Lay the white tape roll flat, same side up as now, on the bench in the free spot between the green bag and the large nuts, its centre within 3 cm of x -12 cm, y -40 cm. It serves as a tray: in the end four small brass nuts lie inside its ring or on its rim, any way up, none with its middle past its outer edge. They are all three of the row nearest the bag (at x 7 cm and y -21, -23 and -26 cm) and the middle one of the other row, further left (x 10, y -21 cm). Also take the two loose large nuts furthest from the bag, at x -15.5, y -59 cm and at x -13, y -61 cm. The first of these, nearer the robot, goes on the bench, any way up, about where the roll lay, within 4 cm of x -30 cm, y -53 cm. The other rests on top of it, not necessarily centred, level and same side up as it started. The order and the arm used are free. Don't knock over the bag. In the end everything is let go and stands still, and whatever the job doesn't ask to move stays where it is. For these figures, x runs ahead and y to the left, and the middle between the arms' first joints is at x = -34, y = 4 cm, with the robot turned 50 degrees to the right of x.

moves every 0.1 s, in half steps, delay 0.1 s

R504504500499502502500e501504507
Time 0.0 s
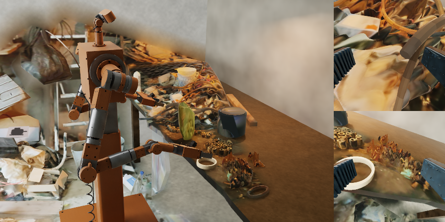C520 R548691630588534534544473414088e420675561 L491689821587534537538502408088e356686766

R515508506500506506500e512518529 L503502497
R525516508504512512500e523530550 L503502497
R533522514506516518500e532540574
R536526519505520524500e542544593
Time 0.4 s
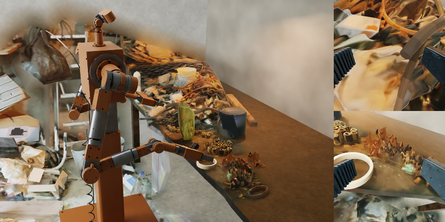C520 R552697631586543527540478411088e424679570 L491689821587534537538502408088e356686766

R531526525508522527500e550544605
R526520537510520528500e555536609
R518516542512518529500e557528610
R511506548513516527500e555520603
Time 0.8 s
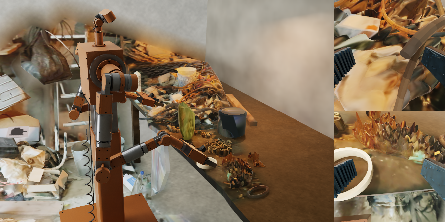C520 R556704635577561517528490405088e433686589 L491689821587534537538502408088e356686766

R504502547512514524500e550512590
R502494542508508518500e538506570
R501492529505504509500e523502544
R502490516e510500517
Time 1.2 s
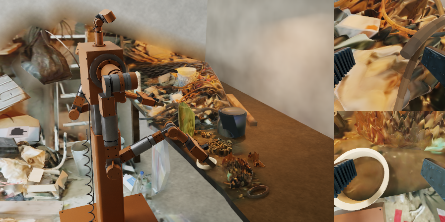C520 R557705642569571515522499402088e440689603 L491689821587534537538502408088e356686766

R501492509
R501492507
R502492505
R502492505
R502492505
R503496503
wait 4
R500510500500500500460
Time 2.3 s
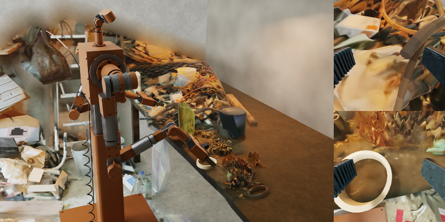C520 R557705642569571515521500402088e441689605 L491689821587534537538502408088e356686766

R503522499500500500460
R503524499499500502460
R499524497499500502468
R500522500500500500480
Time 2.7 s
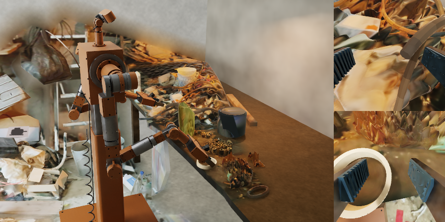C520 R557709642569571514521499402042e440688604 L491689821587534537538502408088e356686766

R498522499500500500492
R498518499
R500514500
R500508500502500501465
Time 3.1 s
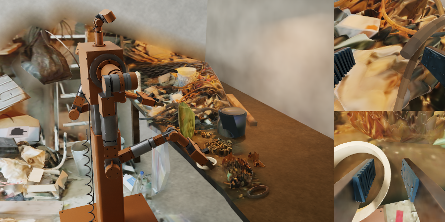C520 R557713642569571514521499402035e438688603 L491689821587534537538502408088e356686766

R500502500502500501465
R501500498500500500475
R500500500500500500488
R500500500500500500490
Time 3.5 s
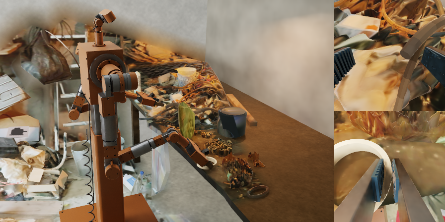C520 R557713642569571515521500402011e439688603 L491689821587534537538502408088e356686766

R500500500500500500490
R500500500500500500490
R500480500
R500460500
R500434500
R502410501
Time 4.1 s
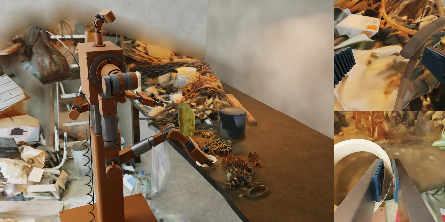C520 R556706642568572515522500402011e441689604 L491689821587534537538502408088e356686766

R506440502
R506480502
hold
hold
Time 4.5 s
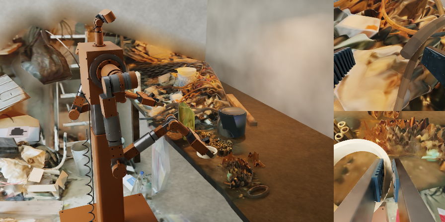C520 R557698643569571516522501402011e445689607 L491689821587534537538502408088e356686766

hold
R497508512e496500509
R488522545500502504490e487496531
R473536586501504507490e480492559
R462538625501502507490e468486578
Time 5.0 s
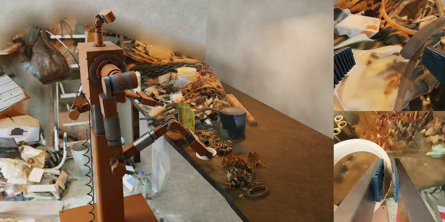C520 R555703650567573513519500402011e442688613 L491689821587534537538502408088e356686766

R452528649e464480587
R448508660501498498490e462474588
R448492647500496496490e464472578
R456480623502494494490e472476562
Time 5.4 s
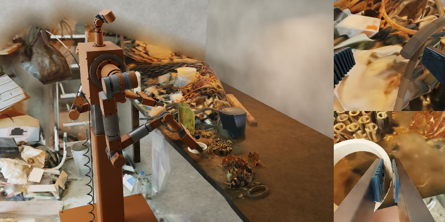C520 R544706681567573513520499402011e436684629 L491689821587534537538502408088e356686766

R473482577502496494490e482484538
R488492530e494494515
R497498507
hold
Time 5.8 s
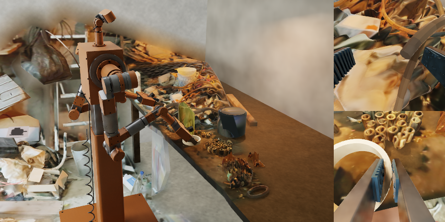C520 R541704691569571516522500402011e433681635 L491689821587534537538502408088e356686766

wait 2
R500504500
R500506500
R500514500
R500522500
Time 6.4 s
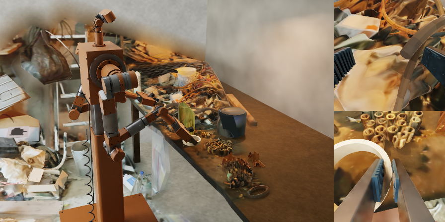C520 R541705691569571515522500402011e433682634 L491689821587534537538502408088e356686766

R501524498
R501526498
R498526499
R498526499
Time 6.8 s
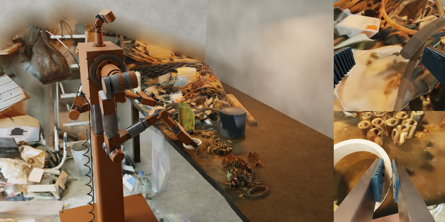C520 R542710691569571515522500402011e433682633 L491689821587534537538502408088e356686766

R500520500
R500514500
R500508500500500500516
R498502499500500500516
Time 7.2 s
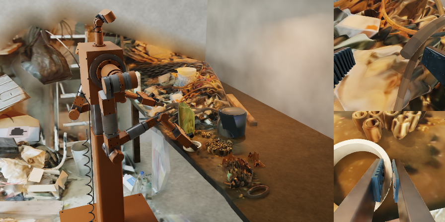C520 R542713691569571515521500402015e433683631 L491689821587534537538502408088e356686766

R500500500500500500511
hold
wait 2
R500480500
R500460500
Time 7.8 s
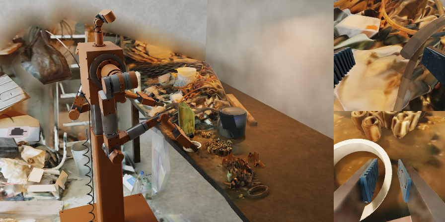C520 R541713690569571514521499402026e433682632 L491689821587534537538502408088e356686766

R500442500500500500510
R499432502500500500510
R501456503
R501486503e511502500
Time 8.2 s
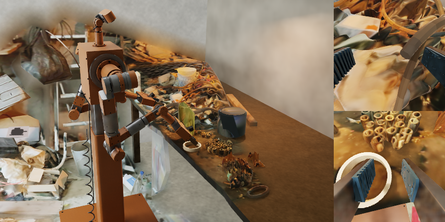C520 R541700691569571516522500402035e434681635 L491689821587534537538502408088e356686766

Re509504495
hold
hold
hold
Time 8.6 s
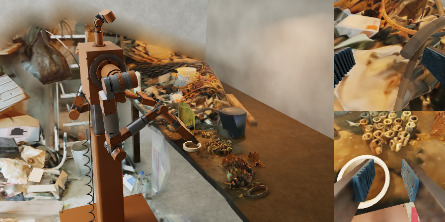C520 R541701690569571514521499402035e439682635 L491689821587534537538502408088e356686766

hold
R525504497e524504499
R586510485497498501500e581512497
R655506469496496500500e643512494
R696484455e676500492
R687462449502502496500e666486490
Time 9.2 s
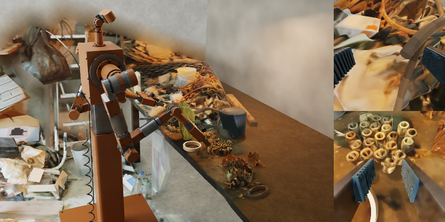C520 R568702686568572515524498403035e456683635 L491689821587534537538502408088e356686766

R630460462503502497500e611484492
R554478483e548490498
R510496496
hold
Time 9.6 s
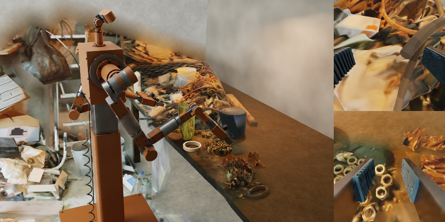C520 R585696680569571516522500402035e474681634 L491689821587534537538502408088e356686766

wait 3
R499510502
R499520502
R497514501
R497512501
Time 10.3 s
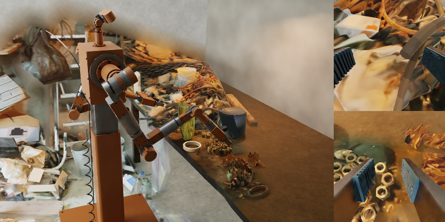C520 R585699681569571516523500403035e473681633 L491689821587534537538502408088e356686766

R497514501
R498514499
R500508500
R500508500
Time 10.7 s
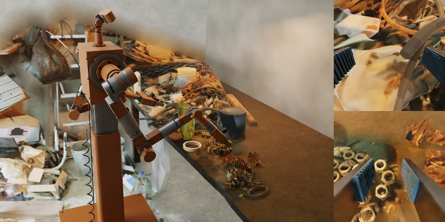C520 R584701681569571516523500403035e472682633 L491689821587534537538502408088e356686766

R500508500
R498510499
R497510501
R497510501
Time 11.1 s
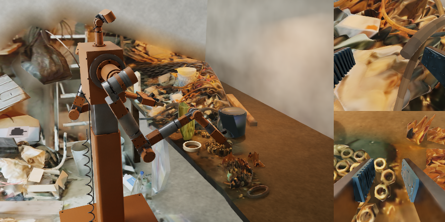C520 R584703681569571516523500403035e472682632 L491689821587534537538502408088e356686766

R500506500
hold
hold
hold
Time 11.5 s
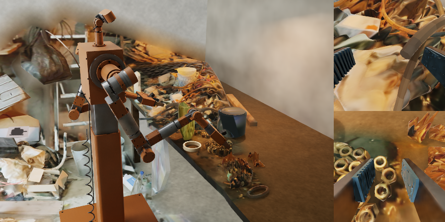C520 R584704681569571516523500403035e471682632 L491689821587534537538502408088e356686766

R501510498
R503520497
R501526498
R500526500
R500520500
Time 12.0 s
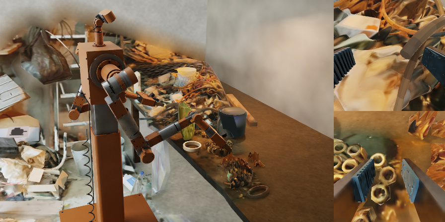C520 R585709681569571516523500403035e471683631 L491689821587534537538502408088e356686766

R501514498
R500506500500500500480
R498502499500500500480
R500500500500500500489
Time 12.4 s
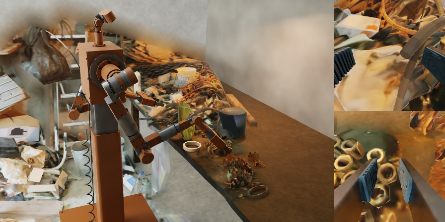C520 R585710681569571516523500403026e470683630 L491689821587534537538502408088e356686766

R500500500500500500491
R500500500500500500491
R500500500500500500491
R503480499
R504460500
R504432500
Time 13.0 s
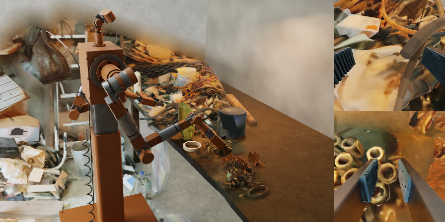C520 R584708681568571515523499403026e472682631 L491689821587534537538502408088e356686766

R502410501
R503442503
R503480503
hold
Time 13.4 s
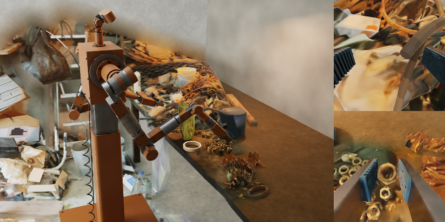C520 R585695682569571517523500403026e475681634 L491689821587534537538502408088e356686766

hold
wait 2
R489506491502500501490e484504498
R459520468504498502490e444516490
R423536436506496502490e394524480
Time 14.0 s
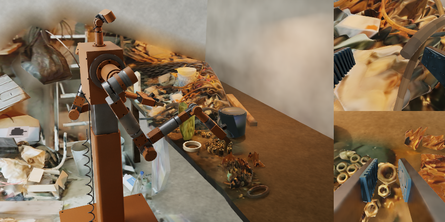C520 R581697679569571517524501403026e467682633 L491689821587534537538502408088e356686766

R400542405e361520476
R396536384499502502490e355510475
R407526389496506500490e375500477
R439516421494506500490e418496484
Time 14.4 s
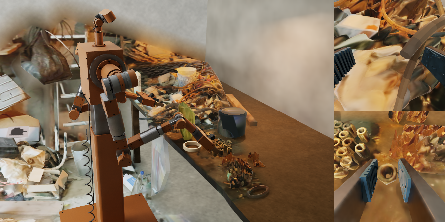C520 R562703657568571517523501403026e446685629 L491689821587534537538502408088e356686766

R474506468e467498495
R494502493
hold
hold
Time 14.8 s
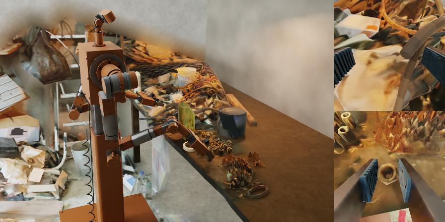C520 R558704652568571515522499402026e437684627 L491689821587534537538502408088e356686766

hold
R500502500
R500506500
R500514500
R500520500
R500524500
R500522500
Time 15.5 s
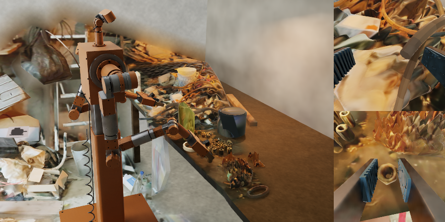C520 R559707653569571515522499403026e436684627 L491689821587534537538502408088e356686766

R498518499
R497514501
R500508500502500501514
R500502500502500501509
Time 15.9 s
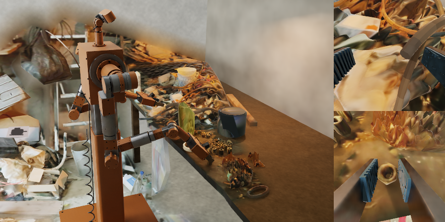C520 R559710653569571516523500403030e436684626 L491689821587534537538502408088e356686766

hold
hold
hold
hold
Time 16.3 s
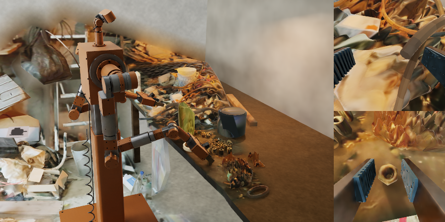C520 R559710653569571516523500403034e436684626 L491689821587534537538502408088e356686766

hold
R500480500
R500460500
R502442501
R502432501
R504456502
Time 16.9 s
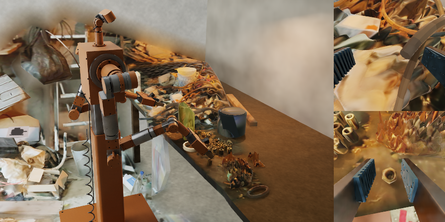C520 R558700653568572516523501403034e439684628 L491689821587534537538502408088e356686766

R504486502
hold
hold
R508502512500498500500e511502500
R534504544503494499500e540504501
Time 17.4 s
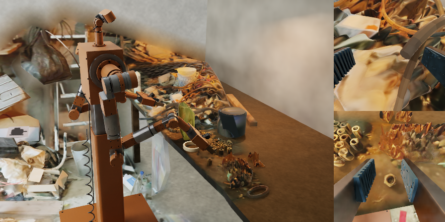C520 R559698654568571517523501403034e444684630 L491689821587534537538502408088e356686766

R562502581504490500500e578504506
R584500606503488499500e607500509
R595496610501488498500e624492509
R597494602498488499500e626484508
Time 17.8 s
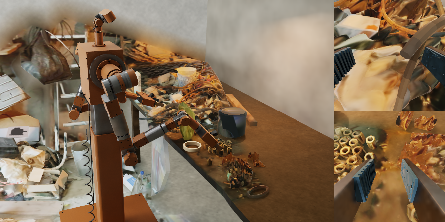C520 R574700674566571524531503405034e460684631 L491689821587534537538502408088e356686766

R590492580496492498500e616478506
R572490556496496498500e593476506
R546492530e557484504
R520496510e523492501
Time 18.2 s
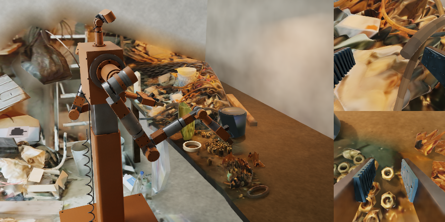C520 R589698686566571524534500406034e478681632 L491689821587534537538502408088e356686766

R504498502
hold
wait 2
R500508500
R500518500
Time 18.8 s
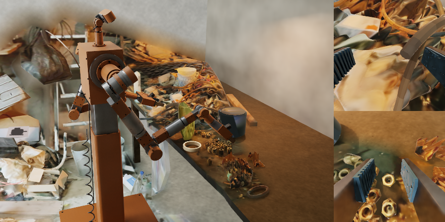C520 R590698687566571524534500406034e480680632 L491689821587534537538502408088e356686766

R498512499
R498510499
R500512500
R500512500
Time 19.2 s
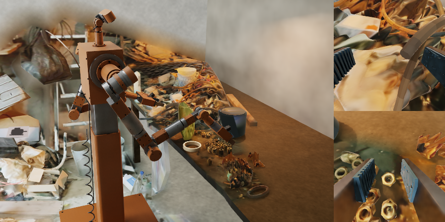C520 R590701687566571524534500406034e480680632 L491689821587534537538502408088e356686766

R500508500
R500506500
R498508499
R498510499
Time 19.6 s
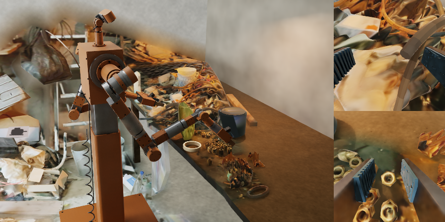C520 R590702687566571524534500406034e479681631 L491689821587534537538502408088e356686766

R500510500
R500506500
hold
hold
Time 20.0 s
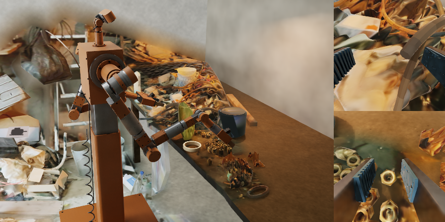C520 R590704687566571524534500406034e478681631 L491689821587534537538502408088e356686766

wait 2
R498510499
R498520499
R498522499
R498520499
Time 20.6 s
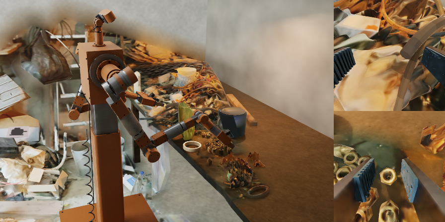C520 R590707687566571524534500406034e478682630 L491689821587534537538502408088e356686766

R500518500
R500518500
R500514500
R500512500
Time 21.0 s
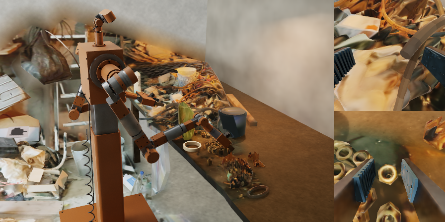C520 R590710687566571524534500406034e477682629 L491689821587534537538502408088e356686766

R500508500498500499482
R498502499498500499482
R500500500500500500490
R500500500500500500490
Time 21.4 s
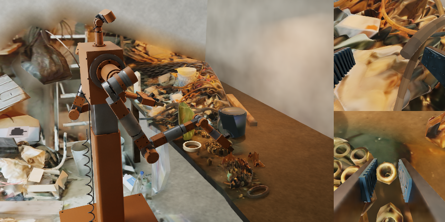C520 R590711687566571524534500406027e477682629 L491689821587534537538502408088e356686766

R500500500500500500490
R500480500
R500460500
R500424500
R502394501
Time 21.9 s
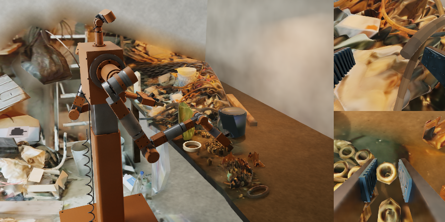C520 R588704687565572524534500406027e478681630 L491689821587534537538502408088e356686766

R505428504
R506478502
hold
hold
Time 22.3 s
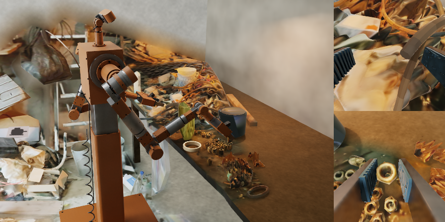C520 R589694687566571524534500406027e480680633 L491689821587534537538502408088e356686766

hold
R489506489501498503490e489506495
R463516459e454520479
R433526416504500502490e414534463
R411532386e386538451
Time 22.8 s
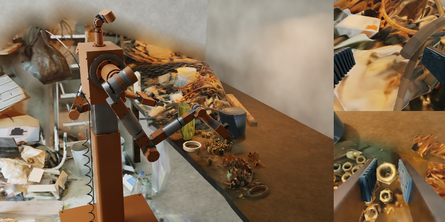C520 R582697679566571526536502407027e472682629 L491689821587534537538502408088e356686766

R405528373e381530447
R417516386496502498490e397518456
R445508423e432508470
R476504469e472502489
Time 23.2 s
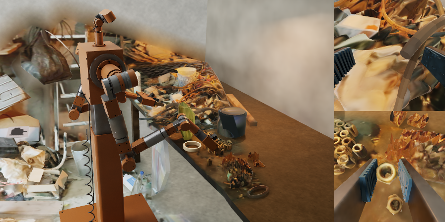C520 R566701656566571525534501406027e453687621 L491689821587534537538502408088e356686766

R494502493
hold
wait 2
R493500497
R483504495
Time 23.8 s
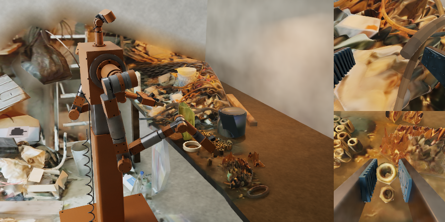C520 R565700655566571524534500406027e450687619 L491689821587534537538502408088e356686766

R477506493
R477506493
R477506493
R477506493
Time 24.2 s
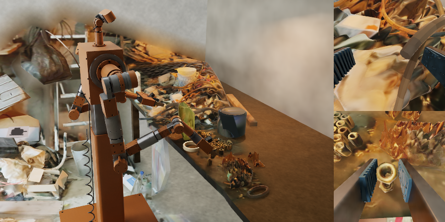C520 R560701653566571524534500406027e446687618 L491689821587534537538502408088e356686766

R486504497
R496504500
R500506500
R500508500
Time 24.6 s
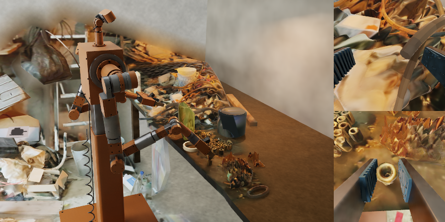C520 R559702653566571524534500406027e443687617 L491689821587534537538502408088e356686766

R498508499
R498508499
R499506502499500502514
R499502502499500502514
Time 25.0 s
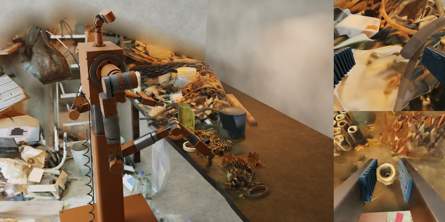C520 R558704653566571524534500406031e442687617 L491689821587534537538502408088e356686766

R500500500500500500508
R500500500
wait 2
R500478500
R500456500
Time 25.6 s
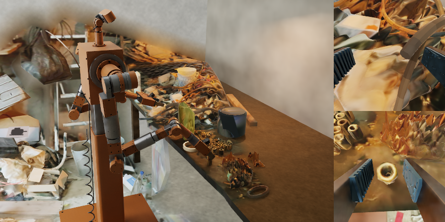C520 R557703653565572524535500406039e443687617 L491689821587534537538502408088e356686766

R493456497
R483470493
R478476491501500498515
R476476490500500500515
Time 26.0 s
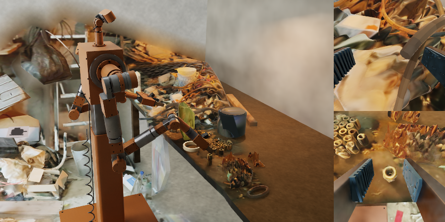C520 R555695652566571525535500406047e444687619 L491689821587534537538502408088e356686766

R475476492500500500508
R477476493
R476478490
R476476490
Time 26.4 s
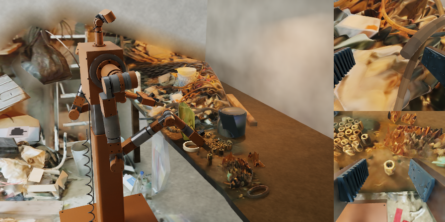C520 R550690651566571525535500406055e442687618 L491689821587534537538502408088e356686766

R487486495
R496496498
hold
hold
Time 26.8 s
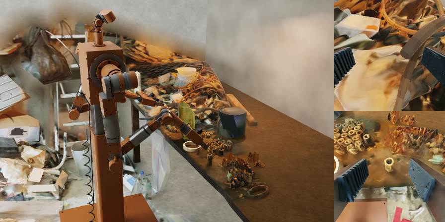C520 R548688650566571525535500406055e441687618 L491689821587534537538502408088e356686766

hold
L502482490500500500460
L502464479500500500460
L504456474500500500460
L504456474500500500464
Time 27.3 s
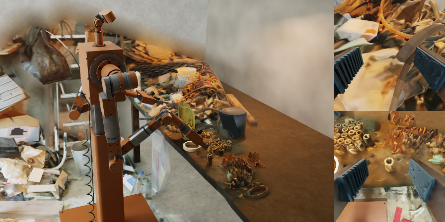C520 R548688650566571525535500406055e441687618 L491684817586535537538503408055e358686764

L504456474499500497476
L504456474499500497488
L504458474500500500495
L505456472
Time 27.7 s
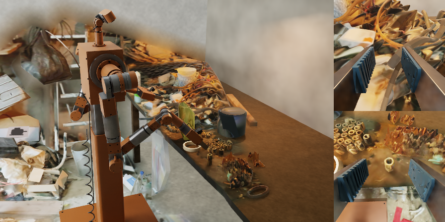C520 R548688650566571525535500406055e441687618 L492675812586535537538502408033e363687761

L505472483e515504500
L502490494e501502509
hold
hold
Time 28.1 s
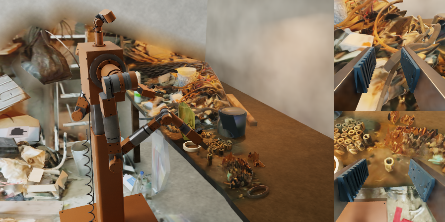C520 R548688650566571525535500406055e441687618 L492671810586534537538502408032e366688760

hold
L509512493497502503500e507502503
L533540468489504511500e532506507
L556566437481508520500e566510508
L572580408477512530500e593510510
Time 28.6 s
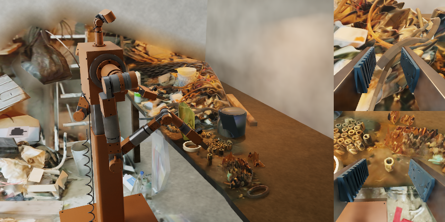C520 R548688650566571525535500406055e441687618 L498680803584545531536498407032e374689762

L577580391479512535500e611506513
L570568386485512537500e618500514
L554552395491512537500e616492513
L538534412497512533500e604488510
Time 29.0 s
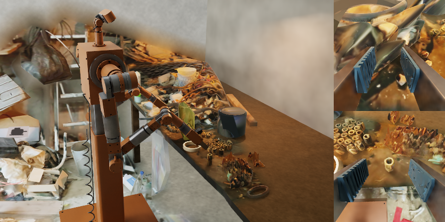C520 R548688650566571525535500406055e441687618 L511697780569570517529495404032e394689764

L525518439502508527500e581486507
L514506467503504514500e550490505
L507500488e518496503
hold
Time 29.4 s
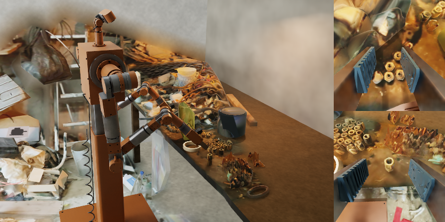C520 R548688650566571525535500406055e441687618 L515699771561578515525499403032e407688765

hold
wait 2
L500510500
L498520499
L496522498
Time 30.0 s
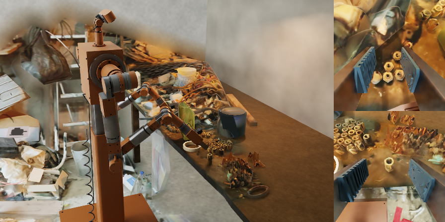C520 R548688650566571525535500406055e441687618 L515701771560578515525499403032e406688765

L498518499
L498516499
L498510499
L500508500
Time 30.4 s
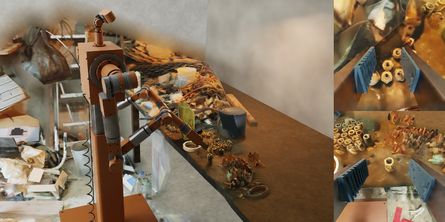C520 R548688650566571525535500406055e441687618 L514704770560578515525499403032e404688765

L500508500
L498510499
L498510499
L500510500
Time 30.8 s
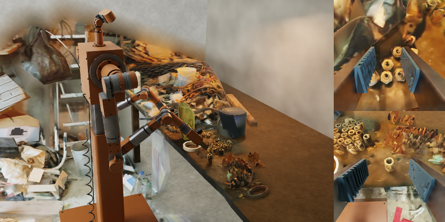C520 R548688650566571525535500406055e441687618 L514706770560578515525499403032e403688765

L500506500
hold
hold
hold
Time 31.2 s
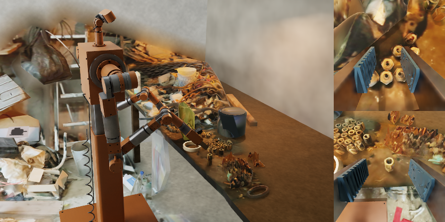C520 R548688650566571525535500406055e441687618 L514707770560578515525499403032e402689766

L499510502
L501520503
L499520502
L499516502
L500514500
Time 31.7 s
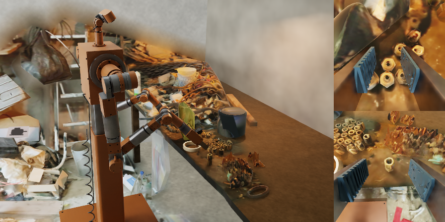C520 R548688650566571525535500406055e441687618 L515710771560578515525499403032e401689766

L500514500
L498514499
L497512501
L499508502500500500481
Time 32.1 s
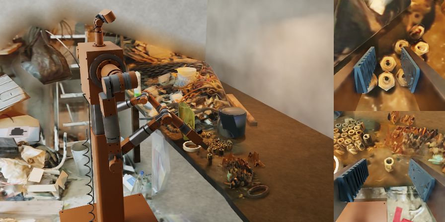C520 R548688650566571525535500406055e441687618 L514713771560578515525499403032e400689766

L500502500500500500481
L500500500500500500489
L500500500500500500491
L500500500500500500491
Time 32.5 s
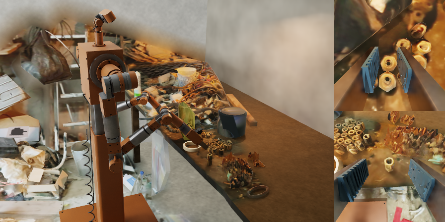C520 R548688650566571525535500406055e441687618 L514713771561578515525499403023e400689766

L500500500500500500491
L504480500
L508460501
L507430503
L504410500
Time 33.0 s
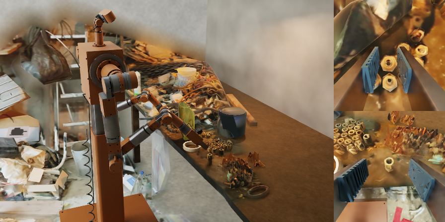C520 R548688650566571525535500406055e441687618 L514706772560579516525500403023e403688766

L505442498
L505482498
hold
hold
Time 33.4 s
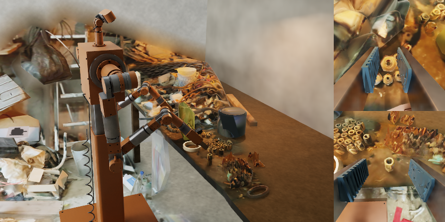C520 R548688650566571525535500406055e441687618 L516698771561578515525499403023e407687763

hold
L499508482e499500487
L497524434502502501490e487500453
L492536378504504502490e474500416
L489530336503506499490e464494392
L489512325500508494490e463486390
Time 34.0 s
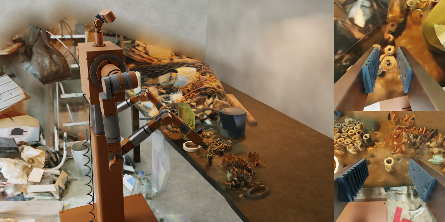C520 R548688650566571525535500406055e441687618 L514704750561578517523502403023e403687752

L490494345501508492490e465484406
L491490399500506494490e477486439
L498494458e490494477
L499500493
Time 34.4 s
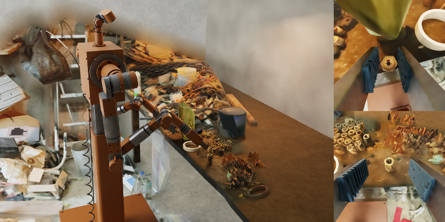C520 R548688650566571525535500406055e441687618 L513703727565575514519501402023e399684737

hold
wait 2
L508500490e511498500
L530504463496498500490e542494502
L555506434492496503490e579484507
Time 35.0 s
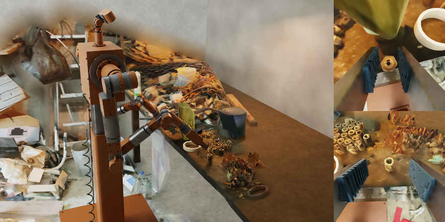C520 R548688650566571525535500406055e441687618 L515704724564575514520500402023e404683737

L571504421493494506490e608474505
L575502427496490505490e619462505
L571500443500486504490e616454506
L563496463503484503490e606450505
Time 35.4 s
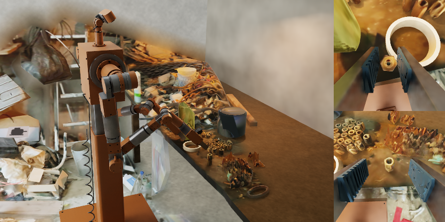C520 R548688650566571525535500406055e441687618 L529706709560579515528497404023e423677738

L551492482504484502490e581456503
L532492496504490500490e549470501
L513494499e519488501
hold
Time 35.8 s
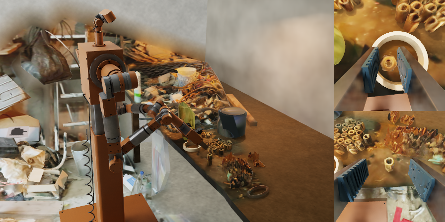C520 R548688650566571525535500406055e441687618 L536705706558579521535499406023e436671739

hold
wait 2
L502506501
L502512501
L502518501
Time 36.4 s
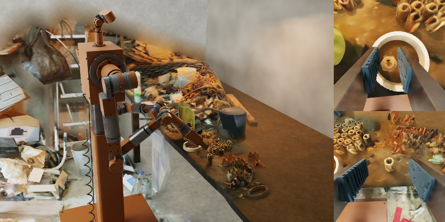C520 R548688650566571525535500406055e441687618 L536706706558579521535499406023e435671738

L500522500e477506478
L500522500e472508473
L494528498
L498518499
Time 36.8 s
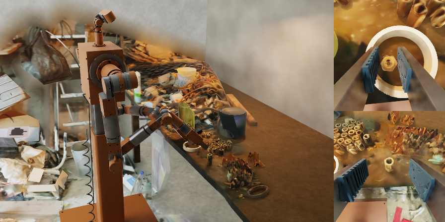C520 R548688650566571525535500406055e441687618 L536711706558579521535500406023e433671736

L500514500
L500508500500500500514
Le491502490
L500500500500500500496e491500490
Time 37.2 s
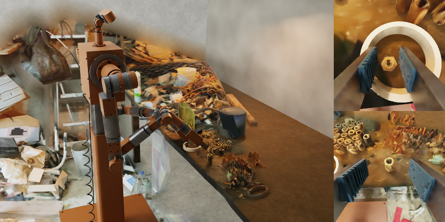C520 R548688650566571525535500406055e441687618 L537712707558578521535500406035e432672736

L497502501500500500490
hold
hold
hold
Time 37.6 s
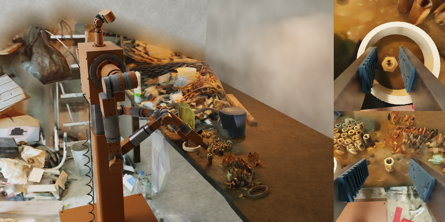C520 R548688650566571525535500406055e441687618 L537713706558579521535500406026e431672735

hold
L500478500500502500500
L500456500500506500500
L492456494500508500500
L480462492500506500500
L476464490500506500510
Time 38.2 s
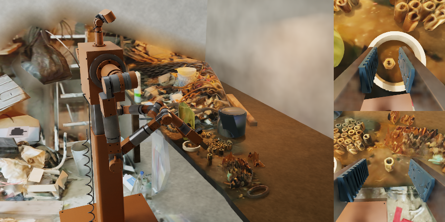C520 R548688650566571525535500406055e441687618 L535704706559579519531500405026e431672734

L476466490500508500510e479506483
L487480495500504500505e483504484
L495496496
hold
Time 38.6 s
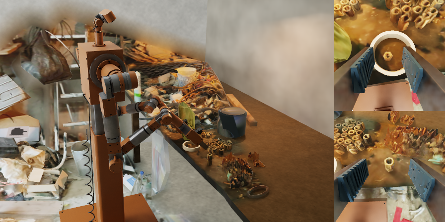C520 R548688650566571525535500406055e441687618 L532700704559579517527500404036e428673733

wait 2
L494504504497502501500e491506505
L482512512493508501500e476520516
L469520524490516504500e456534529
L454526538488522504500e438542540
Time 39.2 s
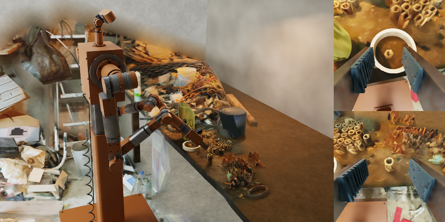C520 R548688650566571525535500406055e441687618 L528701706559580509521496402036e423676736

L446518547487524501500e427544546
L441510554488524497500e425542547
L446498552490520494500e428534544
L457494543492516494500e441524534
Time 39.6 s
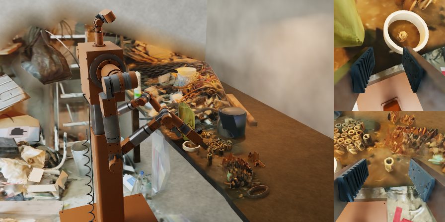C520 R548688650566571525535500406055e441687618 L517703717561579492504487401036e410684744

L473494528495510496500e463514522
L488498513e484506508
hold
hold
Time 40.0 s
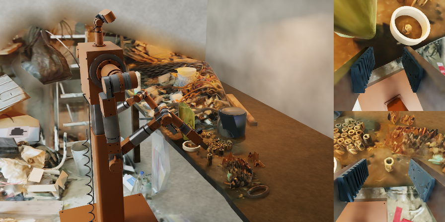C520 R548688650566571525535500406055e441687618 L514702720562578487499485401036e404686748

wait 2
L500504506502502501500e500502506
L496516524503508503500e500504522
L495526550506516507500e502508544
L493530575508522506500e503508562
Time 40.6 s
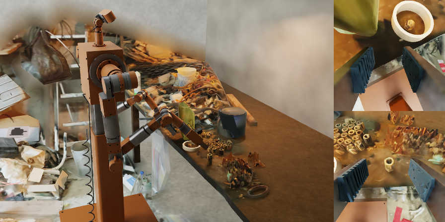C520 R548688650566571525535500406055e441687618 L513705724559579485493486401036e404687753

L494524593509528504500e503508577
L495514602507530503500e506504585
L499498608507530499500e507500587
L500484606507530492500e506496587
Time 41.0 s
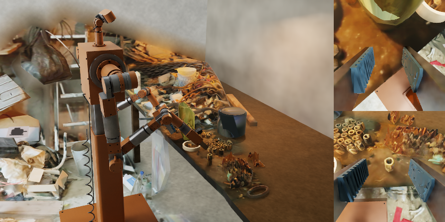C520 R548688650566571525535500406055e441687618 L512708744553581476470491405036e405688768

L501472598508528490500e503492581
L501466582506524490500e506490569
L502468564506520490500e505492552
L499480539505512493500e502494531
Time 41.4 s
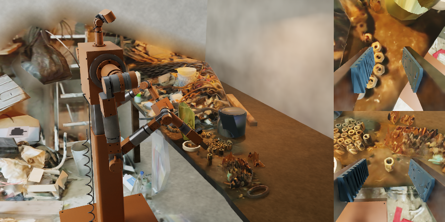C520 R548688650566571525535500406055e441687618 L511702761554579470452499412036e406687781

L500492515e501498513
hold
hold
hold
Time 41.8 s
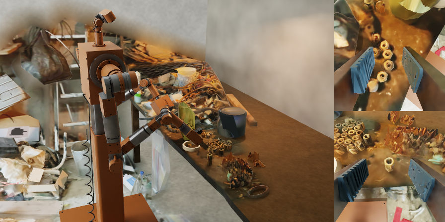C520 R548688650566571525535500406055e441687618 L511701762554578469451500413036e406686784

hold
L500508500
L500516500
L498518499
L498516499
L498514499
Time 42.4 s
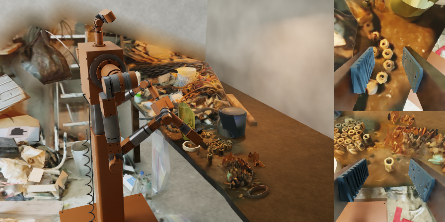C520 R548688650566571525535500406055e441687618 L511704762554578469450500413036e405687784

L498508499
L498506499
L500508500
L500510500
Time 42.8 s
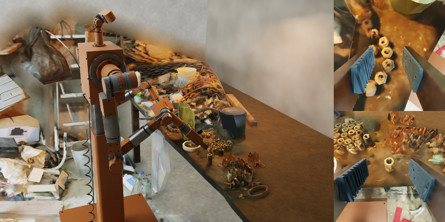C520 R548688650566571525535500406055e441687618 L511706762554578469450500413036e403687784

L500510500
L500506500
hold
hold
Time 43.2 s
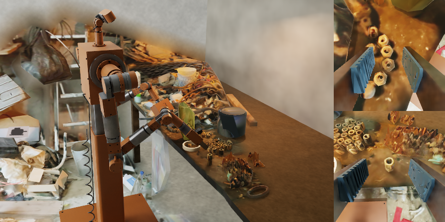C520 R548688650566571525535500406055e441687618 L511707762554578469450500413036e402687784

hold
L500510500
L498522499
L498522499
L497518501
L500514500
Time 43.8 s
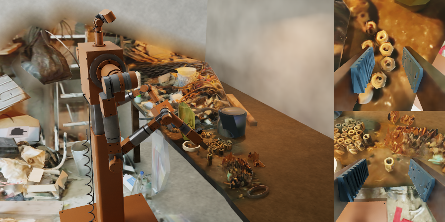C520 R548688650566571525535500406055e441687618 L511711762554578469450500413036e401687783

L500516500
L500514500
L498512499
L500506500500500500477
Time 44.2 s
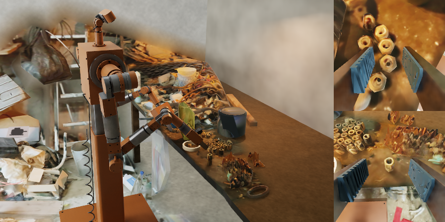C520 R548688650566571525535500406055e441687618 L511714762554578469450500413036e400688783

L500502500500500500477
L500500500500500500485
L500500500500500500492
L500500500500500500492
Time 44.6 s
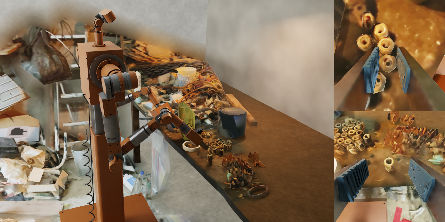C520 R548688650566571525535500406055e441687618 L511714762554578469450500413021e400688783

L500500500500500500492
L500480500
L500460500
L502432501
L502412501
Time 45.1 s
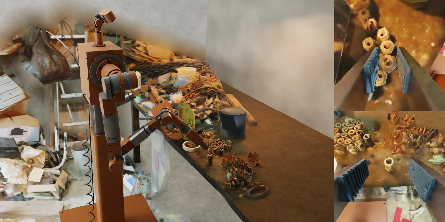C520 R548688650566571525535500406055e441687618 L510707763553579470451500413021e402687784

L504444500
L504482500
hold
hold
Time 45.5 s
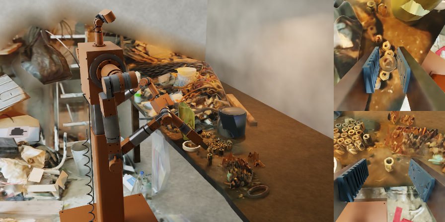C520 R548688650566571525535500406055e441687618 L511699763554578470451501413021e406686784

L500504494497496501490e500502494
L504514480495488502490e495506476
L506524459494480504490e490510455
L507532436490474504490e485512436
L507532421486470503490e478512422
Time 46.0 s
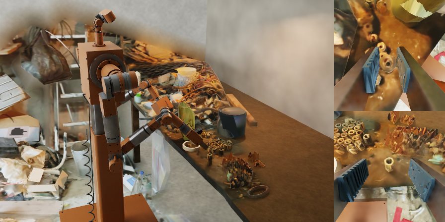C520 R548688650566571525535500406055e441687618 L513704756557578474464495407021e404687776

L506526407484466502490e474508411
L507514399483464499490e474504405
L507500397480466496490e472498404
L508486402481468492490e472494409
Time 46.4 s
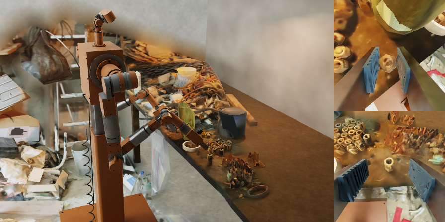C520 R548688650566571525535500406055e441687618 L515707737564575481490483402021e399688758

L507474410482472491490e476490417
L506470422484476491490e479488429
L505472441488482493490e487490447
L502480464492492494490e491492468
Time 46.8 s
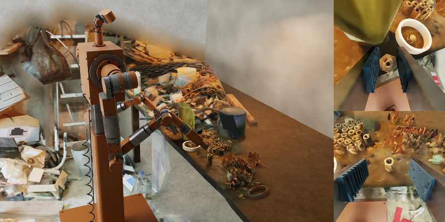C520 R548688650566571525535500406055e441687618 L517701721572568486507473404021e395687744

L501492487e496498488
hold
hold
hold
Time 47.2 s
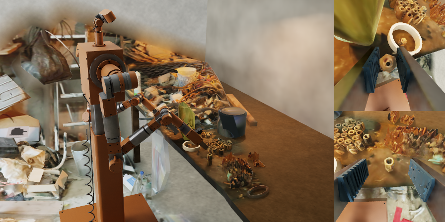C520 R548688650566571525535500406055e441687618 L517700719572567485507471405021e396686742

hold
L507502488501500503490e512498498
L523504460502504505490e540496501
L541506430506510507490e573490511
L556510415511514509490e603482516
L562512417518512509490e620472519
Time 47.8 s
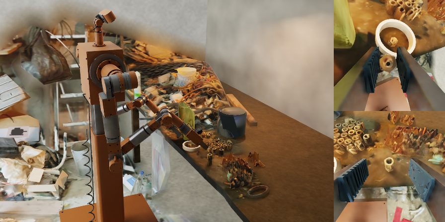C520 R548688650566571525535500406055e441687618 L524703706567572483503475403021e408683743

L563510437522508509490e624460518
L561510462527502507490e619454516
L557506487529498503490e602452514
L545502501523498501490e578458510
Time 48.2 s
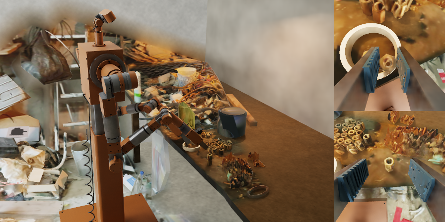C520 R548688650566571525535500406055e441687618 L535706697562578496502493400021e430676746

L530496506515498500490e547472506
L514496503e519488501
L504498502
hold
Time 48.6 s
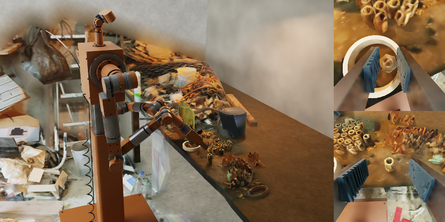C520 R548688650566571525535500406055e441687618 L539706697562578501502500400021e438672747

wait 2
L498506506
L495512511
L495520507e468514478
L497524501e462514465
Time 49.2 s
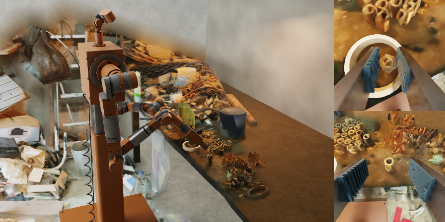C520 R548688650566571525535500406055e441687618 L539708700562578502502501400021e436673746

L495528496
L498524499
L499520502e480506481
L500514500e478504474
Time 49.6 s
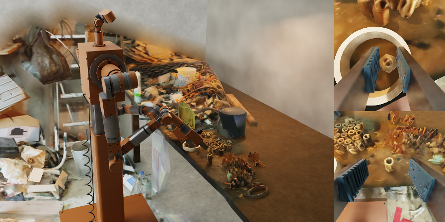C520 R548688650566571525535500406055e441687618 L539712699562578502502501400021e432674743

L496512498497500501514
hold
L499500502500500500496
L498500499500500500490
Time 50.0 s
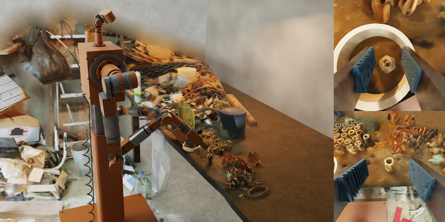C520 R548688650566571525535500406055e441687618 L539713699562578501502499400028e430675740

hold
hold
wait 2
L500478500500502500500
L500456500500506500500
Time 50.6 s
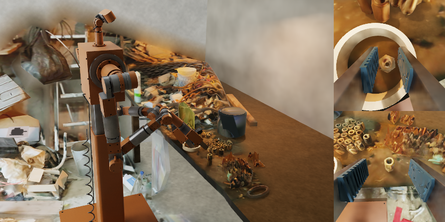C520 R548688650566571525535500406055e441687618 L538712699562578500502499400024e429675740

L492454499500506500500
L480460501500506500500e486504486
L475464498500508500512e478506485
L472468495499506502512
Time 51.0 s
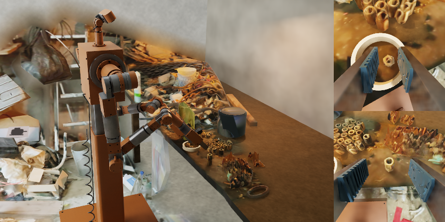C520 R548688650566571525535500406055e441687618 L535703699562578498496500400030e429675740

L486480498500504500506
L496494498
hold
hold
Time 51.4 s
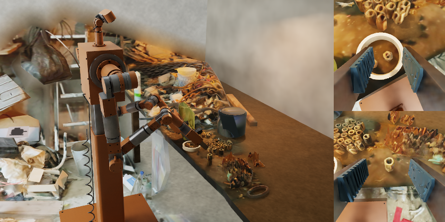C520 R548688650566571525535500406055e441687618 L533700699562578496495500400036e426676738

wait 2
L494500504496498498500e485506494
L476500516492492493500e445520482
L454502539489486489500e399530467
L430508564490480487500e366530458
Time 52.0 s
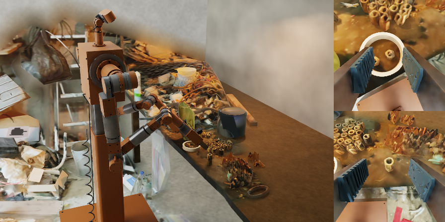C520 R548688650566571525535500406055e441687618 L529699703567575496500495400036e416678735

L417512587494474489500e357520454
L417516587498476495500e374506459
L440514562501484498500e418498473
L473508524e466498488
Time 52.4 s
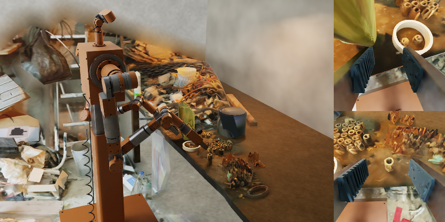C520 R548688650566571525535500406055e441687618 L514701720571570506516493401036e394682728

L493504501
hold
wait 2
L503510551501498503500e509512530
L511518664507488505500e528534600
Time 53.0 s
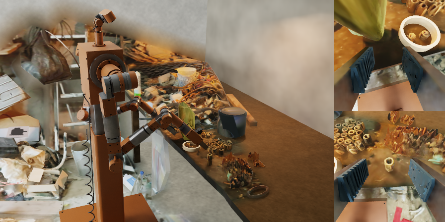C520 R548688650566571525535500406055e441687618 L513702723570571507516493402036e392683733

L518500752512480503500e544542652
L518476715512482498500e539528631
L511478600506492496500e518510561
L504494517
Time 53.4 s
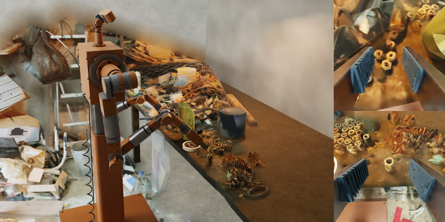C520 R548688650566571525535500406055e441687618 L516701762568570519527500404036e398688751

hold
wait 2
L500508500
L500516500
L498518499
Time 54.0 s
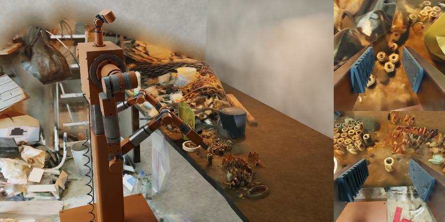C520 R548688650566571525535500406055e441687618 L516702761569570519527499404036e397688753

L500516500
L500514500
L500508500
L500506500
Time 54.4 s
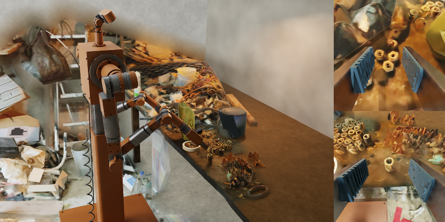C520 R548688650566571525535500406055e441687618 L516705761569570519527499404036e396688753

L500508500
L500510500
L500510500
L500506500
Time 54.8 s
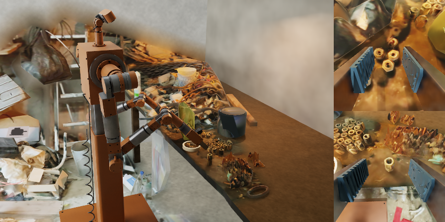C520 R548688650566571525535500406055e441687618 L517706761569570519527499404036e395689753

hold
hold
hold
L498510499
L498520499
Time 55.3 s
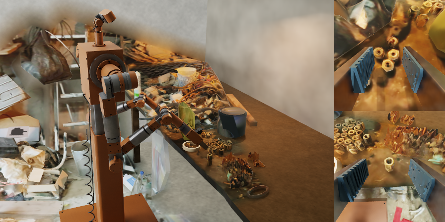C520 R548688650566571525535500406055e441687618 L516707761569570518527499404036e395689753

L497522501
L497518501
L500516500
L500516500
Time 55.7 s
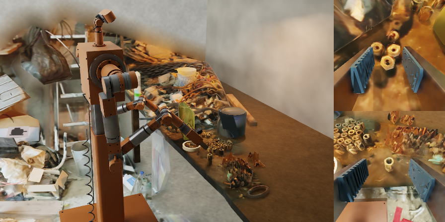C520 R548688650566571525535500406055e441687618 L516711761569570518527499404036e393689754

L500514500
L500512500
L500506500500500500476
L497502501500500500476
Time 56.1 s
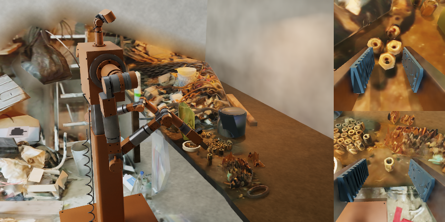C520 R548688650566571525535500406055e441687618 L516714761569570518527499404028e392689754

L500500500500500500485
L500500500500500500491
L500500500500500500491
L500500500500500500491
L496480500
L493460501
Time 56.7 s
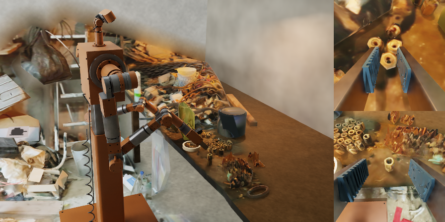C520 R548688650566571525535500406055e441687618 L516713762568570519527499404022e393689754

L496432500
L500412500
L505442498
L505482498
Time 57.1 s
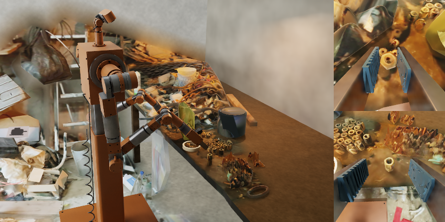C520 R548688650566571525535500406055e441687618 L515698762569570519527499404022e397688752

hold
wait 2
L502514458499502502490e494496472
L506534360501508503490e484484413
L507532282500514500490e476468374
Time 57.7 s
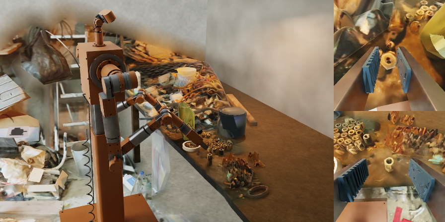C520 R548688650566571525535500406055e441687618 L516702750568571518525501403022e397687745

L504514311496514498490e482468395
L501502414498508499490e494484452
L498498484
hold
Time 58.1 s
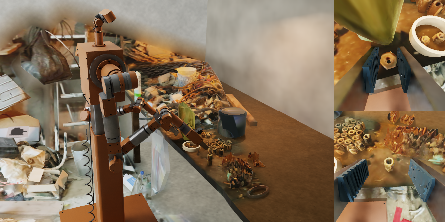C520 R548688650566571525535500406055e441687618 L517704726570570513518499402022e394683731

hold
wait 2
L510500487497500501490e513498501
L534500458496502500490e542498508
L561500430494502498490e577494518
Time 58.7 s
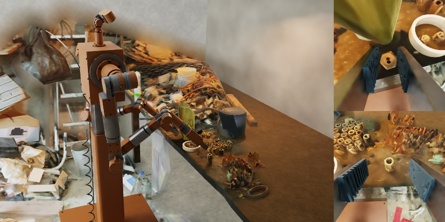C520 R548688650566571525535500406055e441687618 L519705722569571512518498402022e400682732

L579498413e607486524
L583498419500500500490e622474528
L581498440502496501490e623464527
L575498466507492499490e609460523
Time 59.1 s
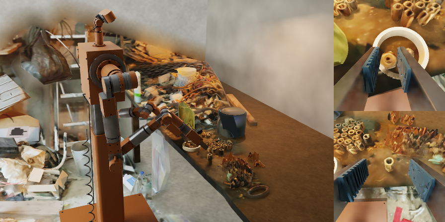C520 R548688650566571525535500406055e441687618 L535706705569572510519496402022e419678737

L559498487507492499490e588462519
L537496500505494498490e553476513
L514496502e522490505
L503498499
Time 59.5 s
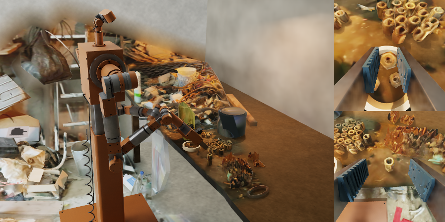C520 R548688650566571525535500406055e441687618 L543706703569570516523499403022e433673740

hold
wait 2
L500506496
L499512493
L498518495
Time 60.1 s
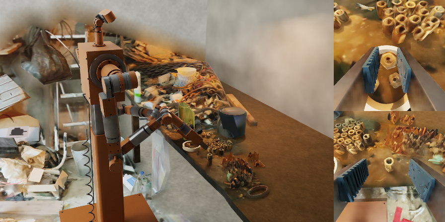C520 R548688650566571525535500406055e441687618 L543707703569570517524499403022e432673739

L499522497e476504475
L500524500e473506472
L496528498
L498522499
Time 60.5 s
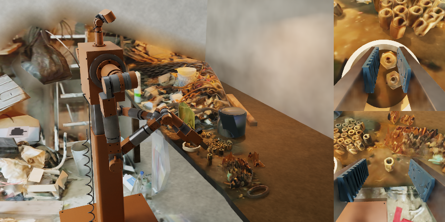C520 R548688650566571525535500406055e441687618 L543711702569570516523499403022e429673736

L500514500
L499506502500500500514e489500489
Le490500487
L498504499499500502496
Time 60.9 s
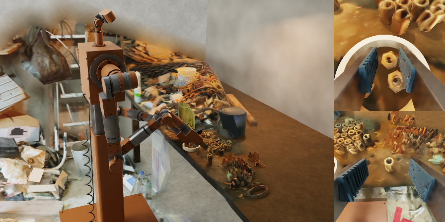C520 R548688650566571525535500406055e441687618 L543713703569570517524500403035e428674735

L501500498500500500490
hold
hold
hold
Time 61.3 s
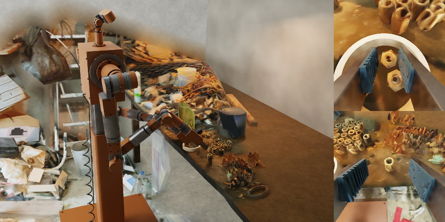C520 R548688650566571525535500406055e441687618 L543713703569570517524499403025e428674735

hold
L500478500500504500500
L500456500500506500500
L490456498500506500500
L479462494500508500500
L475464492500508500505
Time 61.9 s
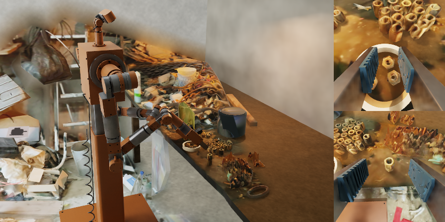C520 R548688650566571525535500406055e441687618 L541704701570570512518499402025e427674734

L474466494500506500505e474506485
L486482497e481504484
L494498498
hold
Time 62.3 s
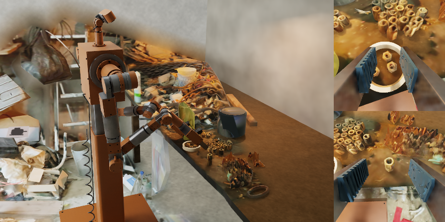C520 R548688650566571525535500406055e441687618 L537700701570570511515500401030e423675733

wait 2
L494502504497500501500e493504501
L479506515493502501500e472514504
L460508529488502504500e449524507
L442512546485502505500e429530510
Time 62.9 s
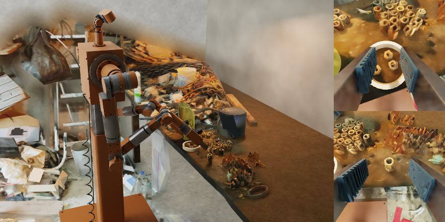C520 R548688650566571525535500406055e441687618 L534700704570571506514495401030e417678734

L434508562484502502500e414532510
L425508573485500500500e403530510
L422504580487500499500e403524510
L426500576490500498500e412518509
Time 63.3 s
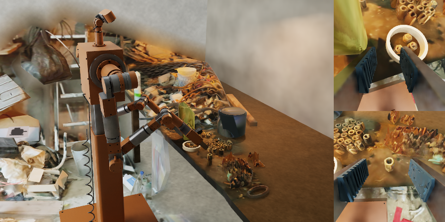C520 R548688650566571525535500406055e441687618 L519701719569572498513484402030e401683736

L439496564492498499500e432510509
L463498539e459504505
L485500515e482502501
hold
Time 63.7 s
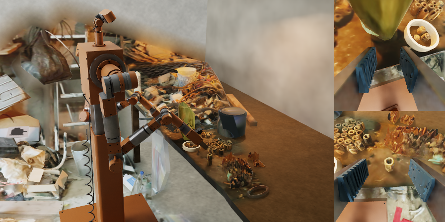C520 R548688650566571525535500406055e441687618 L511700728570571496514481403030e391685737

hold
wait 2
L503504503502502501500e502502505
L507516514505510504500e514504519
L509530530509518510500e529508536
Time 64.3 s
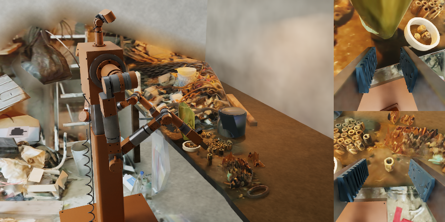C520 R548688650566571525535500406055e441687618 L511702728569572494511482402030e392686739

L515534547514526512500e545510553
L523532561516534513500e558508565
L527524572516538513500e567504573
L529508577513540512500e571498579
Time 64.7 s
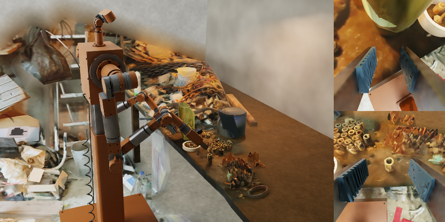C520 R548688650566571525535500406055e441687618 L514709739558580487487493401030e402687751

L532492576510542506500e573492580
L532476574510542502500e568486577
L527466565506538500500e563482569
L525460556503532497500e554482559
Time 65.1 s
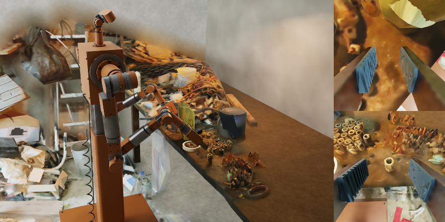C520 R548688650566571525535500406055e441687618 L520706753549583474457498410030e415685765

L519464542502524494500e538484546
L513476527502514496500e524490527
L504490510e509496510
L502496501
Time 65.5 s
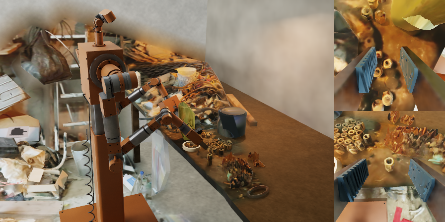C520 R548688650566571525535500406055e441687618 L522701758548583470446500416030e421683773

hold
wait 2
L500508500
L500518500
L499520502
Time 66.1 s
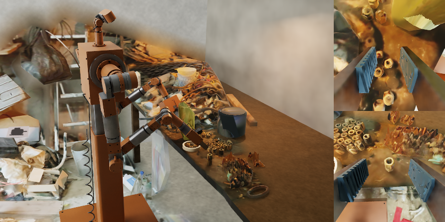C520 R548688650566571525535500406055e441687618 L522703759548583470446500416030e421683773

L499516502
L500512500
L498506499
L500506500
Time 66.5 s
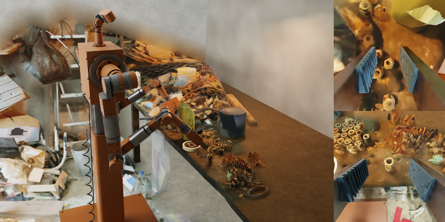C520 R548688650566571525535500406055e441687618 L522705759547583470446500416030e420683773

L500510500
L500510500
L500510500
L500506500
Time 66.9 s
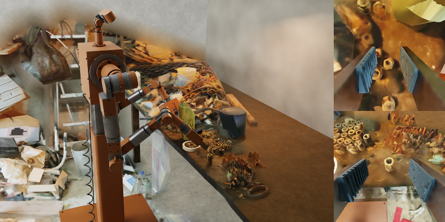C520 R548688650566571525535500406055e441687618 L522707758547583470446500416030e419683773

hold
hold
hold
L499510502
L499522502
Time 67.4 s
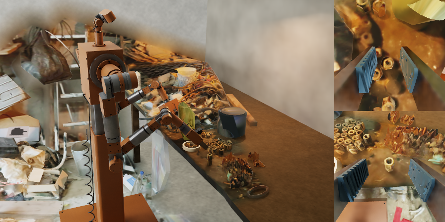C520 R548688650566571525535500406055e441687618 L522708759548583470446500416030e418684773

L499526502
L497524501
L500518500
L500514500
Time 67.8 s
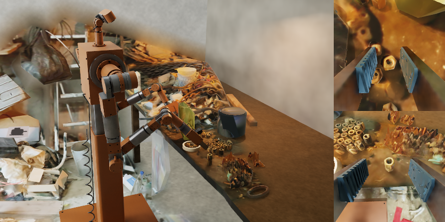C520 R548688650566571525535500406055e441687618 L522713759547583470446500416030e417684773

L500506500500500500483
L498502499500500500483
L500500500500500500490
L500500500500500500491
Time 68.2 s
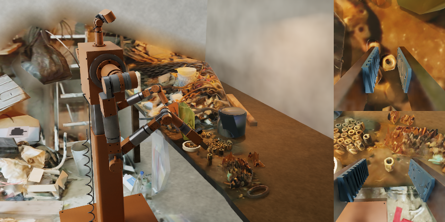C520 R548688650566571525535500406055e441687618 L522713759547583470446500416022e416684773

L500500500500500500491
L500502500500500500491
L500480500
L500460500
L493458506
L484464513
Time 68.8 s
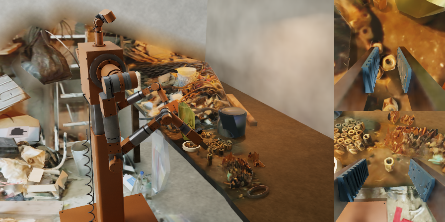C520 R548688650566571525535500406055e441687618 L521708760547583470447500415022e417684773

L479468515
L479470515
L479470515
L481468514
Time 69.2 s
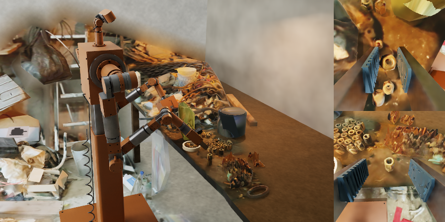C520 R548688650566571525535500406055e441687618 L516701762547583470446500416022e417684775

L490480509
L498494504
hold
hold
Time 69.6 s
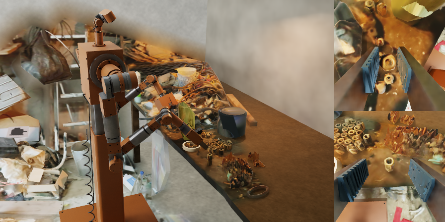C520 R548688650566571525535500406055e441687618 L515699763548583470446500416022e417684775

hold
L500504496499498502490e499500497
L498516484500490504490e493504486
L496528468501482507490e486508471
L493536448503476508490e478510459
L492534434502472505490e474510448
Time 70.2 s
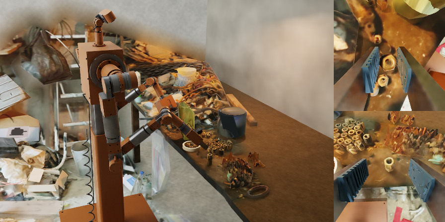C520 R548688650566571525535500406055e441687618 L515704759547585478459500409022e415685770

L491528423501470503490e470510442
L491518416501468498490e469508438
L493502411499468493490e467506437
L491488410496472488490e467502439
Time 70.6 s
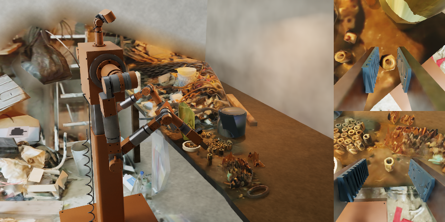C520 R548688650566571525535500406055e441687618 L514707743553584491482501402022e409686759

L494476415495476485490e469500444
L494472426495480487490e477498452
L496474442494484489490e483498463
L497484464497492492490e488498478
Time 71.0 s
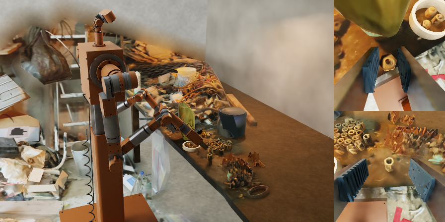C520 R548688650566571525535500406055e441687618 L513701728562578497498498400022e404687750

L499494487e495500491
hold
hold
hold
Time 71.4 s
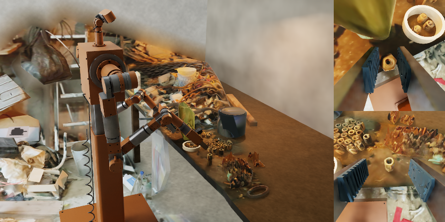C520 R548688650566571525535500406055e441687618 L513701726563577498499498400022e405686747

hold
L506502490497498501490e508498497
L521506463497496503490e535490495
L541512432497494507490e567482490
L556512417499492508490e591470488
L562510417501490509490e601460485
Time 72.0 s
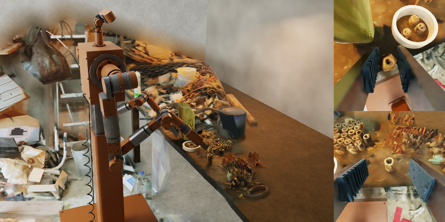C520 R548688650566571525535500406055e441687618 L520704713560580498504495400022e415682745

L559508429503486508490e600454483
L554504448507484505490e589452484
L542500465508486501490e570458488
L527496483504492500490e542472493
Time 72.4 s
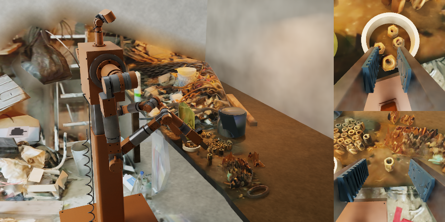C520 R548688650566571525535500406055e441687618 L530706701556583507515498401022e431675743

L511496494e516490498
hold
hold
hold
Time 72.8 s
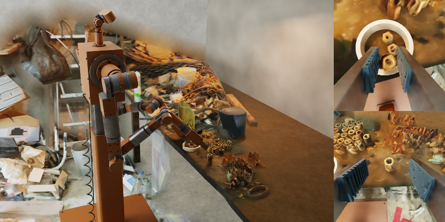C520 R548688650566571525535500406055e441687618 L532706700555583508516499401022e434673741

hold
L501506503
L502512505
L501518503e479506478
L499522502e471508471
L494528498
L499526497
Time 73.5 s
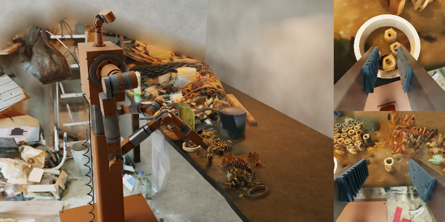C520 R548688650566571525535500406055e441687618 L532710701556583509516499401022e431674739

L500520500
L497514501e483502482
L500506500500500500514e484502481
L497506497
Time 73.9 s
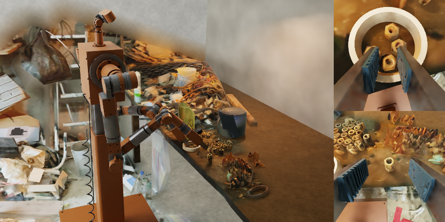C520 R548688650566571525535500406055e441687618 L532713702555583509516499401027e429674738

L500500500500500500496
L500500500502500501490
hold
hold
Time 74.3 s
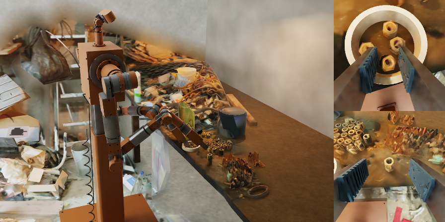C520 R548688650566571525535500406055e441687618 L532713701555583509516500401026e429674737

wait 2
L500478500500502500500
L500456500500506500500
L490460498498508499500
L480472496500506500500
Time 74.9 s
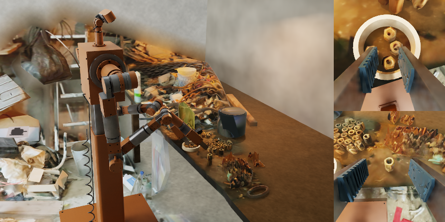C520 R548688650566571525535500406055e441687618 L532706701556583506513499401026e429674736

L474476494500506500530e477506486
L474478494500508500530e472508484
L473478493500506500521
L474476494500506500508
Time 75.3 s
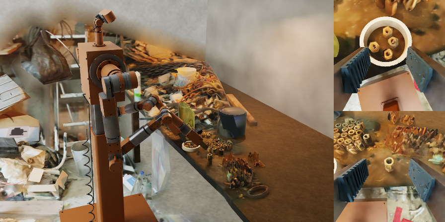C520 R548688650566571525535500406055e441687618 L526702700556583504508500400055e426675735

L474478494500508500500
L474478496500508500500
L484488498e483504489
L496498498e488500487
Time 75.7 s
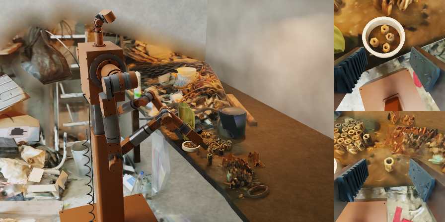C520 R548688650566571525535500406055e441687618 L521697700556583502503500400055e423676735

hold
hold
hold
hold
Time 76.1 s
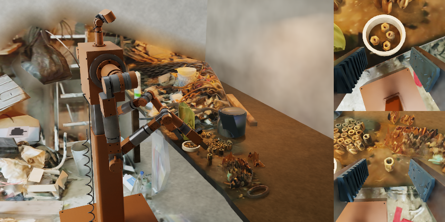C520 R548688650566571525535500406055e441687618 L521698700556583502503500400055e422676734

hold
hold
hold
hold
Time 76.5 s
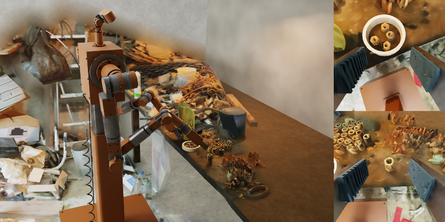C520 R548688650566571525535500406055e441687618 L521698700556583502503500400055e422676734

hold
hold
hold
hold
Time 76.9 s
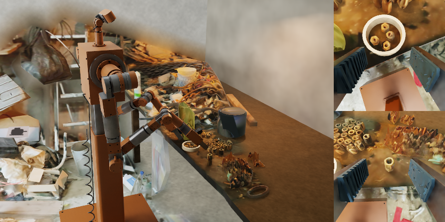C520 R548688650566571525535500406055e441687618 L521698700556583502503500400055e422676734

hold
hold
hold
hold
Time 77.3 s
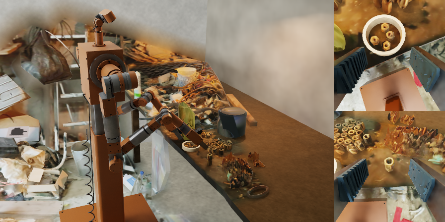C520 R548688650566571525535500406055e441687618 L521698700556583502503500400055e422676734

done
